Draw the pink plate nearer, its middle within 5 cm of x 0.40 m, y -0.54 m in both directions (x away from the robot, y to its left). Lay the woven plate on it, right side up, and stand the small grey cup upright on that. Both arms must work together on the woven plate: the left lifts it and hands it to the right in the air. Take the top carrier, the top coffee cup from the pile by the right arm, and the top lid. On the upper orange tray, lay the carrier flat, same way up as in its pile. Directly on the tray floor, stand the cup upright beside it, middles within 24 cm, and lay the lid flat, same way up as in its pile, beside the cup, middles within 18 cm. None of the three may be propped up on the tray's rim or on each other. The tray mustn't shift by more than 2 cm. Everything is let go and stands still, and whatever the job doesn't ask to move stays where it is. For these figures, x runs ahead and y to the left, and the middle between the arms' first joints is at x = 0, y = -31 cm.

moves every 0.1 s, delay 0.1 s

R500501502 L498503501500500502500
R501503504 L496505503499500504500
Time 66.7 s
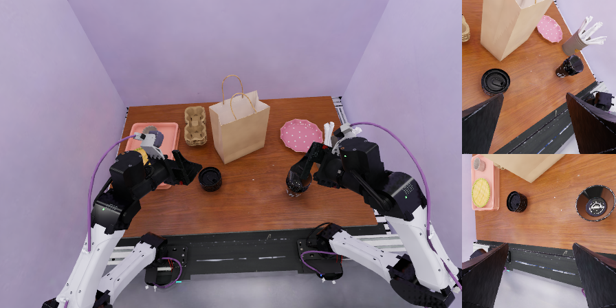C557 R548657338462559571585553502085 L463657347557528577578453459085

R502507510498499498494 L490513506499501509494
R503509516498499497494 L484520510498502514494
R503511525498497496488 L478527514497504520490
R501515530497495495492 L476531514497506524494
R502516536497494495487 L475531513497508526490
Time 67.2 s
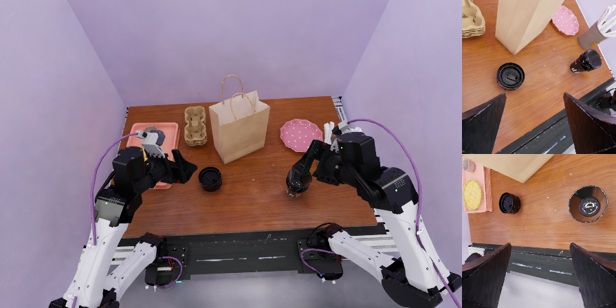C557 R551662343466565568587549496075 L458665351551540576585462463076

R501516538498492495492 L474527511499509526494
R502515539499492495486 L473523512500510526490
R502515539500492495491 L472521513501510526494
R503515540500493495486 L471522515501509527490
R505513540501493495492 L469522516501508528493
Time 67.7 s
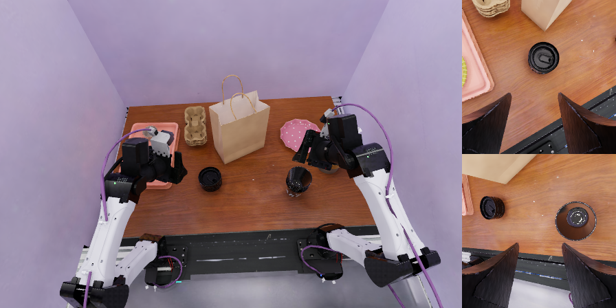C557 R553672357471575559591541493056 L448680356541561568590486459062

R506514541500494495486 L467524517501507528490
R506514542500494494491 L465525518501506529494
R506512543501494494486 L464528518500505529490
R506508544502495494492 L464532518498505529493
R507503546503495495487 L463533520498504529490
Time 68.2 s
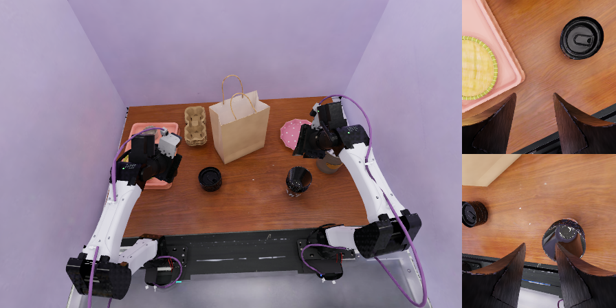C557 R555684370474583549594533494036 L439692362524575562586512451048

R508501547504496495492 L463531522499504529494
R509503547503496494486 L467524520501504525493
R509505545502496494491 L472518518502503521500
R510506545502496493486 L476512517503503518495
R511507546502497493492 L478511516502502516500
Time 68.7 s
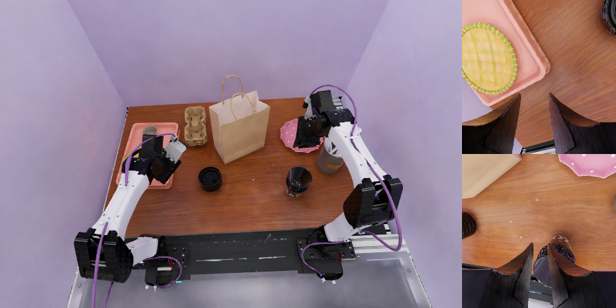C557 R557691385477587543596527496017 L429704366504583556577533445037

R513508545501497492490 L478512515501502516495
R514509545501498492495 L479514514501502516500
R516512542500498491492 L479514513501502516494
R517515537499498491500 L479513513501502515500
R519518533497497490500 L480512514501502515495
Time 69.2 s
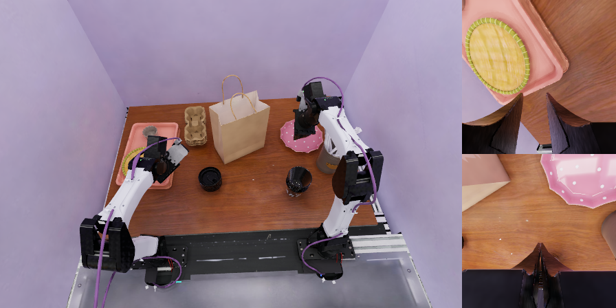C557 R559700401482591538598520498000 L423711370492584554568545441030

R521520529496497490500 L480512514501501515500
R521520526496497490500 L480512513501501515495
R520517521496498491500 L481510512501501513500
R517512517497498492500 L484507511501501511500
R513503512499499493500 L487502509502500508500
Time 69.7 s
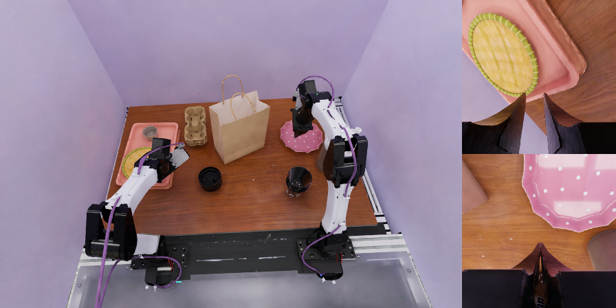C557 R564712411489595531599511501000 L418717373481583553558553438023

R512500510499499494500 L490500506502499506500
R512499509500499495500 L492498503502499504500
R511500510500499495500 L493499502501499503500
R511502508499500495500 L494499501
R511502507499500495500 L494499501
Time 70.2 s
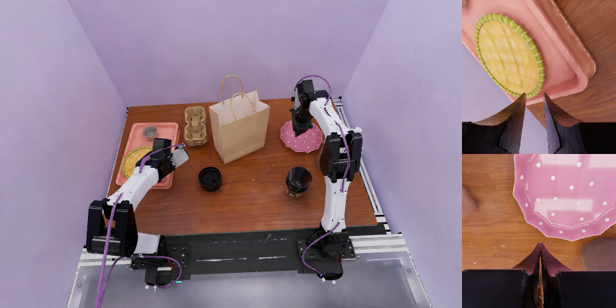C557 R566715414493596528600507502000 L417717375477581554555557438023

R510500508499500496500 L495500500
R510499507499500496500 L496500500
R510498507500500496500 L498501500
R510497505500500496500
R509495502500500497500
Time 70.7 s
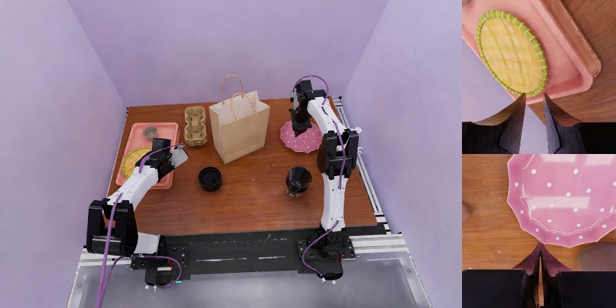C557 R567718417495596526600505503000 L416717375475580554554558439023

R508494502
R507493502
R507493503
R507492503
R506494502
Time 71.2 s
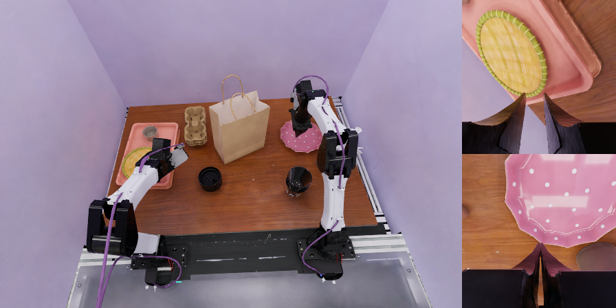C557 R567718417496596526600504503000 L416717375475581554554558439023

R505496500
R502500499
hold
hold
hold
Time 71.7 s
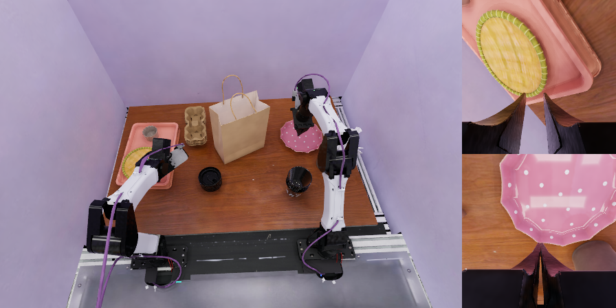C557 R569717417497596526600502503000 L416717375475581554554558439023

hold
R497513504505500500500 L497513502
R495526508510500500500 L494525503
R493537508512500500500 L493533505
R491531511515500500500 L494531509
R490513519518500501500 L497520515503502498500
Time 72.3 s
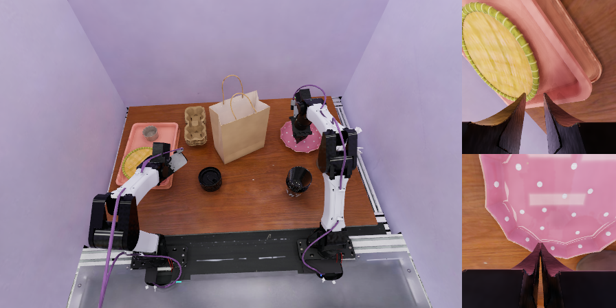C557 R570731415498597524600501503000 L413726374473582551555556438023

R488501521519500501500 L497513518505502498500
R483493516516500501500 L500506514505502498500
R480495507512500502500 L502503510503502498500
R475497497507500502500 L504503504
R470497488503500503500 L504503502
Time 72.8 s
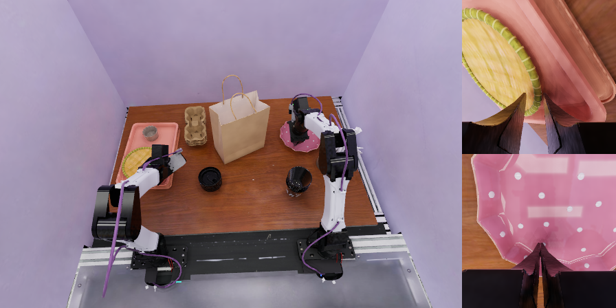C557 R569736417500594535600499503000 L411730377473580554554559440023

R467498475496499503500 L504503501
R465499464490498503500 L504503500
R467500454484498503500 L503503500
R470501445480498503500 L503503500
R473501439477498503500 L503503500499501498477
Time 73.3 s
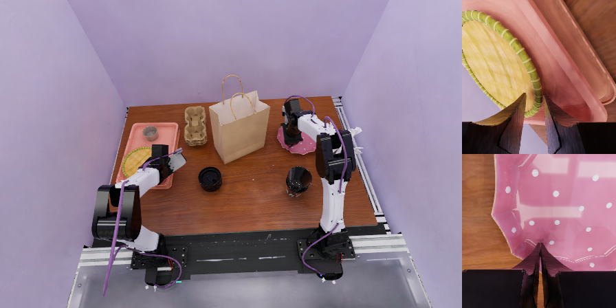C557 R561735413501594533600498505000 L411730378473580554554559440023

R475501436476498503500 L503502499499501498477
R477502432474498503500 L501501499500500500485
R478501431474498502500 L501500498500500500486
R480501432475498502500 L500500498499499500486
R481500434477498502500 L500500498
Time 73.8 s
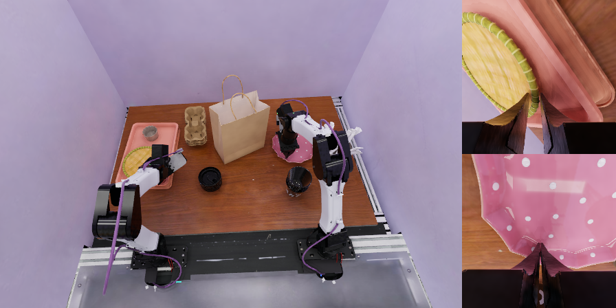C557 R556736397502599512600497508000 L412730378475580554554558439014

R484500439480499502500 L500492498
R486499443483500502500 L500485498
R488498448485500502500 L500477498
R488495454488500502500 L500470498
R490492463491500502500 L499465500
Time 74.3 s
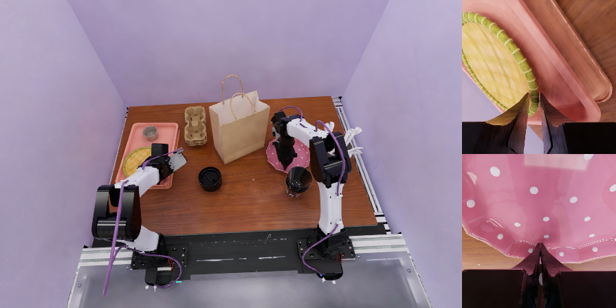C557 R552737384502600496599498511000 L412729378476582553554556437014

R492488471493500502500 L498463501
R494473478498498503500 L498464502503498501490
R495459483503496504500 L498462504504499501490
R494457486505496504500 L498465507505499502490
R494451489508494505500 L498470508506499502490
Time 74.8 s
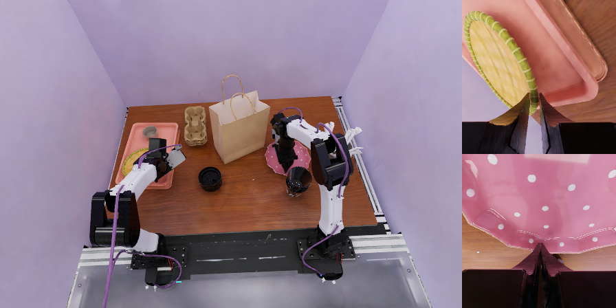C557 R552732379502600494599499513000 L413722376477584549555553435012

R494451490508493504500 L497476508506499502490
R494451490508492504500 L497480508506499502490
R494457492507493504500 L497479509507499502490
R494459494508493504500 L497478511508499502490
R494465494506493503500 L497478511508499502490
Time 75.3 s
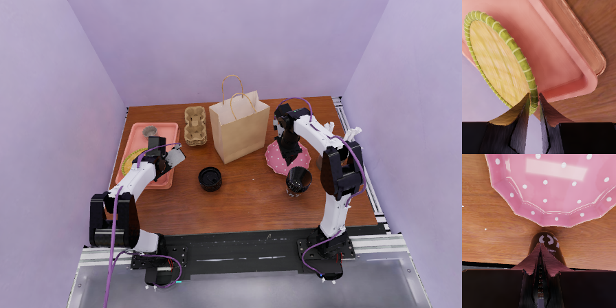C557 R552717379499600505598500519000 L413720375478585548555552435012

R495468493505494503500 L497479511507499502490
R494470494505494503500 L497485508506499502490
R494473493505495503500 L497493504503499502490
R494475493505495503500 L498499501
R494477493505496503500
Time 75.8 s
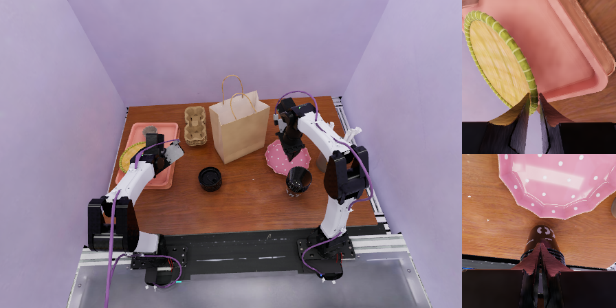C557 R552709379498600509597500523000 L412715378476581554555557439012

R494478494505496503500
R494479494505496503500 L500502501
R494479495505496503500 L501502501
R494481494504497503500 L501502500
R494484494503497503500 L501503500
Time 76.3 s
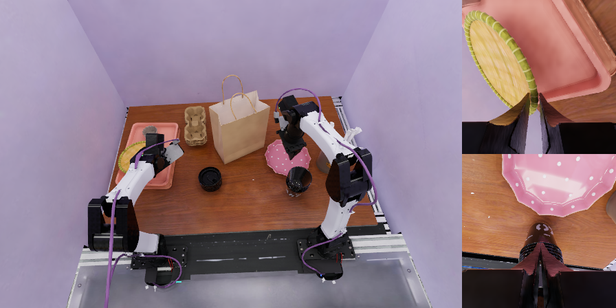C557 R552706379497599512597500525000 L412714378475580554555558439012

R494486494503498502500 L501503499
R493488494502498502500 L501503499
R493488495503498503500 L501503498
R493488495503498503500 L500503498
R494490495502498502500 L500503498
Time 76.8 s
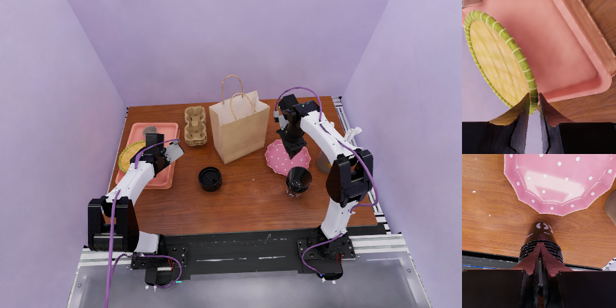C557 R552704379496599513596500526000 L412714378475580555555558440012

R496493496 L500503498
R498498497 L501503498
R499502499 L501503498
R499502500 L500503498
R500502501 L500503498
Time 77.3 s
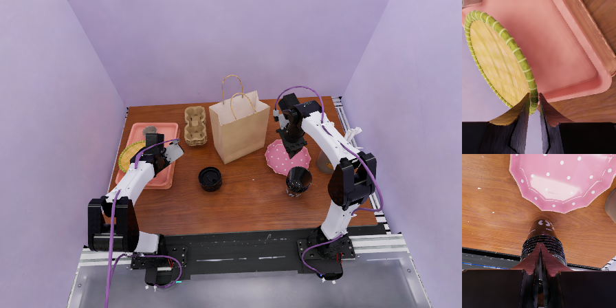C557 R551701378495599515596501528000 L412714378475580555555558440012

R500502501 L500503499
R500502501
R500502501
R500502501
R500502501
R500502501
R500502501
R500502501
R500502501
R499501499501498500514 L502499499500501500490
R498499497501496499506 L504498498500503500490
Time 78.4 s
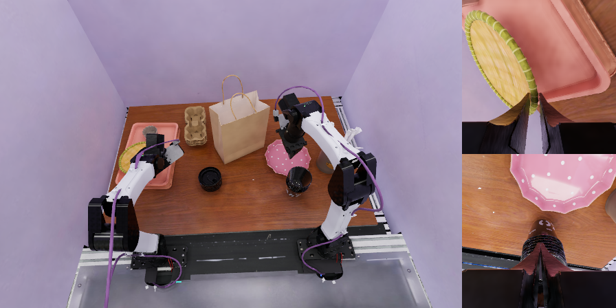C557 R551701378495599515596501528000 L412715378475581554555557439012

R494496492503489497508 L509496494500507500490
R490492488505483496500 L514494491501511500490
R487489483507478495509 L522488486502516500490
R490485480509476494506 L528483484503520499490
R493484479510476492511 L532482481503524499490
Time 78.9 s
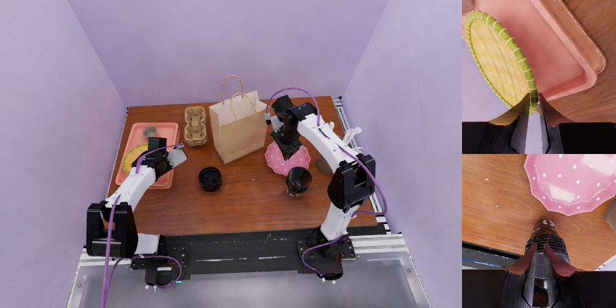C557 R546700374493598516590499544011 L416715375481580556548558434012

R494485481510476491507 L534484478502526499490
R494488482510475491511 L534487475500527500490
R495491483509475491507 L535488474500528500490
R497493484510476492506 L535489474500528501490
R496493486511476494500 L535490473499528501490
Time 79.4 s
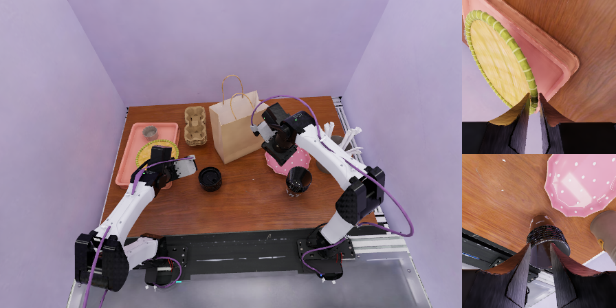C557 R540694366492597524571488570026 L429708368500577564526562426012

R496495488513476496500 L535491473499528501490
R495496490514475497500 L535491473499528501490
R494498492514475498500 L535491472499528501490
R493498494514475499500 L535491471499529501490
R491499494514475499500 L534492472499528500490
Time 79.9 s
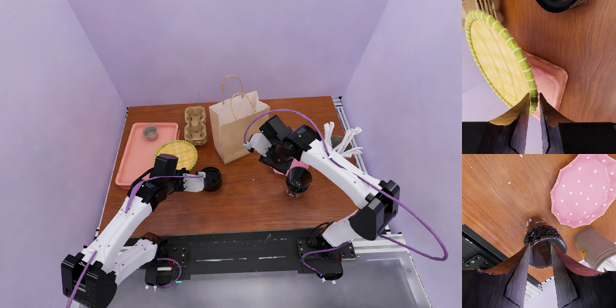C557 R537692360486594531545478587027 L443703360521575562499564423012

R490499494514475500500 L534491473499528500490
R489499493514474500500 L534491476499528500490
R488498493514474501500 L536490477500529500490
R487499493513474501500 L536487480501529499490
R486499492513474502500 L537484481502529498490
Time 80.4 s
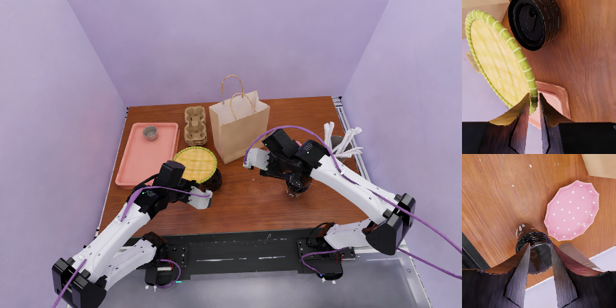C557 R534691355475589538516465592027 L455702351539577551472563427012

R484500491512473502500 L533482485503525498490
R484500490512473502500 L529481488503521497490
R483499490512473502500 L525482490502518497490
R483500490512473502500 L523483491502516497490
R483500489512473502500 L522483491502516497490
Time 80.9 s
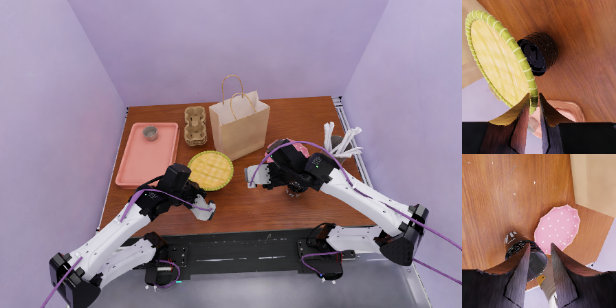C557 R530691351462584539488454588027 L465700346551576541454564439012

R483501489512472503500 L523483491502516497490
R482500488512472503500 L523483490502517497490
R482500488512472503500 L523482490501517497490
R481500487512472502500 L523482490501517497490
R481501487511472502500 L523482489501516496490
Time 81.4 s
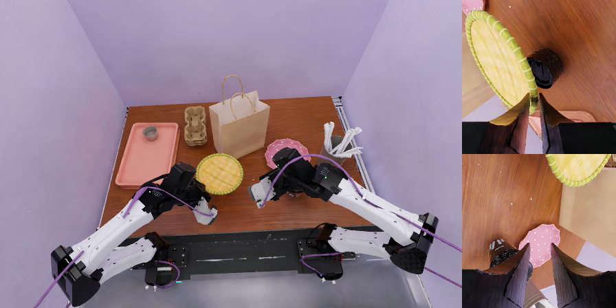C557 R526690346450579535462444573027 L472700344556576532443564448012

R485502490508479502500 L518484491501513496490
R486502491507480503500 L516485491501512496490
R487502491507482503500 L515484493501511496490
R488503490507482503500 L516484492501511496490
R490503492505486502500 L514484493501509496490
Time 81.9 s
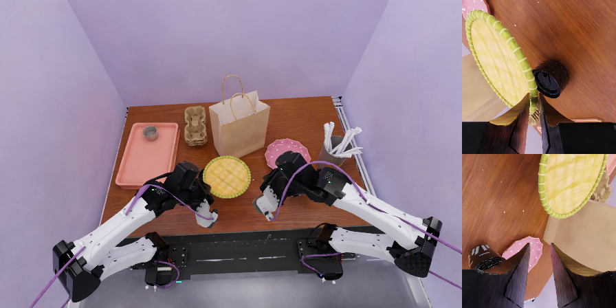C557 R523689343441576528446437556027 L476699342560576525437564456012

R490503492505486502500 L511485494501507496490
R489503492505486502500 L508485496500505496490
R489504490505485502500 L507485497500503496490
R490504491505486503500 L506485497500503496490
R492504492503489503500 L506486497500503497490
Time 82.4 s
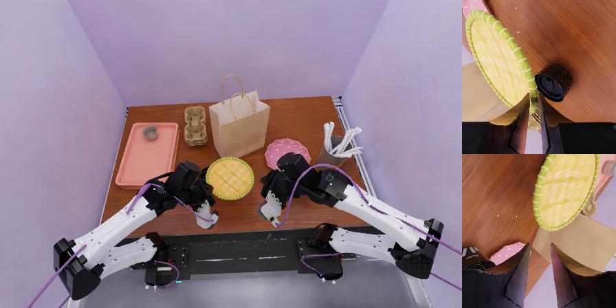C557 R521689340437574523438434543027 L478698341561576522435564459012

R493504495502493503500 L505488498500502497490
R495504497501496502500 L503493498
R496505498500498502500 L500499497
R497506498 L499501498
R497506498
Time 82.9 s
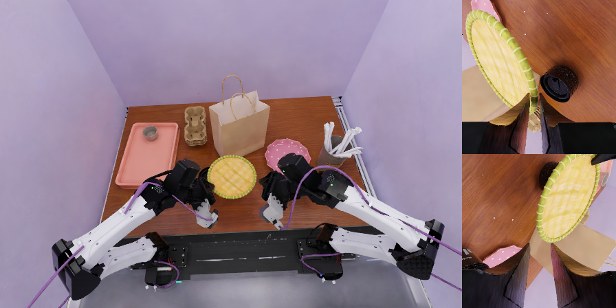C557 R520688339435573521436433537027 L479695341564574521437566460012

R497505498
R498501499
R498499499
hold
hold
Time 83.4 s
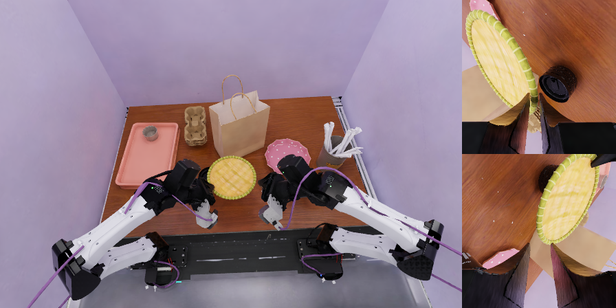C557 R519689339434572520437432537027 L479695340564574521436566460012

hold
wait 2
R495508502499500502500
R490514503498500503500
R487517504498500504500
R486512506499501504500
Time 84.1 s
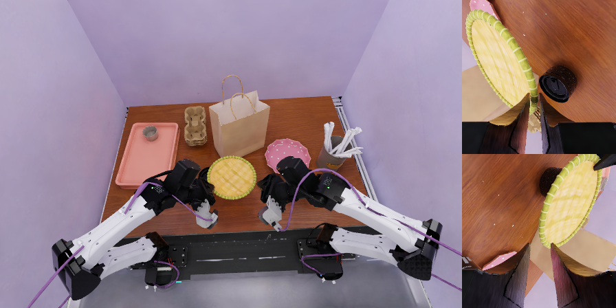C557 R518693339433572519437432537027 L479695340564574521436566460012

R485508506500501504500
R487505506500501504500
R489505506500501503500
R491505507
R491505506
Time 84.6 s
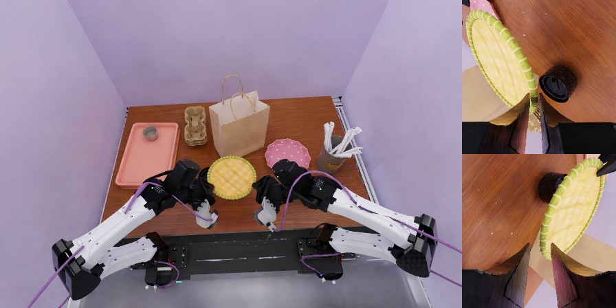C557 R514696340431570518439430538027 L479695340564574521436566460012

R492506506
R493506505
R495504504
R497503503
R498501502
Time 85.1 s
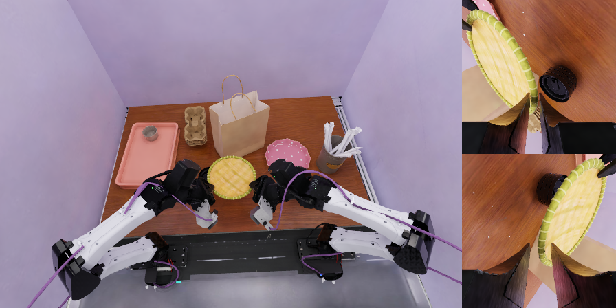C557 R512698341430569519440429537027 L479695340564574521436566460012

R499502502
R499502501
R499502501
R499502501
R500502501
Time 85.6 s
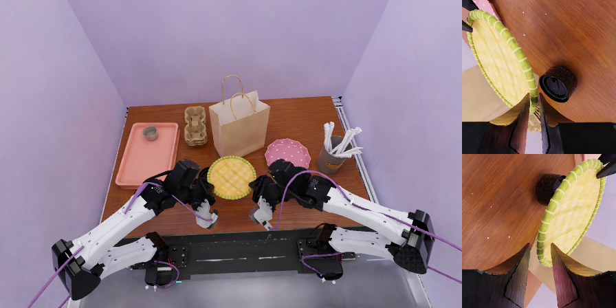C557 R511698341430569518440429538027 L479695340564574521436566460012

R500501501500500500473
R501500501500500500473
R501500501500500500483
R501500501500500500488
R501500501500500500488
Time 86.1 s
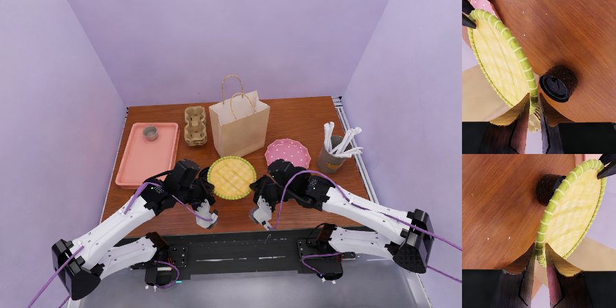C557 R511698341430569518440429538012 L479695340564574521436566460011

R501500501500500500488
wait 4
L500500500500500500519
L500500500500500500519
L500500500500500500517
hold
L499502499
L499502499
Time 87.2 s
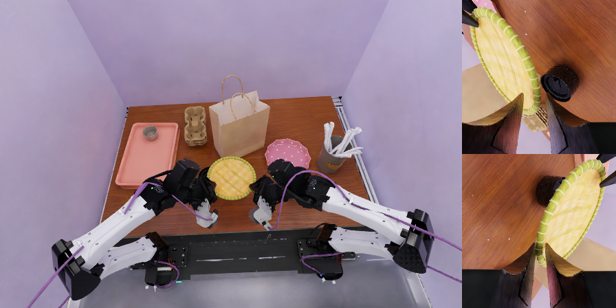C557 R511698341430569518440429538012 L480695341564573522437567461029

L499502498
L500502498
L500502498
L492492496
L485482494499499500500
L478481500497495497500
L473486507495491495500
R502500502500503499490 L470503516491487493506
R504500503499505499490 L472512521488486492506
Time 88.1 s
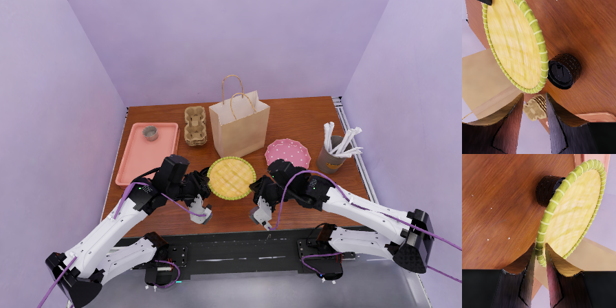C557 R511698341430569518440429538012 L473688343565570528443570457030

R509499509499511499490 L475515525488486489508
R515498515498518499490 L478518526488486488500
R519495520498524499490 L480520527488486487506
R523493524498529499490 L481522528488486486500
R526491526498531499490 L481520529488485485506
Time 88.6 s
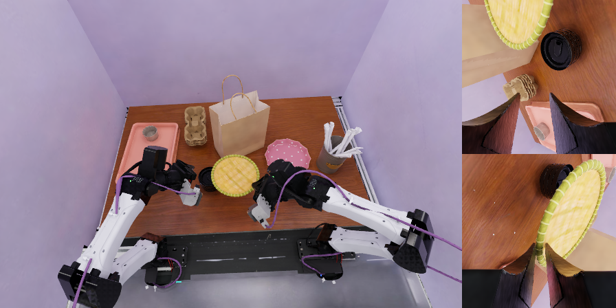C557 R514699343434571524444432546012 L460689355565565538464571440040

R526487528499533500490 L480519529489484484500
R526484530499534500490 L480518530489483484506
R524480531500534501490 L480517530489482484500
R525479532500535501490 L479518531489482483506
R526480531501535501490 L479518531489482483500
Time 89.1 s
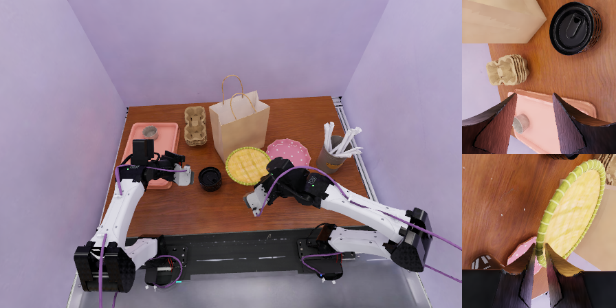C557 R522700351448575541459437566012 L450694369564560547490568427048

R527481530501535501490 L477517532489481483506
R527481529501535501490 L477517532489481483500
R528481529501535500490 L477514533490480483506
R528480528501534500490 L476510535492480483500
R528481527502534500490 L476506537493480483506
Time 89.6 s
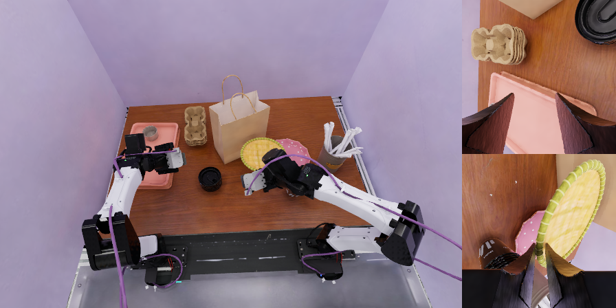C557 R530698360468578553484440578012 L439701381560557556519557420057

R529481526502534500490 L475503539494479483500
R529482526502534500490 L474503539494479483506
R530481526502535499490 L473504538493479484500
R528483525503534499490 L472505538493479484506
R527485523503533498490 L471506538493478485500
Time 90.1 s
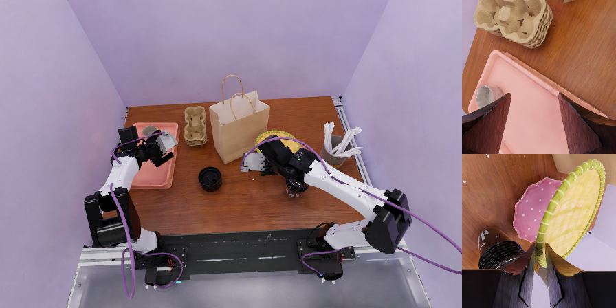C557 R538697369490581558511443581012 L429704395554553565547545424065

R522496521503531498490 L469507538493477485506
R517505519503529498490 L468508538492477486500
R509516518503526498490 L466508538492476486506
R504522517504523498490 L465509538492476486500
R500524519506522499490 L465510536492476486506
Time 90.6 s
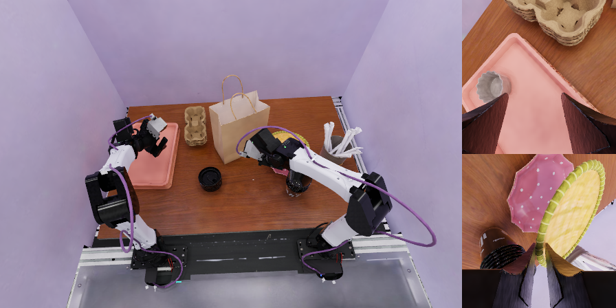C557 R542704375511584554533446578012 L418707409545552573570530435073

R497524522508521500490 L465511536492476486500
R498511520509517500490 L474508525494481489500
R500510519509514500490 L476507522494482490500
R501506519510511500490 L477507520494484491500
R502506520510510500490 L476506522495484491500
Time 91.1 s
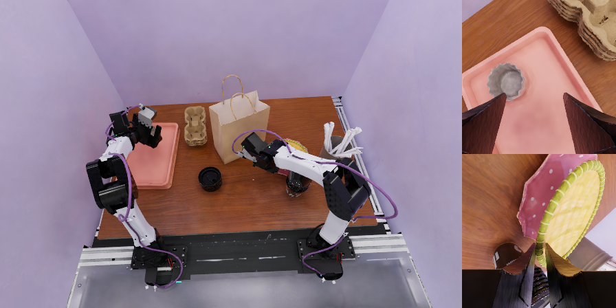C557 R541717378521585549544447573012 L409710421535553577586515451078

R504503517509508499490 L480508514495487493500
R506503513507507498490 L482511509495488493507
R507502510507505498490 L484509508495490494507
R508504508506505497490 L484508510496490495505
R509505507505505497490 L484508508496491495500
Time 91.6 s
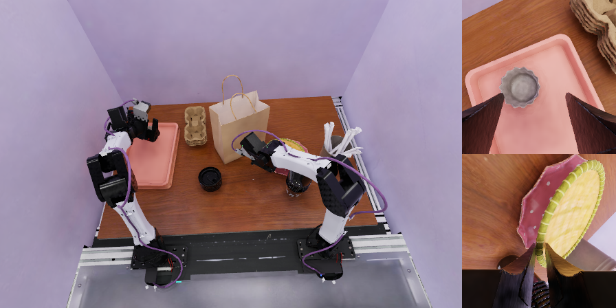C557 R540720381520584551548446569012 L404711427529553580592508461084

R509504507505505496490 L486510505495492495500
R509503507505504497490 L486509505495492495500
R509503506505504497490 L486509505496492496500
R509502506505504497490 L486510504496492496500
R507500507505504496490 L488509502496494496500
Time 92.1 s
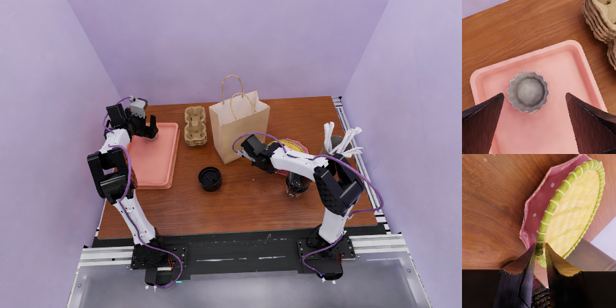C557 R541724381521584551549446569012 L401712430526554580594504467084

R507498506505504496490 L490508501497495497500
R507497506505504496490 L491507499497496498500
R507495505505504496490 L492507498497496498500
R508494505505504496490 L492507498497497498500
R508494505505504496490 L493506498498497498500
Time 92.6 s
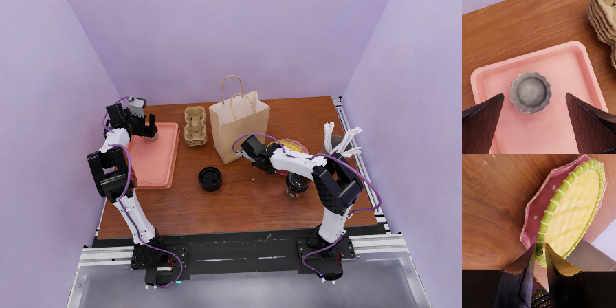C557 R540725382521583551549446568012 L400712431525554580595502469084

R507495504504503497490 L493506499498497499500
R505496503503502497490 L496505499
R503498502502502498490 L499504499
R502499501 L500502499
hold
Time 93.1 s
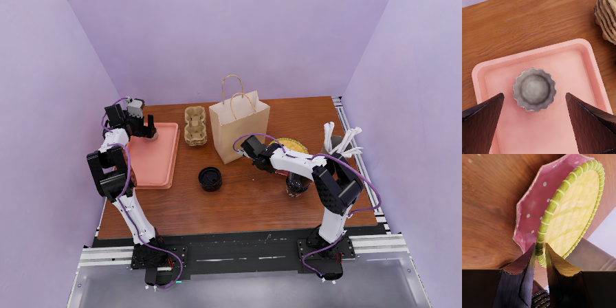C557 R542724383525581554549442565012 L398714431523556580596500472084

hold
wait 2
R500503500 L502507504
R501506500 L502514508501500500500
R502509501 L503520511
R503512500 L503522513
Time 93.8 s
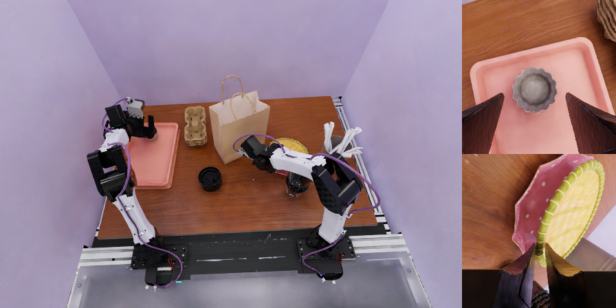C557 R542724383526580554550441564012 L398716431523556579596500472084

R504514500 L505520512503501500500
R504515499 L506518512504501500500
R502511500 L506511510504501501500
R501507500 L507507506503501500500
R500504501500498501514 L507504503
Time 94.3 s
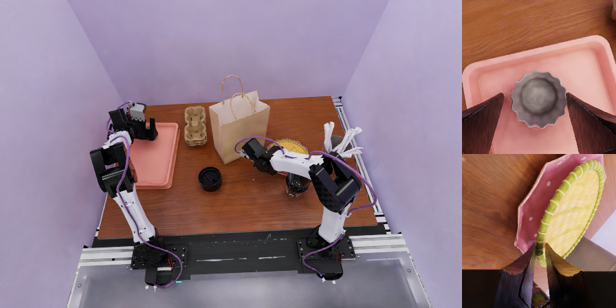C557 R544728383526580554550441563012 L397723434522556580596499474084

R500503500499498501509 L507504502
R500503499499498500508 L507504501
R500502499 L507505501
R500502499 L507505500
R500502499 L505504499
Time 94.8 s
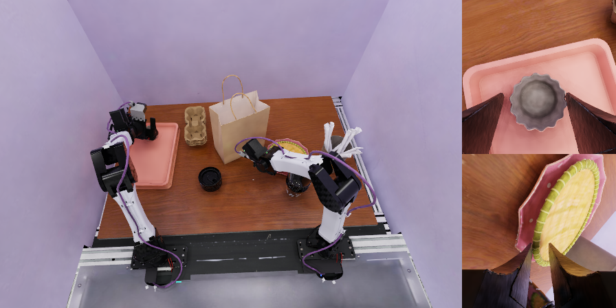C557 R544728383526580554550441563021 L398723435522554581596500473084

L503503499
L500501500500500500460
L500500500500500500460
L499500500500500500460
L500500500500500500460
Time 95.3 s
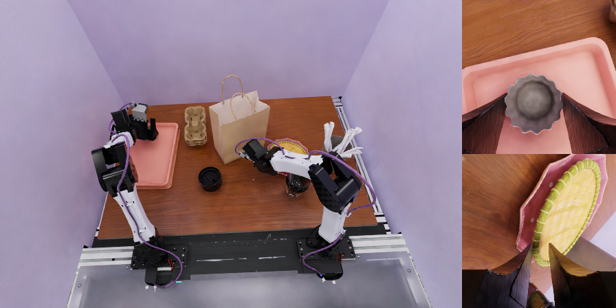C557 R544729383526580554549441564021 L399724435523554581596500473070

L500500500500500500460
L500500500500500500460
R495491495
R492482490
R490468487499502503500
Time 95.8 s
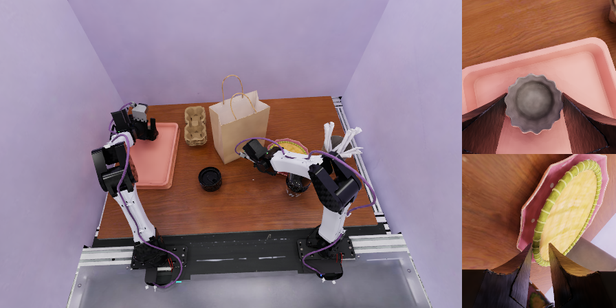C557 R544729383526581553549442565021 L399724435523554581596500473070

R488453487500504506500
R486451492502504507500
R487441492501507511500 L500486500
R491438488498509513500 L500472500
R495437486495512517500 L500458500
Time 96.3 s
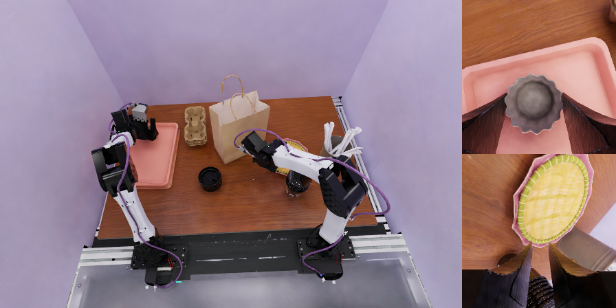C557 R541716381523582552555445563021 L399724435523554581596500473070

R499438484495514520500 L500445500
R505444482493516522500 L499432501
R508450480492518522500 L499423502504500502490
R505461481492515519500 L499432501505500502490
R502470482493511515500 L500445500505500502490
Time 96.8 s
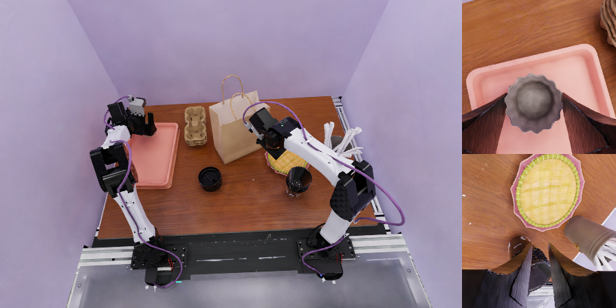C557 R541696380511588545576463554021 L399715435524557578596498473070

R500478483495508511500 L501461497504500501490
R499480486496506509500 L501470497503500501490
R499480490498505509500 L500469500504500502490
R499478493499505509500 L499468501505500502490
R500478494500505508500 L499468502506500502490
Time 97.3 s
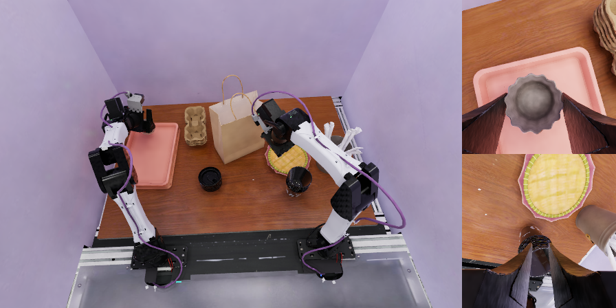C557 R542691376505592538583475549021 L399711434524558578596497473070

R499478494500505507500 L499472503506501502490
R498482494501504506500 L500482502504501501490
R498485495501503505500 L500496502
R499488495501502503500 L501507500
R499488496501502503500 L501511499
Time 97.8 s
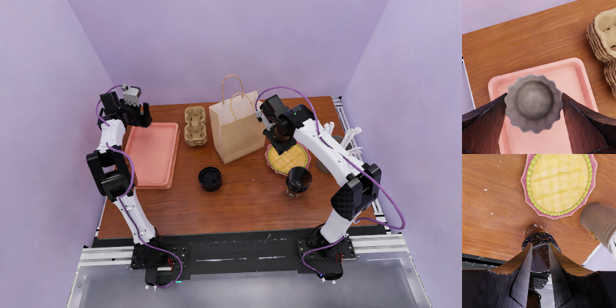C557 R542689376502593537586479546021 L398701435522553582596501473070

R500487496502501503500 L501510499
R499487497502501503500 L501509500
R499488498502501502500 L501509500
R499490499 L501509500
R500495499 L501509500
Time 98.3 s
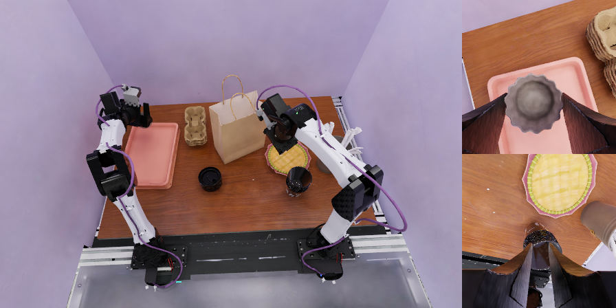C557 R541686375501593538587481545021 L399701435523554581596501473070

L501509500
L501508500
L500506500
L500503500
hold
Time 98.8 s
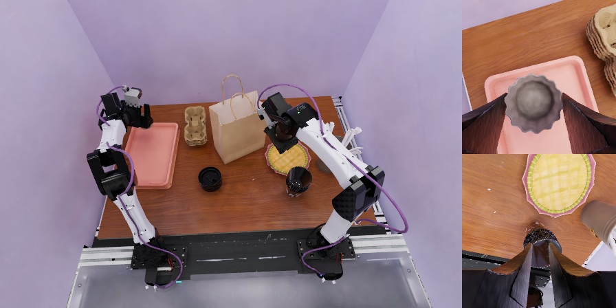C557 R542685375501592538587481545021 L399703435523554581596500472070

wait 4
R502502500500500501500 L502500498
R504502499 L504500497
R510502496501502503509 L509500492
R516503493502503505509 L514500487
R524505489503505507517 L522496481501501501490
R527505488504505509511 L526483479504501502490
R530506487504506511522 L528471478507501503490
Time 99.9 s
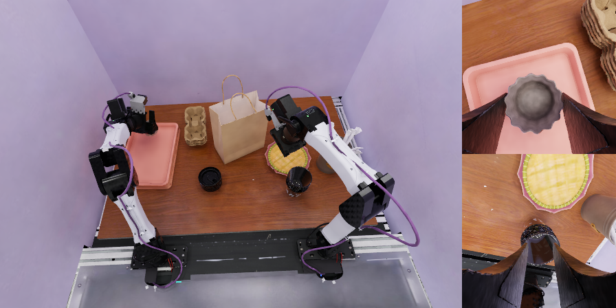C557 R548685372499592539590484540036 L404711430527559576595495470070

R532507487505506512515 L529467478509500503490
R533508487505506512524 L529472477508499502490
R533508487505505513514 L529479475506499501490
R532508488505504513523 L529483475505498501490
R531509488505503513514 L529484475505498501490
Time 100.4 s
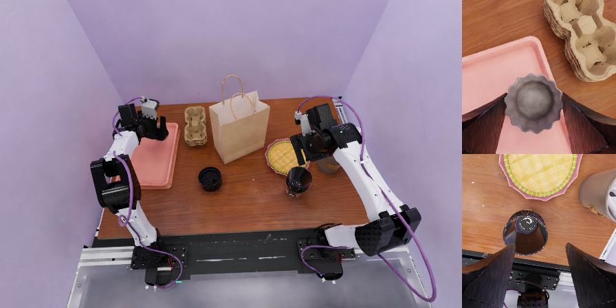C557 R564686365493589546597495525069 L419707420531558576593498464070

R530510488505502513514 L529483475505498501490
R529510487505501513505 L529482475506498501490
R529509488506501513500 L528483476505497501490
R529509488506500514500 L528485475505497500490
R522509491505498512500 L528486476504497500490
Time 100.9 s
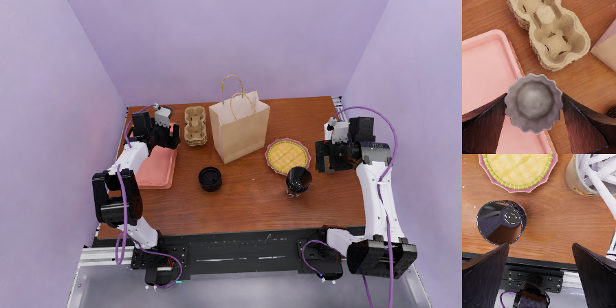C557 R581687358488584553599508510084 L434705408534557575591499459070

R515509493504496511500 L528488475504497500490
R508509494503494510500 L527488475504496500490
R507510493503495510500 L527489475504496500490
R509510491502497510500 L527489475504496500490
R509511491501497510500 L526490476504496499490
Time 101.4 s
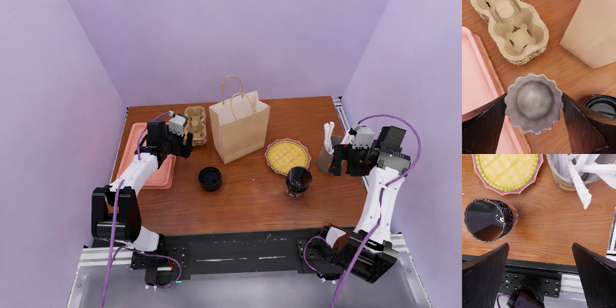C557 R591687355484579559599516505084 L449704397537557573589500455070

R509511491501497511500 L527491476504496499490
R509511492501497511500 L526491477504496499490
R510511492502497512500 L529492481504499499490
R509509493503497511500 L530492484504501499490
R510508493504497511500 L532494488503505499490
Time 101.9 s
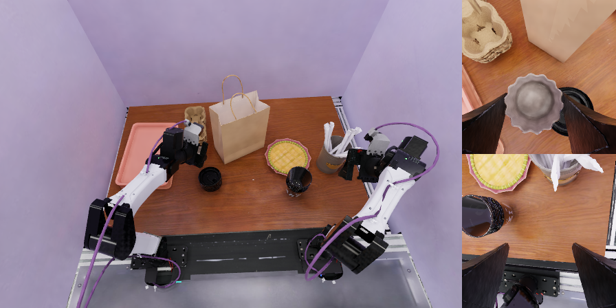C557 R599689351481577561597523500084 L464703386542557571586500449070

R510506494504498511500 L535495490503507499490
R503504497504497510500 L537496492503510498490
R497502501504496508500 L539496494503511498490
R493499504504495505500 L542496496503513498490
R493498505504495505500 L545492496504514498490
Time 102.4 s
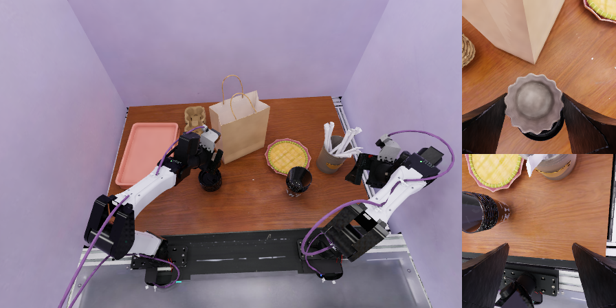C557 R604691348477575562595530498084 L479706380552558562577500436070

R494499504503496505500 L548486497506515497490
R494499504503497505500 L549483498506516496490
R496499504502498504500 L549483499506516496490
R498499503502499503500 L548485499506516496490
R499499502 L548488502506514496490
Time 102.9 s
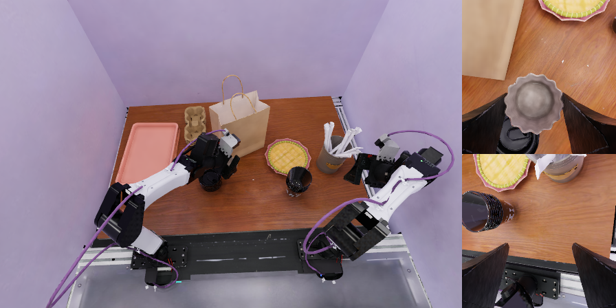C557 R602691348473573563594533502084 L496707375564559549562499421070

L548489505505512496490
L548491514505508496490
L547491521505504496490
L547492525505502496490
L546493526505501496490
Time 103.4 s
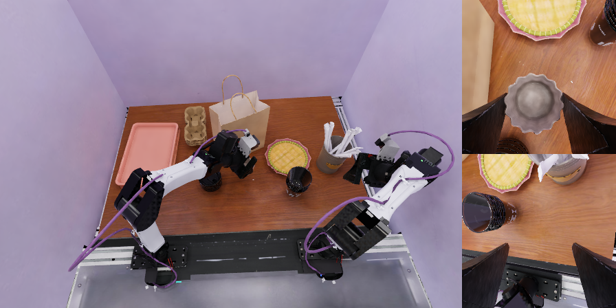C557 R602691349472572564594535503084 L513710376571559539549498413070

L546493526505499496490
L545494526505499496490
L544494527505498496490
L544494528504497496490
L543495528503497497490
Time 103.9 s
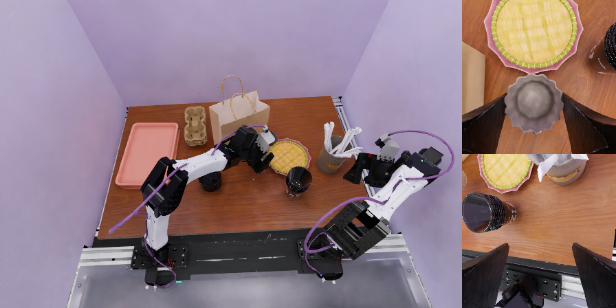C557 R602691349472572564594535503084 L531713384574557536544499410070

L543495526503497497490
L541498524502497498490
L539500522501497499490
L537503521500497500490
L533504520500496500490
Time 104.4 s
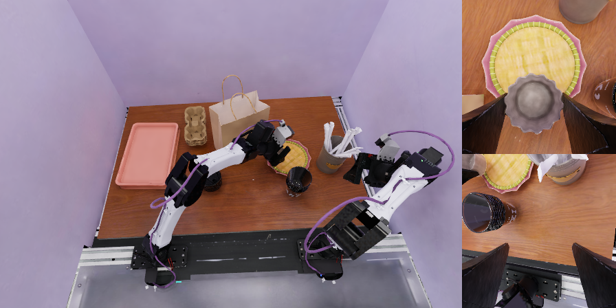C557 R602691349472572564594534503084 L548715392576554536542501409070

L522503514500496500490
L515506511499496500490
L510507509500496500490
L511506511500495499490
L508503509501495499490
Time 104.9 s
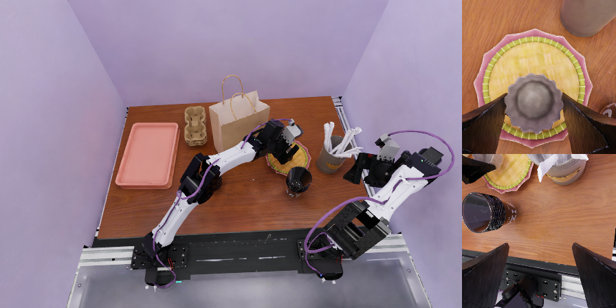C557 R602691349472572564594534503084 L557720396576555535542500409070

L507501508501496499490
L506499508501496499490
L506497509502496498490
L505498509502496498490
L504500508502496498490
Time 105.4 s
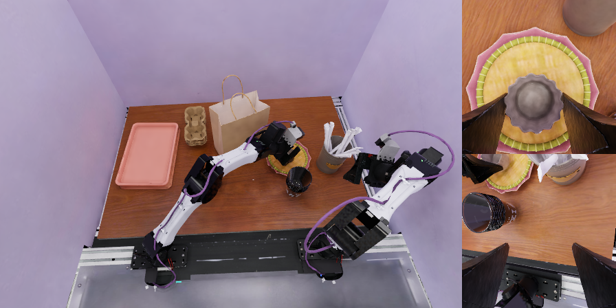C557 R602691349472572564594534503084 L559725397575556534542500409070

L506500509502496498490
L506498509502496497490
L506496509502496498490
L504497507502496498490
L503496507502496498490
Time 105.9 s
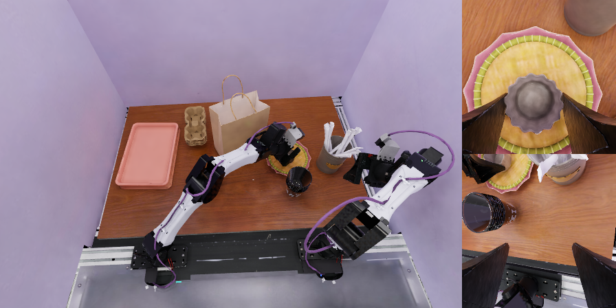C557 R602691349472572564594534503084 L559726398575556535542500409070

L502496506501496499490
L502497506501496499490
L502497506501496499490
L502496505501496499490
L502497504501497499490
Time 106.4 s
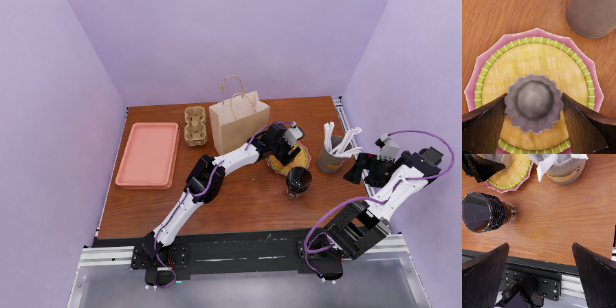C557 R602691349472572563594534503084 L560726398575556536543500410070

L502497503
L501497502
L501497502
L501497501
L501497501
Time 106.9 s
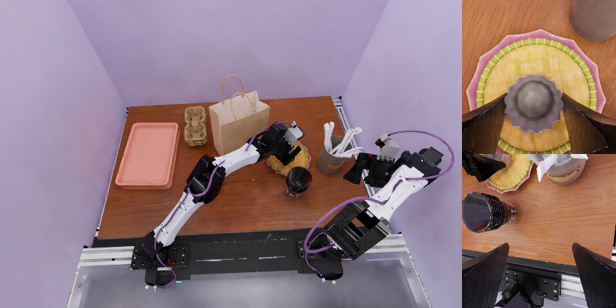C557 R602691349472572563594534503084 L560726399574556538545501411070

L501497501
L501497501
L501497500
L500498500
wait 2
L500500499500501500515
L500500499500501500515
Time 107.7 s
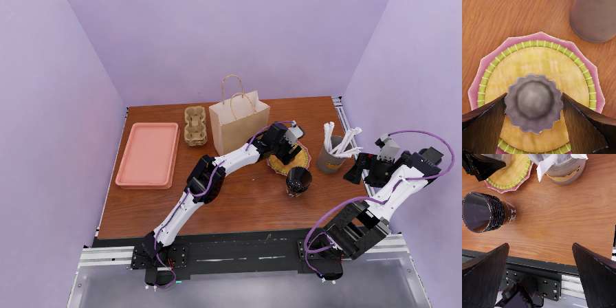C557 R602691349472572563594534503084 L560725399574555538545501411070

L500500499500501500515
hold
L499501498
L499501498
L499501498
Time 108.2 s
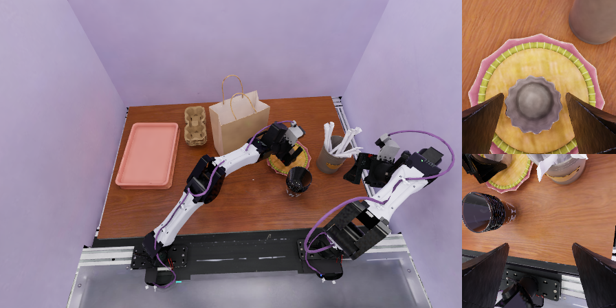C557 R602691349472572563594534503084 L560725399575554538545501411084

L497483497
L494466497
L493447493501499499500
L492430490502499497500
L490418482503498494490
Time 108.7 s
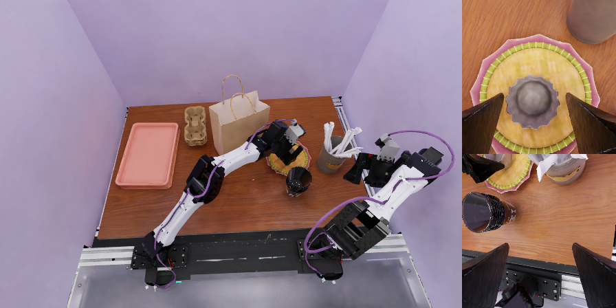C557 R602691349472572563594534503084 L560722399574556537545500411084

L492430486503498495490
L492433481504497494492
L490452474502496495489
L487467468500495497490
L488477463501495496481
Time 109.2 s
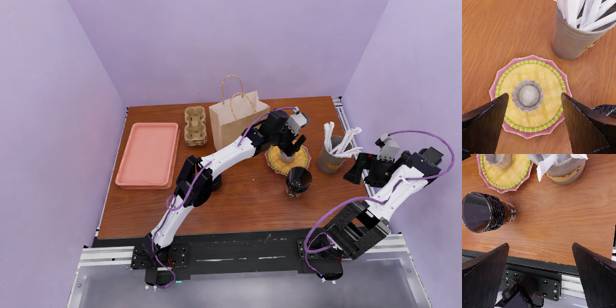C557 R602691349472572563594534503084 L558698392578548540545501411068

L492479463503495494488
L493484465503495493480
L494487472504495493488
L495487479504494494491
L495487490503494495500
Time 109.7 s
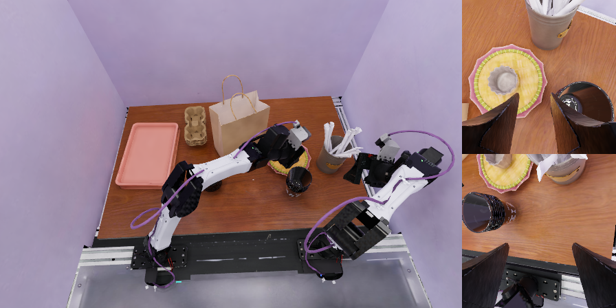C557 R602691349472572564594534503084 L557696375580546539544500410042

L495487493503494495488
L494488494502495495488
L492491492502495496492
L493490492502495496500
L494489491502496496500
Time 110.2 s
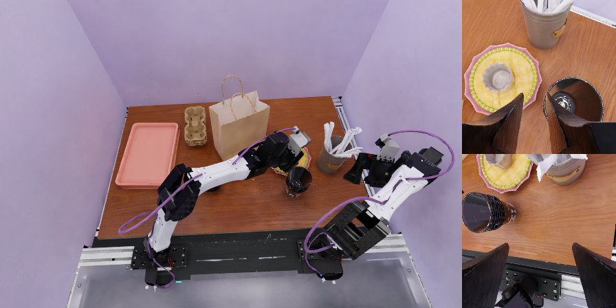C557 R602691349472572564594534503084 L557697372580543542546501411030

L494488491502496496500
L493489493501496497500
L493490494501496497500
L494490497501496497500
L494492499501496498500
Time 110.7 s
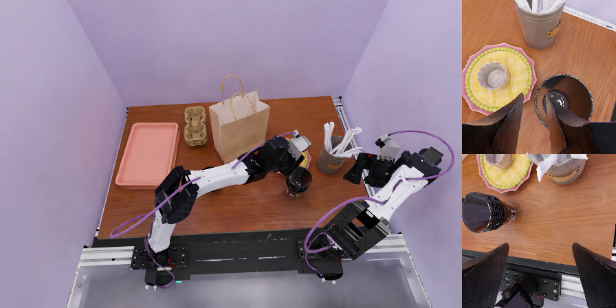C557 R602691349472572564594534503084 L557696368580541543546501411030

L494492500501496498500
L493492501501496498500
L493492500501497498500
L493492500501497498500
L495492500501497498500
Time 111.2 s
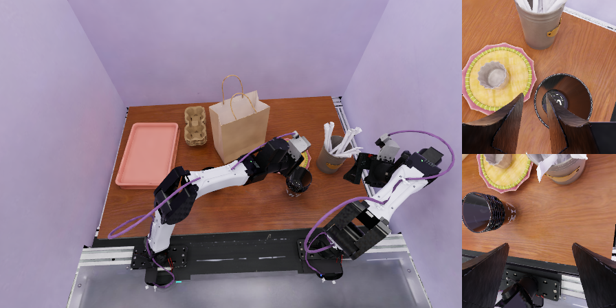C557 R602691349472572564594534503084 L556696368580541544548501412030

L498493501
L499497501
L499503500
L499505500
L499504500
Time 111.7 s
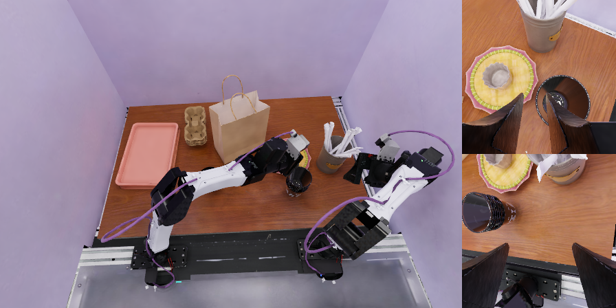C557 R602691349472572564594534503084 L555693368580538546550501413030

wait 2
L503508501
L506514501
L506517502
L506523502
L505527501
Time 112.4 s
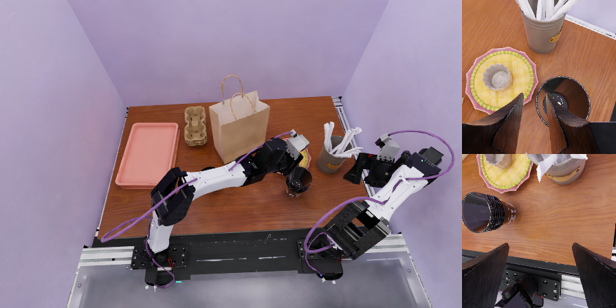C557 R602691349472572564594534503084 L555693368580537547550501413030

L505530501498501503500
L504528501498501503500
L504524500498501503500
L504521500498501503500
L504519500498501503500
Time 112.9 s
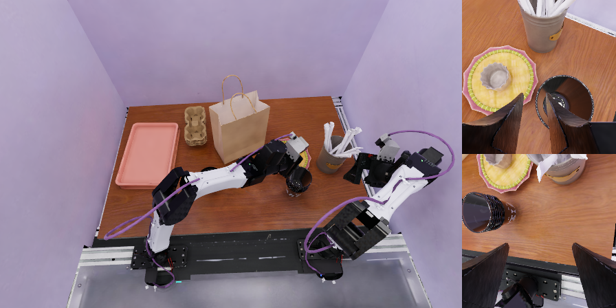C557 R602691349472572564594534503084 L556696368581537547550501413030

L503520501498501503495
L503519501498501503495
L503517500499500503495
L502510499499500502495
L501502499500500500495
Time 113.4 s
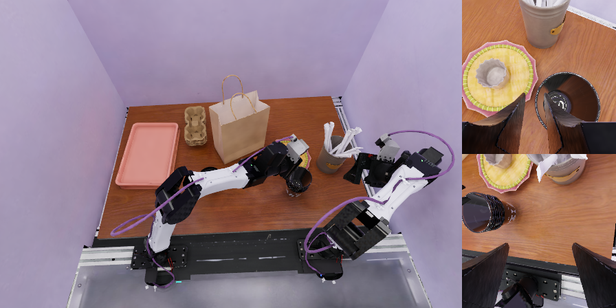C557 R602691349472572564594534503084 L556701368579540546550501413024

L501497500500500499495
L501496500500500499495
L501496500500500499495
L501496500501500499495
L501496500501500499495
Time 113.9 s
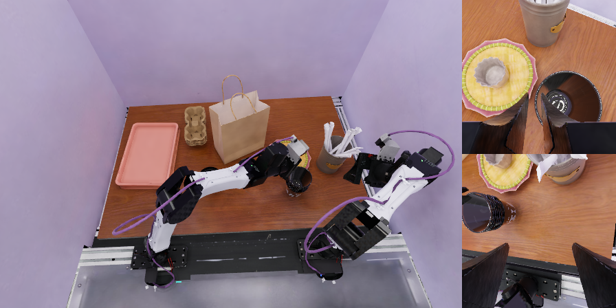C557 R602691349472572564594534503084 L556701368579540546550501413015

L501497500501500499495
L500497500501500500495
L500498501500500500495
L499498501500500500495
L499498500500500500495
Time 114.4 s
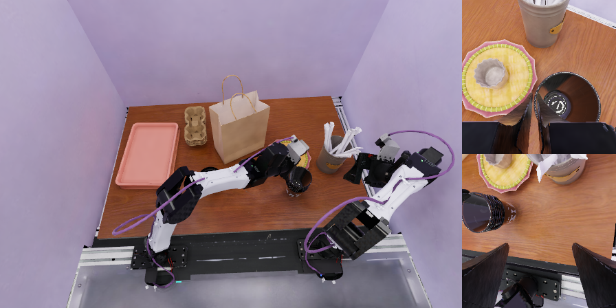C557 R602691349472572564594534503084 L557701368580539546550501413004

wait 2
L499498501
hold
L500492500500500500508
L500485500
L500472500
L500459500
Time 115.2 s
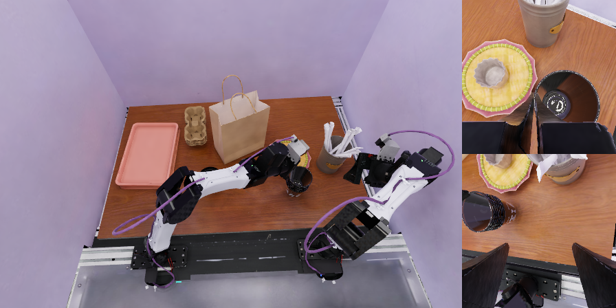C557 R602691349472572564594534503084 L557701368579540546550501413001

L500445500
L498437499
L495432498
L493431497
L492452496
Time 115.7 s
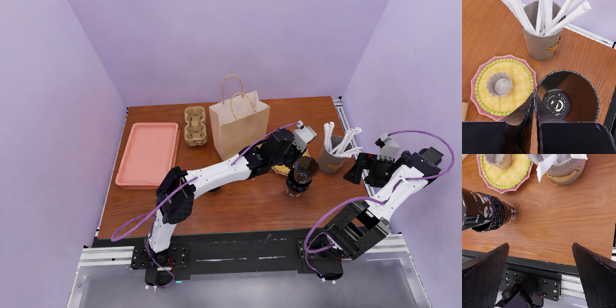C557 R602691349472572564594534503084 L559682370580538546550501413001

L491475495
L491498495498500504500
L492506496498500505500
L495501497
L496498498
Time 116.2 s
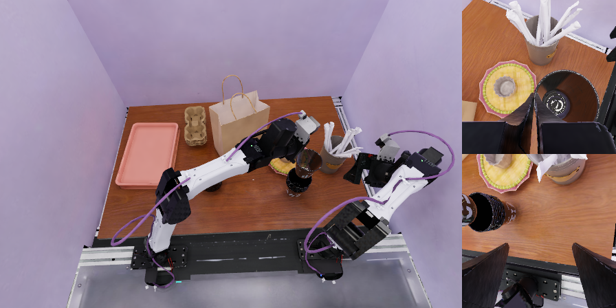C557 R602691349472572564594534503084 L558673369580539546550501413001

L497496499
L499494499
L500492500
L500492500
L500492500
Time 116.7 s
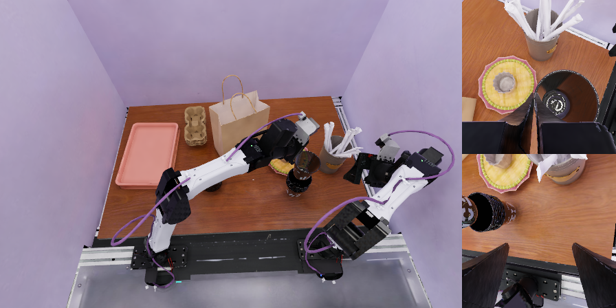C557 R602691349472572564594534503084 L557675368579541546550501413001

L500493500
L500494500
L500495500
L501497500
L501498500
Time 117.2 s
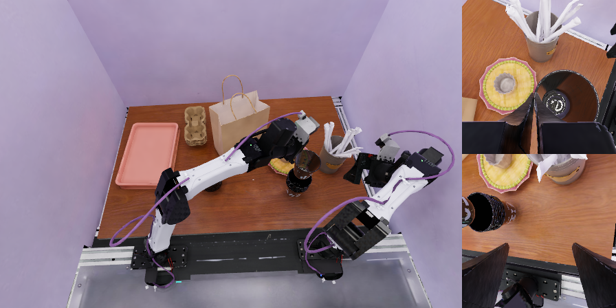C557 R602691349472572564594534503084 L557673368579540546550501413001

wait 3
L499500500
L496499501500499499500
L489499502500497499500
L482500502500495500500
L472505503499493501500
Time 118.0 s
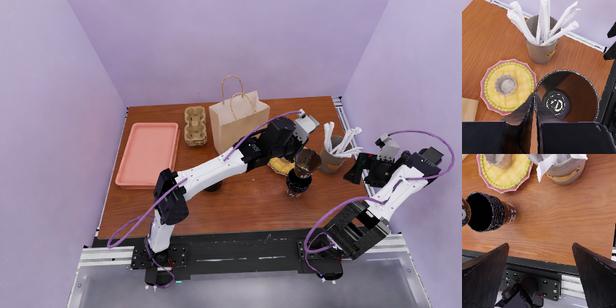C557 R602691349472572564594534503084 L556670368580538546550501413001

L466509504499491502500
L459513507498488502500
L454513511498486502500
L450514514497484501500
L449514516497483501500
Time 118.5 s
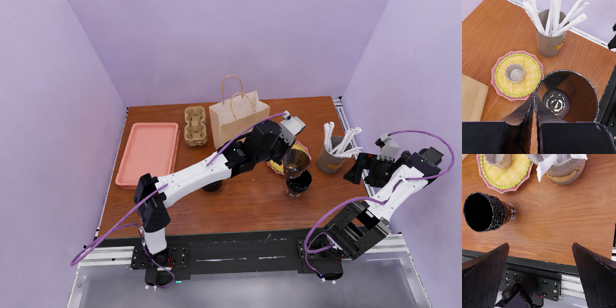C557 R602691349472572564594534503084 L543668366576538553556502418001

L449518515497483501500
L450522514497483501500
L450526513497483502500
L450526513497483502500
L451525513497483502500
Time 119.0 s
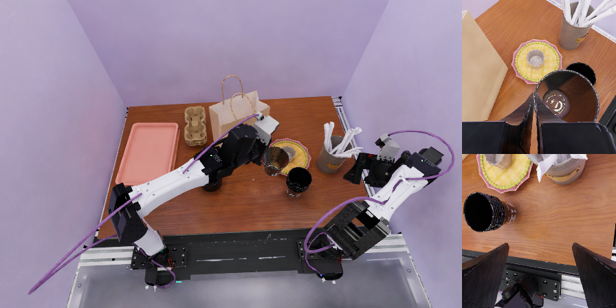C557 R602691349472572564594534503084 L524668367567537565569502428001

L450525513497483501500
L450526513497483501500
L450528512496483502500
L450528512496483502500
L450528511496483502500
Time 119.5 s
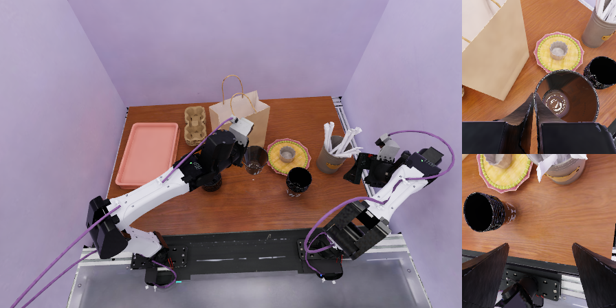C557 R602691349472572564594534503084 L506669369555535575580501440001

L449530510496483503500
L449530510496483503500
L449531510495483503500
L449532509495483503500
L448533509494484504500
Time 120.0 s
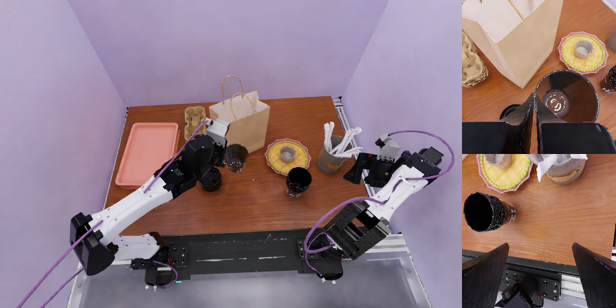C557 R602691349472572564594534503084 L488670371542533584589500455001

L448534507494484504500
L448535507493484504500
L448538505492484504500
L449538505492484505500
L449539504492485505500
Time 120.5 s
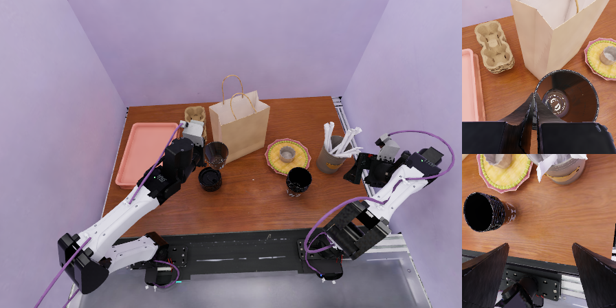C557 R602691349472572564594534503084 L469672373528531591596499471001

L449539504491485505500
L449539503491485504500
L450538503491486504500
L453539502491488504500
L453539502490488504500
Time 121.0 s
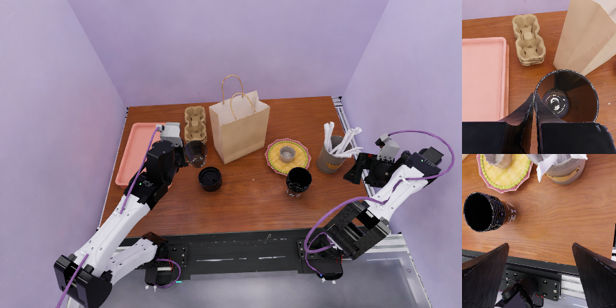C557 R602691349472572564594534503084 L449674374509530595600499491001

L454539502490489503500
L455538502490489503500
L455539501490490503500
L457537502491490502500
L457537502491490502500
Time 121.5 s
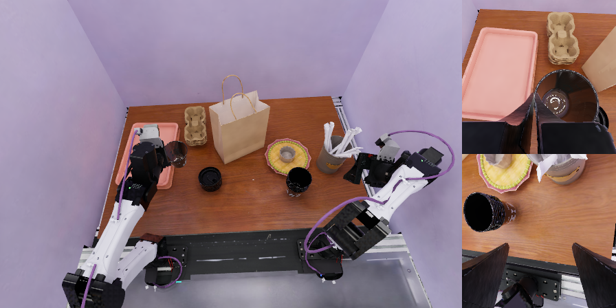C557 R602691349472572564594534503084 L430678375491532594600499509001

L457535503492490501500
L457532504493491500500
L456531505493491500500
L457532506493491500500
L458534506493491499500
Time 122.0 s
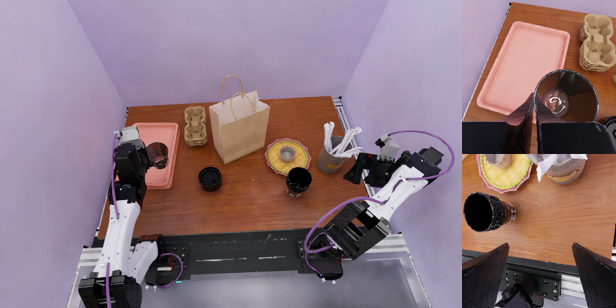C557 R602691349472572564594534503084 L412681374475533591597500526001

L458535505493491499500
L456533505494490499500
L456532505494490498500
L456532505494490498500
L455533505494490498500
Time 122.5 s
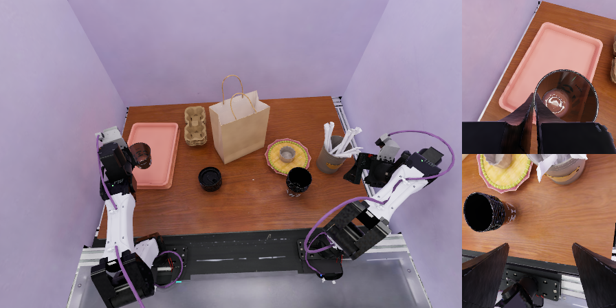C557 R602691349472572564594534503084 L394685375461534586591501541001

L458535505495492498500
L462536505496494498500
L474531504497497498500
L482536503497499498500
L488540502496500498500
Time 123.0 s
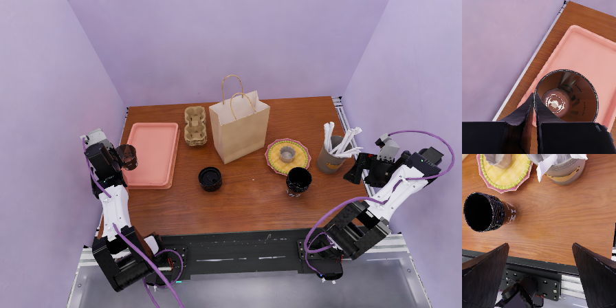C557 R602691349472572564594534503084 L380689376452535581586501551001

L489544501495500497500
L490542499495500497500
L493538498496501497500
L496535498496501497500
L497536498495501497500
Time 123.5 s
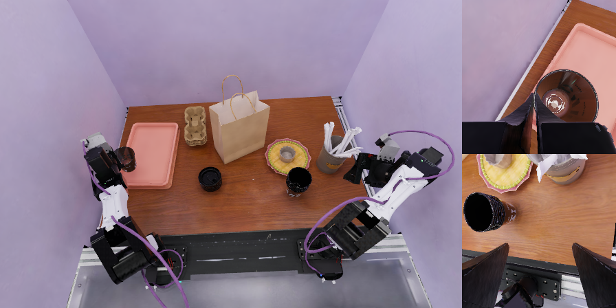C557 R602691349472572564594534503084 L377695377452534581586501551001

L498536497495500497500
L498538496495500497500
L498538495495500496500
L498535495494500496500
L498532495494500496500
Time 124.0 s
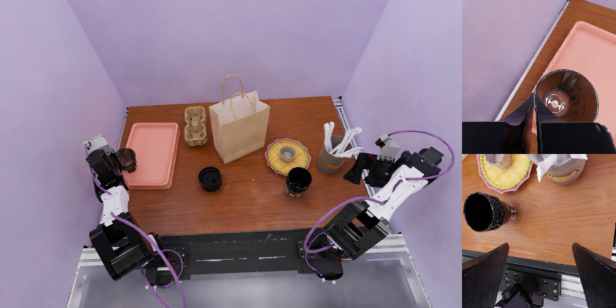C557 R602691349472572564594534503084 L376699378453534581587501550001

L499529494494500497500
L499529494494499496500
L499530493494499496500
L499530493494499496500
L500527493494499496500
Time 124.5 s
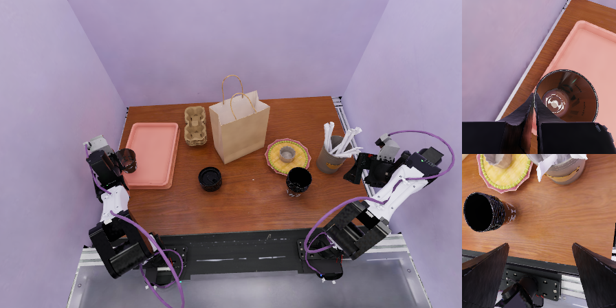C557 R602691349472572564594534503084 L376701378453535581587501550001

L500516496497500497500
L500504499
hold
hold
hold
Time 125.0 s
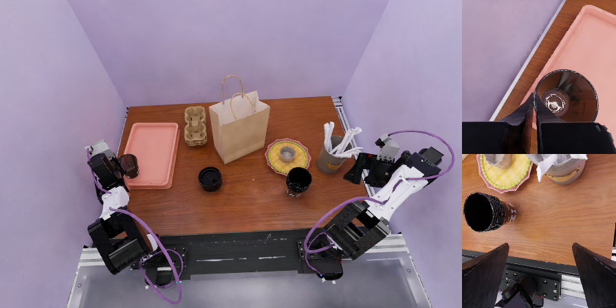C557 R602691349472572564594534503084 L376706377453539579586501550001

hold
hold
L500500500500500500520
L500500500500500500520
L500500500500500500515
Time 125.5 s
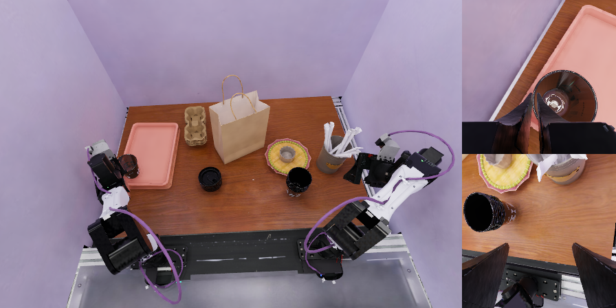C557 R602691349472572564594534503084 L376706377454539580587501550013

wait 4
L502486500
L504472499499501500500
L515468498498506501500
L524464499498510502500
L537475498496516501500
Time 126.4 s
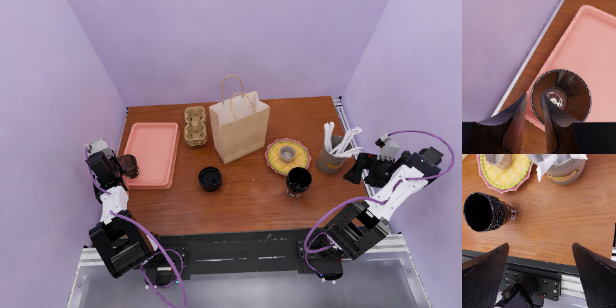C557 R602691349472572564594534503084 L377702376455540580587501549020

L547490496493520500500
L551498494491522500500
L553499493491523501500
L553498492492523501500
L553499491492523501500
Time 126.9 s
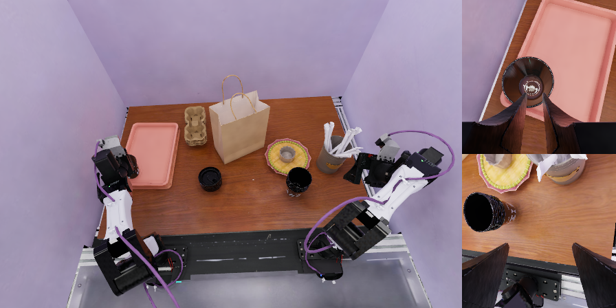C557 R602691349472572564594534503084 L393699375473544585596503529020

L552500490492522501500
L552501490492522501500
L551501490492521501500
L550501490493519501500
L549501490494517501500
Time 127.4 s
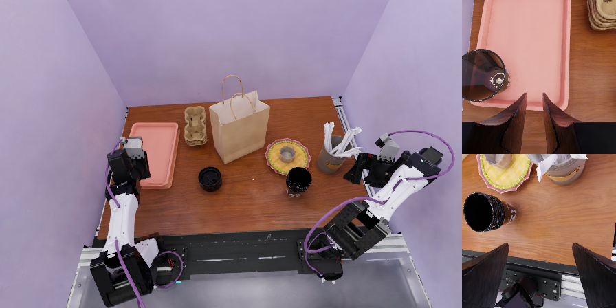C557 R602691349472572564594534503084 L412701373496552585600505502020

L548501491495515501500
L545502491496513502500
L543504490496511502500
L542506489495510501500
L541508489495509501500
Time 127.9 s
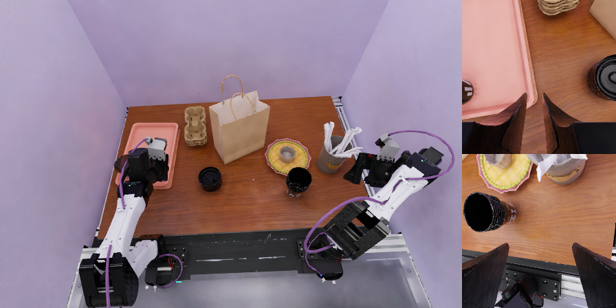C557 R602691349472572564594534503084 L432703371515556582597506478020

L540510489494508501500
L540513489493508501500
L540514489493507501500
L540512490494507501500
L541509492495507501500
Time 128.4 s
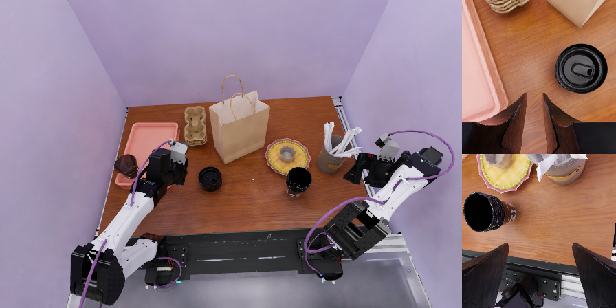C557 R602691349472572564594534503084 L450707368528561574592504462020

L541507494496507501500
L527501499498504500500
L526495502500503499505
L525490505502503498505
L530489504502504498500
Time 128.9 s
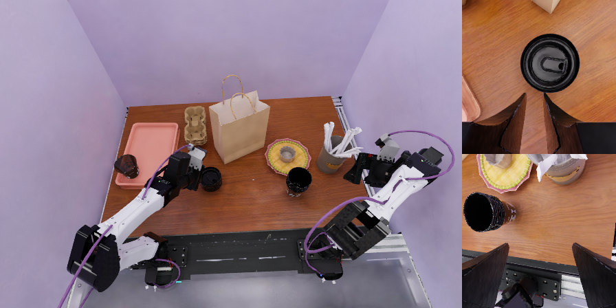C557 R602691349472572564594534503084 L462714364534567565587502451023

L524489504502503498500
L520488505502502498500
L517487506503501498500
L518487506503502498500
L518488505502502498500
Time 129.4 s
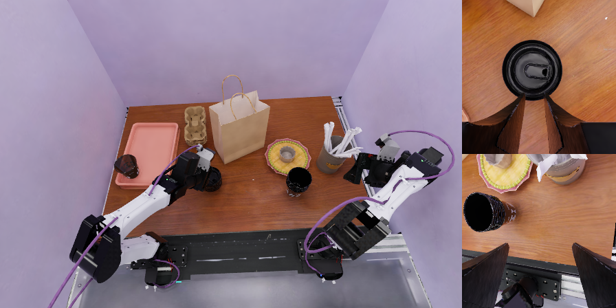C557 R602691349472572564594534503084 L469715363539568562584501446025

L517488506502501498500
L516488506502501498500
L516488505502502498500
L516488504502502499500
L513487505503501498500
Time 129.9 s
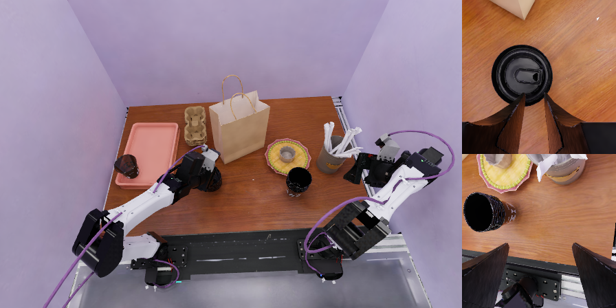C557 R602691349472572564594534503084 L473716363541569560583501444025

L511486505503500498500
L507486506503499498500
L507487505503499499500
L506487505503499499500
L506487505503499499500
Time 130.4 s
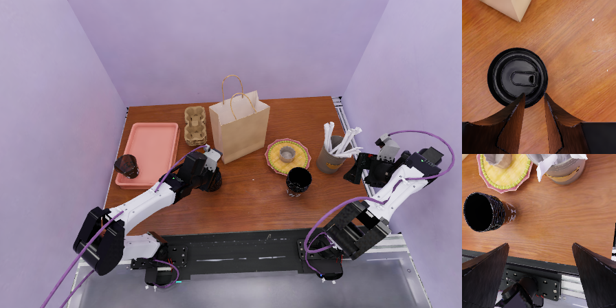C557 R602691349472572564594534503084 L475715363542568560582501442025

L505489505
L502494503
hold
L499502499
L499502498
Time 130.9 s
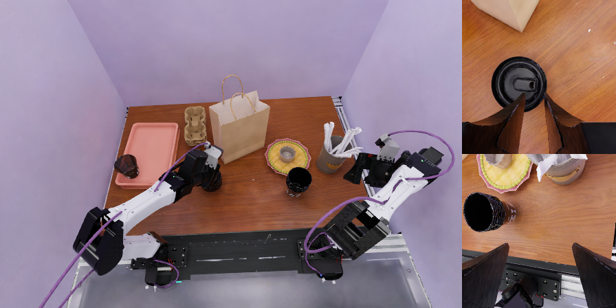C557 R602691349472572564594534503084 L476712365542566562582501443025

L500502498
L500501499
L499501499
hold
hold
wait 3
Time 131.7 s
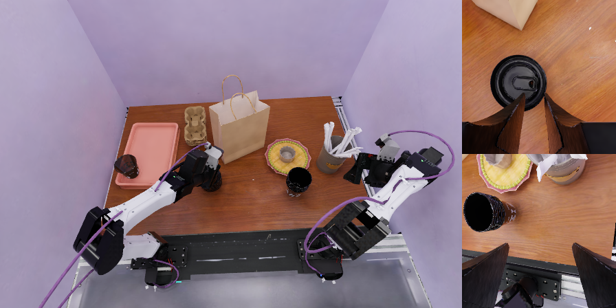C557 R602691349472572564594534503084 L476712364541567562582502443025

L503502501
L506504502
L509506503
L511506505
L512504507
L512502509502499497500
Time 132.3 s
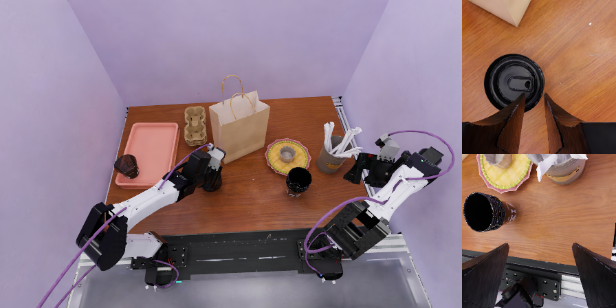C557 R602691349472572564594534503084 L478716364541569560582502442025

L511502510503499497500
L511502509503499497500
L510504508503500498500
L508506507503499498500
L505508506503499498500
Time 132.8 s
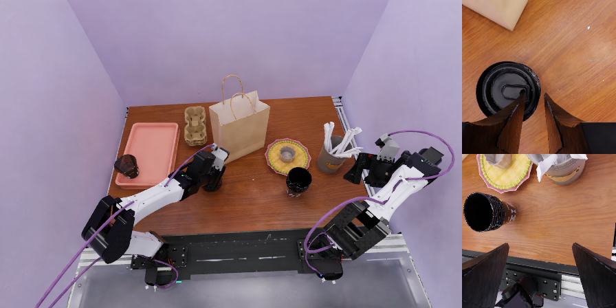C557 R602691349472572564594534503084 L481718365541569559581501442025

L503510505503499498500
L501510502
L499511500
L497512497
L497511497
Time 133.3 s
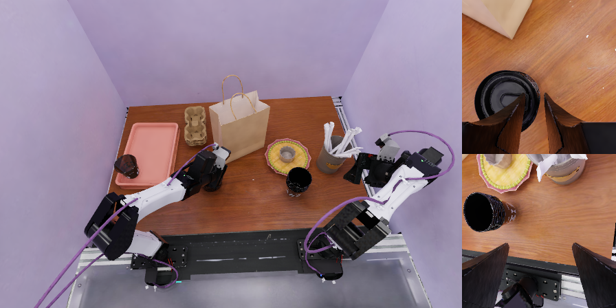C557 R602691349472572564594534503084 L483718368543566562581501442025

L496511496
L496512496
L496510496499499501474
L498505499499499500474
L500501500500500500485
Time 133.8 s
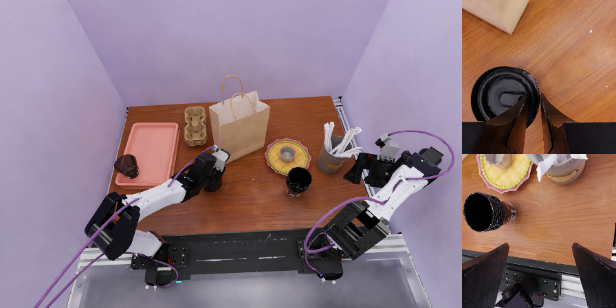C557 R602691349472572564594534503084 L482721367542567561582501442013

L500500500500500500490
L500501500500500500490
L499500500500500500490
L499490500
L499480499
L500470499
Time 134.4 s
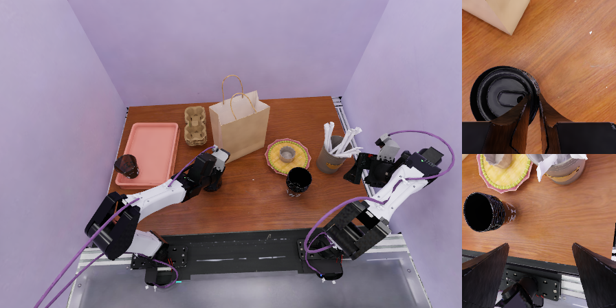C557 R602691349472572564594534503084 L482721367542567562582501443010

L500459500
L502462502
L501472501
L499485499
L499489499
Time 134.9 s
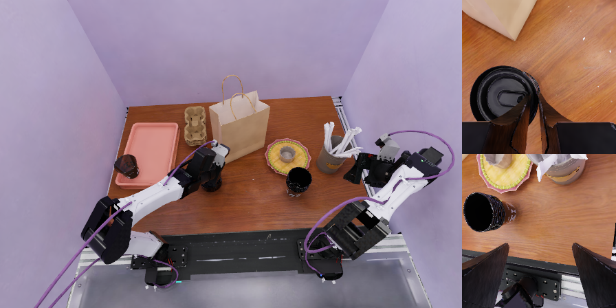C557 R602691349472572564594534503084 L482714367542567561582501443010

L500487500
L502487502
L502488502
L501493502
L501498501
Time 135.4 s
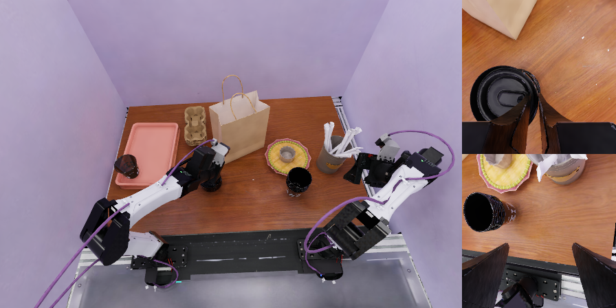C557 R602691349472572564594534503084 L482711367542567561582501443010

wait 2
L498500501
L496500502500499500490
L490501504500497500490
L485502506500495500490
L475503510500491500490
L467505511499489500490
L460508512499487501490
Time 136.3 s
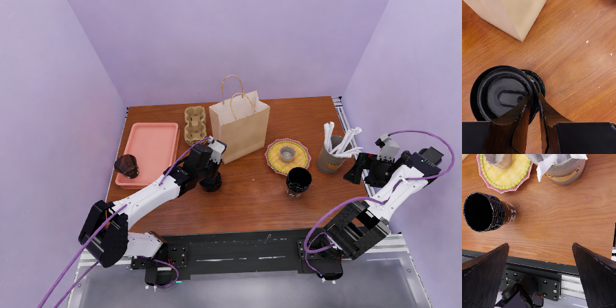C557 R602691349472572564594534503084 L478709369540566564584501446010

L455513512498486501490
L452517510497485502490
L451519510496485502490
L453518510497485502490
L454517509497485501490
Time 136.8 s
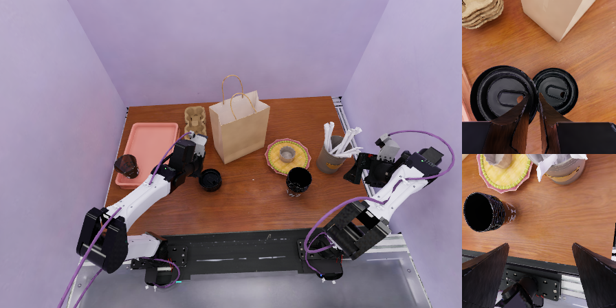C557 R602691349472572564594534503084 L462709376527565571593501464010

L454517509497486501490
L454516510498485501490
L455515511498486501490
L456516511498486501490
L456517512498486500490
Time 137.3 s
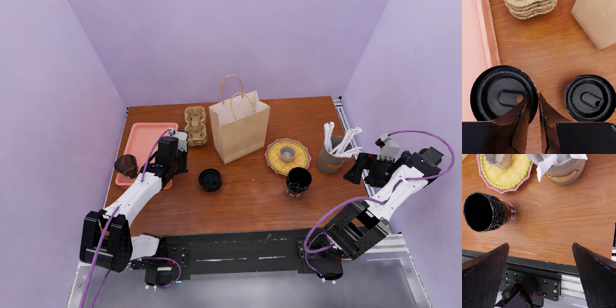C557 R602691349472572564594534503084 L445710381512565575599501483010

L456518513498486500490
L458518513498487500490
L461516513499488500490
L472513511499491500490
L478514510500494500490
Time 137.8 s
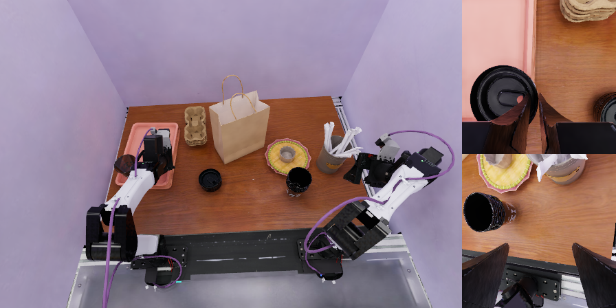C557 R602691349472572564594534503084 L428714385498567574600501502010

L482515509501496500490
L482516509501496500490
L486515506
L491519502
L494521500
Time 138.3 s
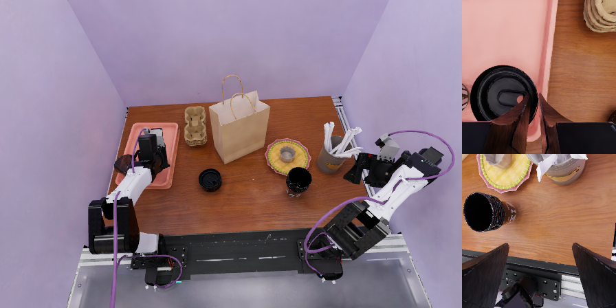C557 R602691349472572564594534503084 L422716388493566575600501509010

L494523498
L494526496
L495525495
L495524496
L495523495
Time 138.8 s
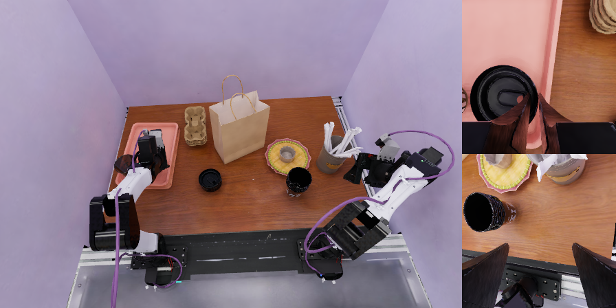C557 R602691349472572564594534503084 L421719388492566575600500510010

L496520495
L497518495
L497516495
L497516495
L497517494
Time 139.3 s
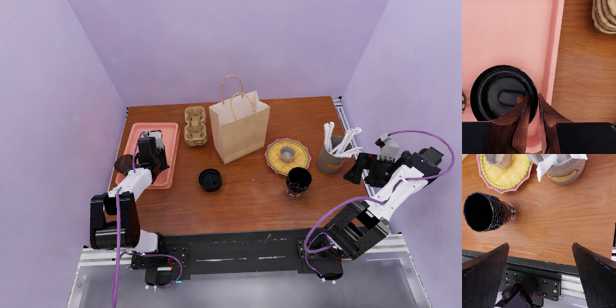C557 R602691349472572564594534503084 L420720389492565576600500510010

L498517494497501501490
L498515494
L499508497
hold
hold
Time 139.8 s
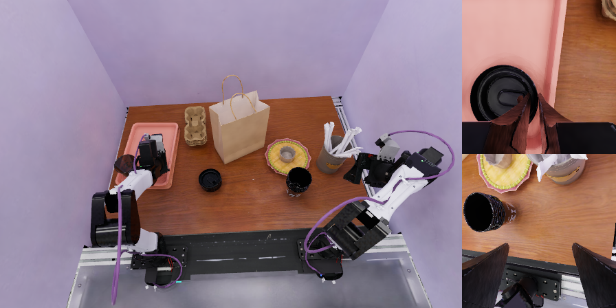C557 R602691349472572564594534503084 L420724387493567574600501509010

hold
hold
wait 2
L500500499500500500514
L500500499500500500513
L500501499500500500512
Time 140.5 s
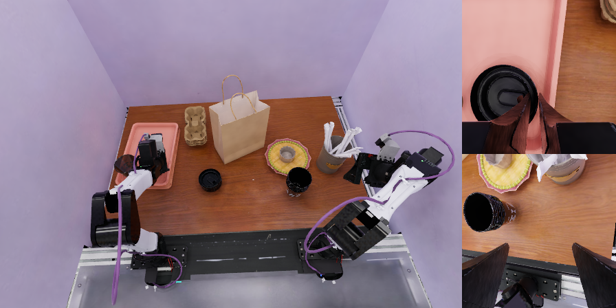C557 R602691349472572564594534503084 L420724388493567574600502508016

hold
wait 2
L502483503
L503467506
L509451517
L515436530
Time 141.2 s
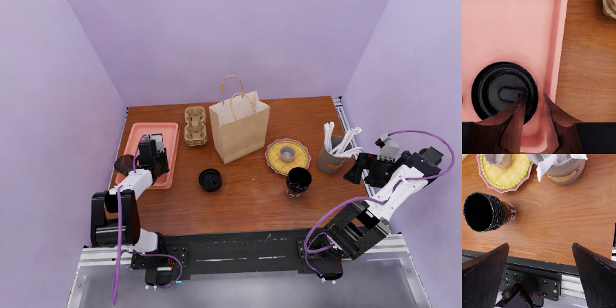C557 R602691349472572564594534503084 L420723387493568573600502508022

L521443536
L523461533498500499500
L517486520493498499500
L516498519492497500500
L518498523495497500500
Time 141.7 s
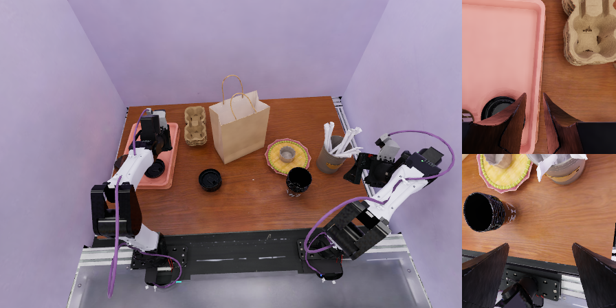C557 R602691349472572564594534503084 L426705402496565576600501505022

L520496533497497500500
L523495538
L522495538
L522496537
L516495525
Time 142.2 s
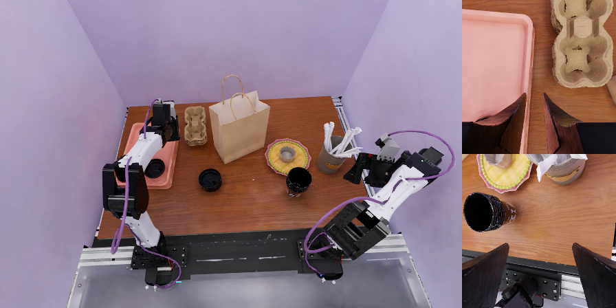C557 R602691349472572564594534503084 L433707415495568573600501505022

L515497522
L513498519
L514498523
L511497517
L511498513500499500507
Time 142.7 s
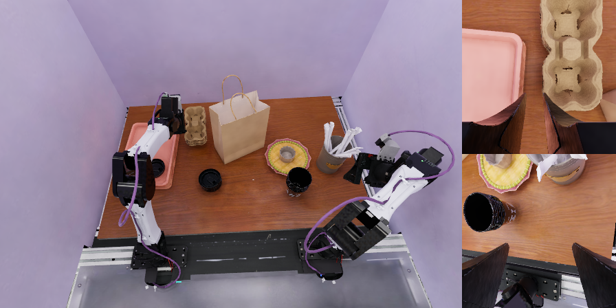C557 R602691349472572564594534503084 L438709424495568573600501506022

L509497511500499500507
L509495513500498500505
L510496512
L510497510
L510497509
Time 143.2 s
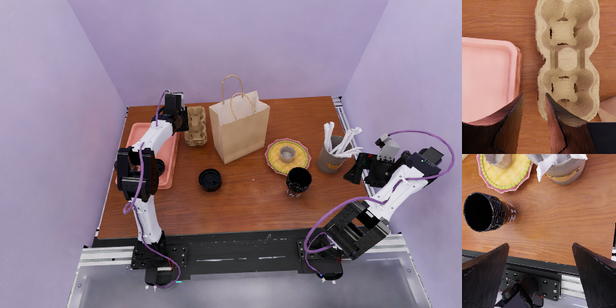C557 R602691349472572564594534503084 L439710429495568573600501506029

L509496509
L508496509
L507495506
L506494504
L506493502
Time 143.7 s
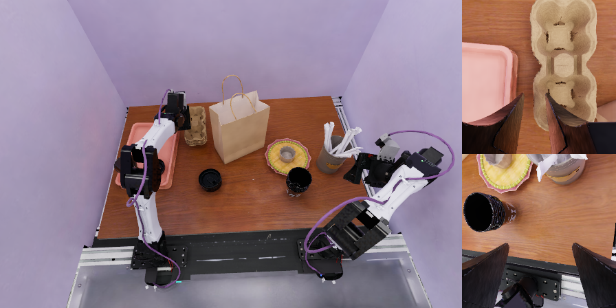C557 R602691349472572564594534503084 L441711431495569572600501506029

L505493502
L505493502
L505493502
L505494502
L503497501
hold
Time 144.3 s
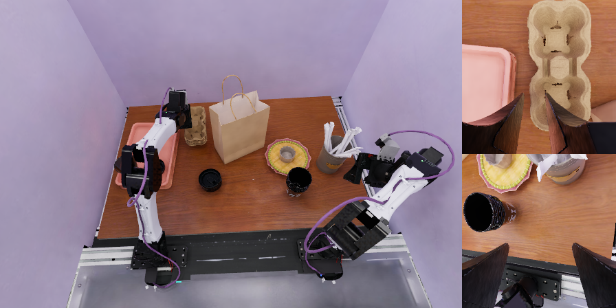C557 R602691349472572564594534503084 L442709432494568573600501507029

L498502499
hold
hold
hold
hold
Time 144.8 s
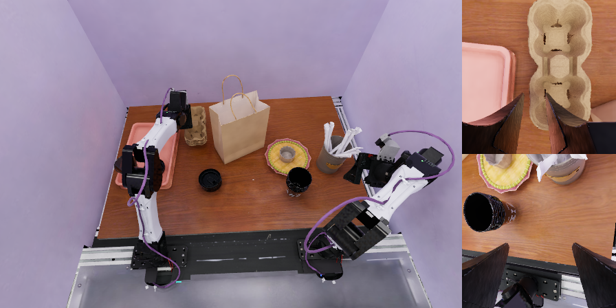C557 R602691349472572564594534503084 L442710431494569572600501507029

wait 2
L499505504
L498510507501498500500
L497515509
L497518510501497500500
L497516508502497500500
L497513507502497500500
L497513505503498500500
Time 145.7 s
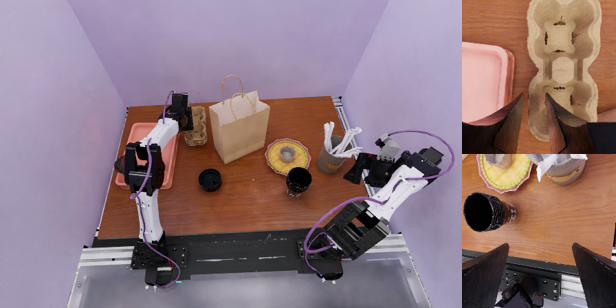C557 R602691349472572564594534503084 L442715433492570571600502509029

L498516502
L498516500
L497516498
L498513498
L498511497
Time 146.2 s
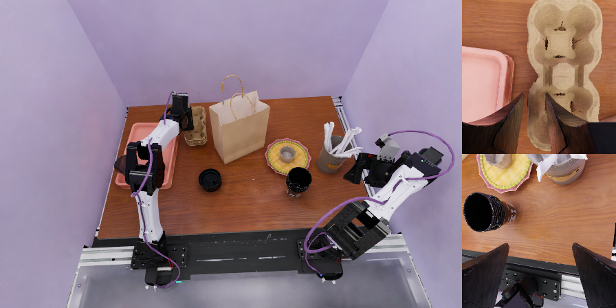C557 R602691349472572564594534503084 L442717435492567573600501510029

L497512496
L497512496
L498510496498499500471
L498505499499499500471
L499502500500500500482
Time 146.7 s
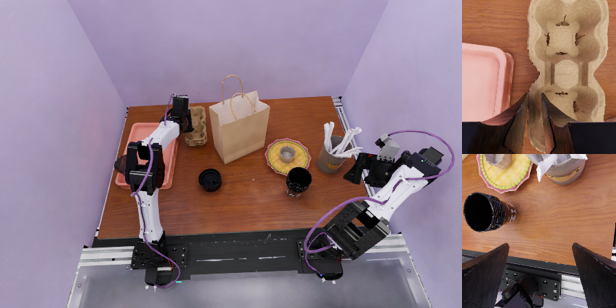C557 R602691349472572564594534503084 L442719434491568573599502510015

L499501500500500500489
L499501500500500500489
L499501499500500500489
L499488499
L499474499
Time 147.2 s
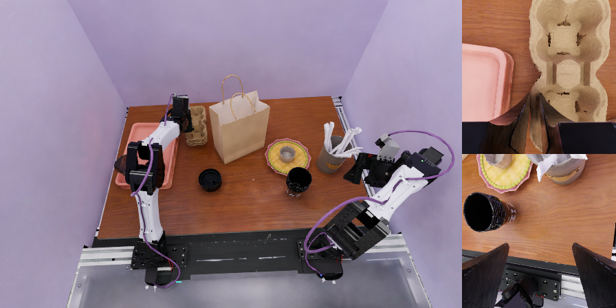C557 R602691349472572564594534503084 L442719434491568573599502510012

L499460499
L499447499
L499452501
L499463499
L499476496
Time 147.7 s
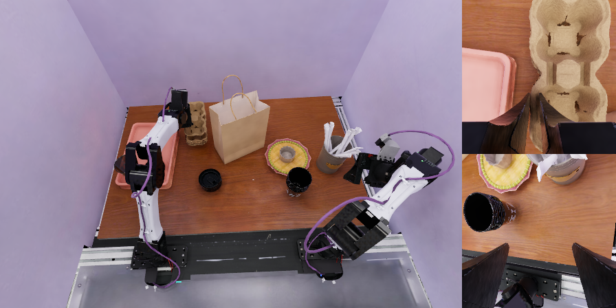C557 R602691349472572564594534503084 L442712435491569572599502510012

L499478496
L499476499
L499475501503500499490
L500475502504500499490
L500477502504500499490
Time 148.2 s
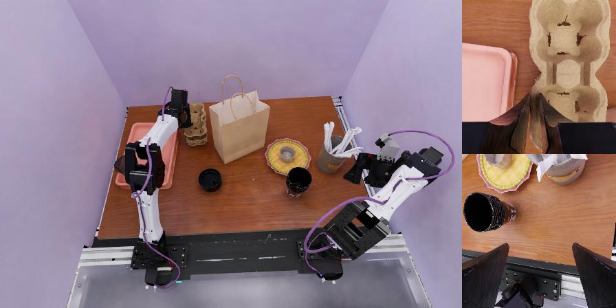C557 R602691349472572564594534503084 L442711434491571570599503510011

L500483501503500499490
L499490500
L499498501
L499504500
L500505500
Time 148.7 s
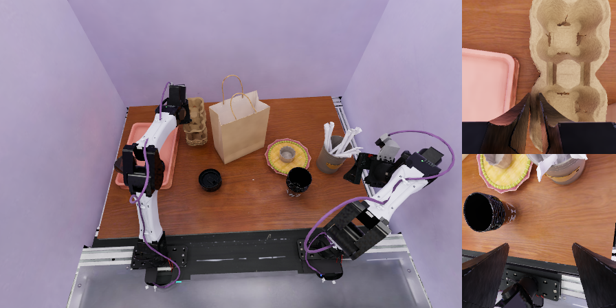C557 R602691349472572564594534503084 L442705434491568573599502510011

L500505500
L500505500
L500504500
L500504500
L501504500
L501504500
L501504500
L499504500
L497504499499502500490
L491504498499504500490
L485505497500506500490
L477505494500510501490
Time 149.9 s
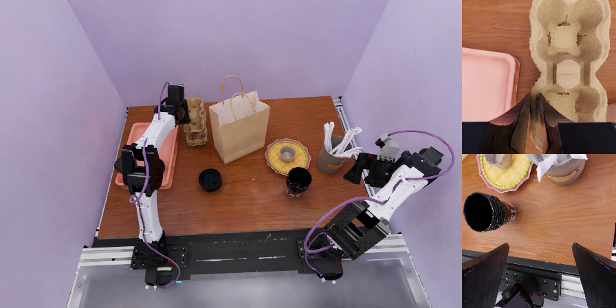C557 R602691349472572564594534503084 L440705434493568573600500510011

L472503491500513502490
L468496491502517502490
L467490492504520501490
L467491492504522501490
L467494491504524501490
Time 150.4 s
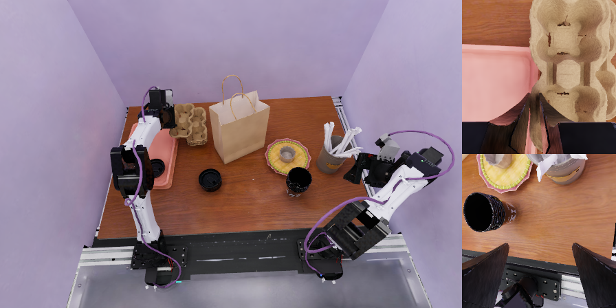C557 R602691349472572564594534503084 L426708431500571571600500499011

L469497490503525501490
L471499488503526501490
L471500487502526501490
L473501486501526501490
L473506487501525500490
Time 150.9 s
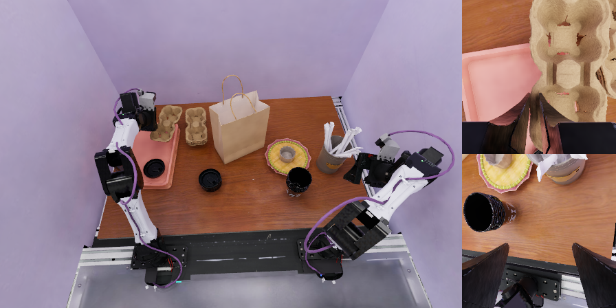C557 R602691349472572564594534503084 L409708428515569571598500479011

L474509490501525500490
L475519492500524499490
L478528491498523499490
L490525491497519498490
L495524491498516498490
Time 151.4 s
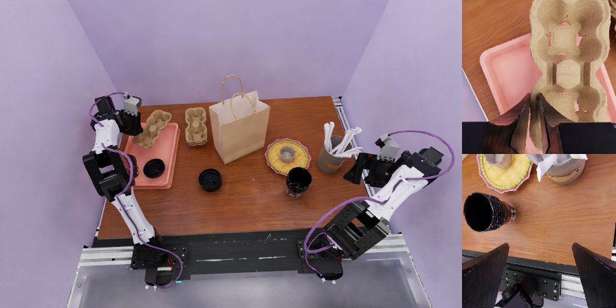C557 R602691349472572564594534503084 L393710425528568568592502460011

L499520492499514498490
L499519494500513498490
L498518496499510497490
L500519496499508497490
L504518496499507497490
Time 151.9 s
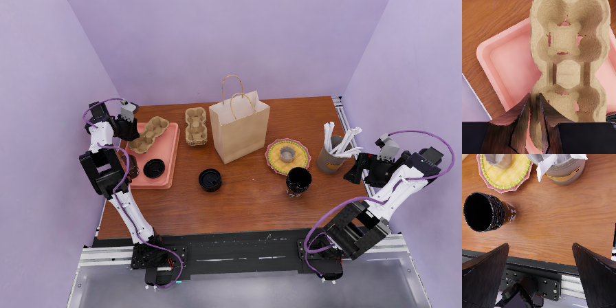C557 R602691349472572564594534503084 L389715422534568565587503451011

L506517496499506497490
L507519496499505497490
L506522495498505496490
L505525495498504496490
L505525494498504496490
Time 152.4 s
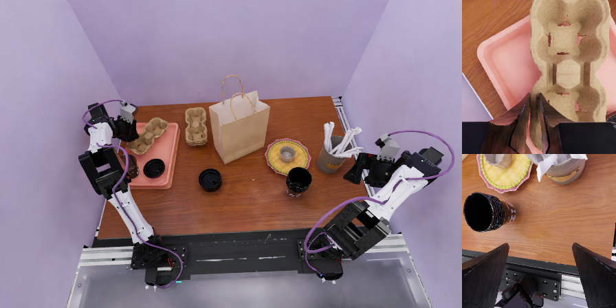C557 R602691349472572564594534503084 L388717422535568565586504449011

L506523494498504496490
L507520495498504496490
L508518496498504496490
L509518496498504496490
L509518495497504496490
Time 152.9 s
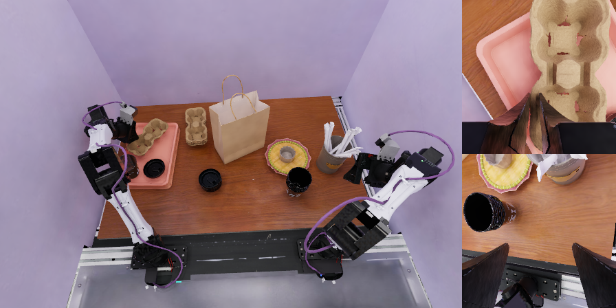C557 R602691349472572564594534503084 L387718422535567565586504449011

L508516495497504497490
L505511496498502498490
L504504497
L503500497
L501499498
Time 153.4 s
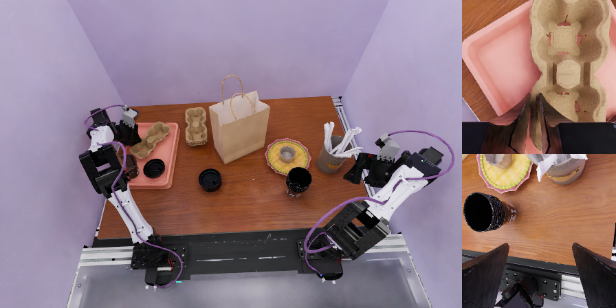C557 R602691349472572564594534503084 L389723422540567563584500446011

L501499498
L501499498
L501499498
L501500498
L501499498
L501499498
L501500498
L501500498
L501500498
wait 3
L500499499499500500515
L500500499499500500515
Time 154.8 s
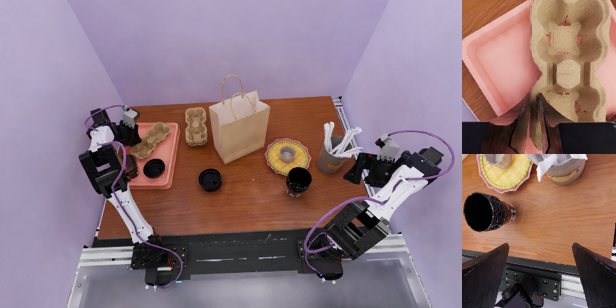C557 R602691349472572564594534503084 L389723421540567563584500446012

L500499499499500500514
L499497503
L498496506503500501500
L497495507503500501500
L497496506503500501500
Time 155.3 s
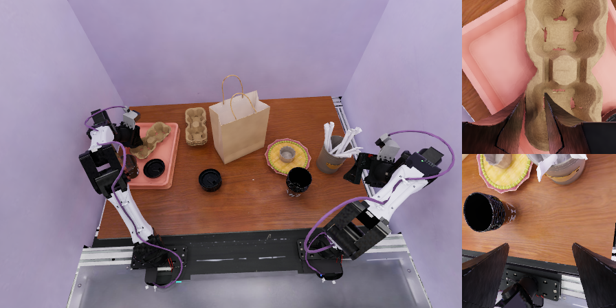C557 R602691349472572564594534503084 L390724419540569560585497447025

L497481506503500501500
L498466506503500501500
L500450502503498501508
L502441497502495501508
L507436484499490501531
L509430477498485501526
L512427472498481502540
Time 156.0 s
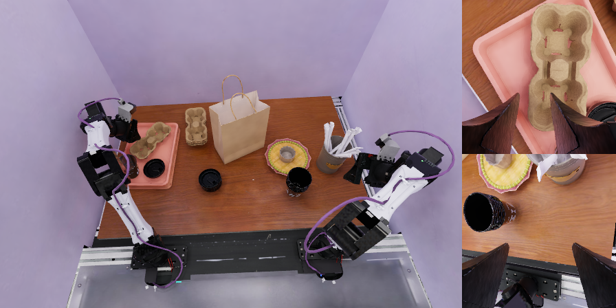C557 R602691349472572564594534503084 L390710419536569563587500451049

L513429469497478501527
L509455475496483500520
L504482483495488498500
L499503491494492497500
L497510495495495498500
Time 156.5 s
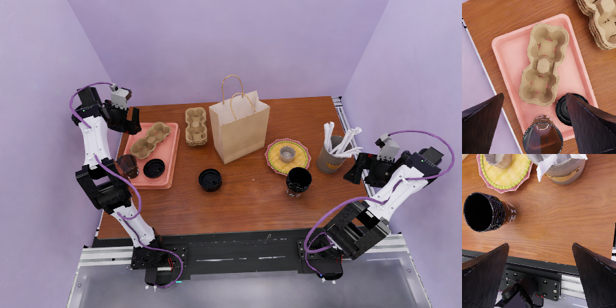C557 R602691349472572564594534503084 L395686411523568569594503465084

L498509497496496498500
L498508498497497498500
L499507498497498499500
L499507499
L499506499
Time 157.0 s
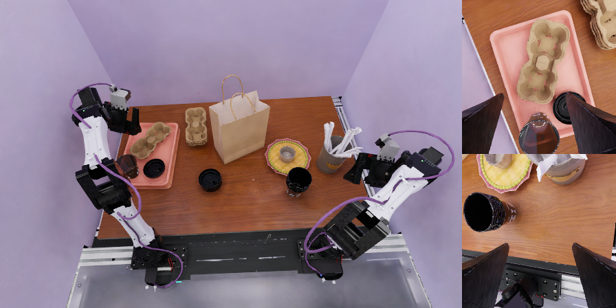C557 R602691349472572564594534503084 L394687410521570568595501469084

L499505500
L500504500
L500503501
hold
hold
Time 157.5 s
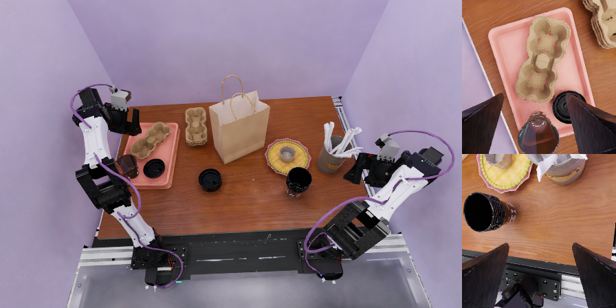C557 R602691349472572564594534503084 L394689410521571567595501469084

hold
hold
hold
hold
hold
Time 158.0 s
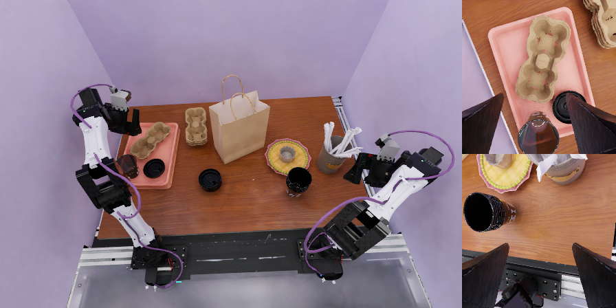C557 R602691349472572564594534503084 L394689410521571567595500469084

hold
hold
hold
hold
hold
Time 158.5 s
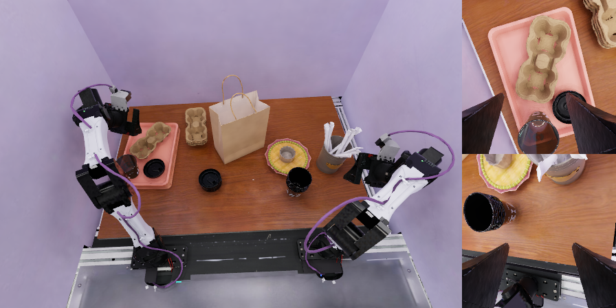C557 R602691349472572564594534503084 L394689410521571567595500469084

hold
hold
hold
hold
hold
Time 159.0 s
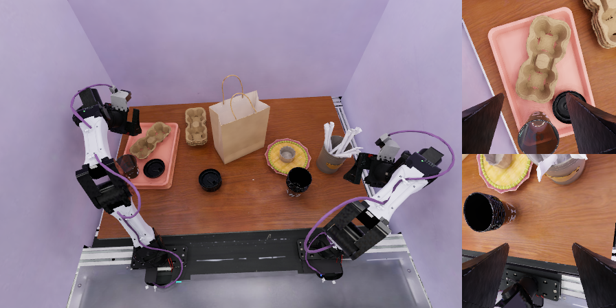C557 R602691349472572564594534503084 L394689410521571567595500469084

done
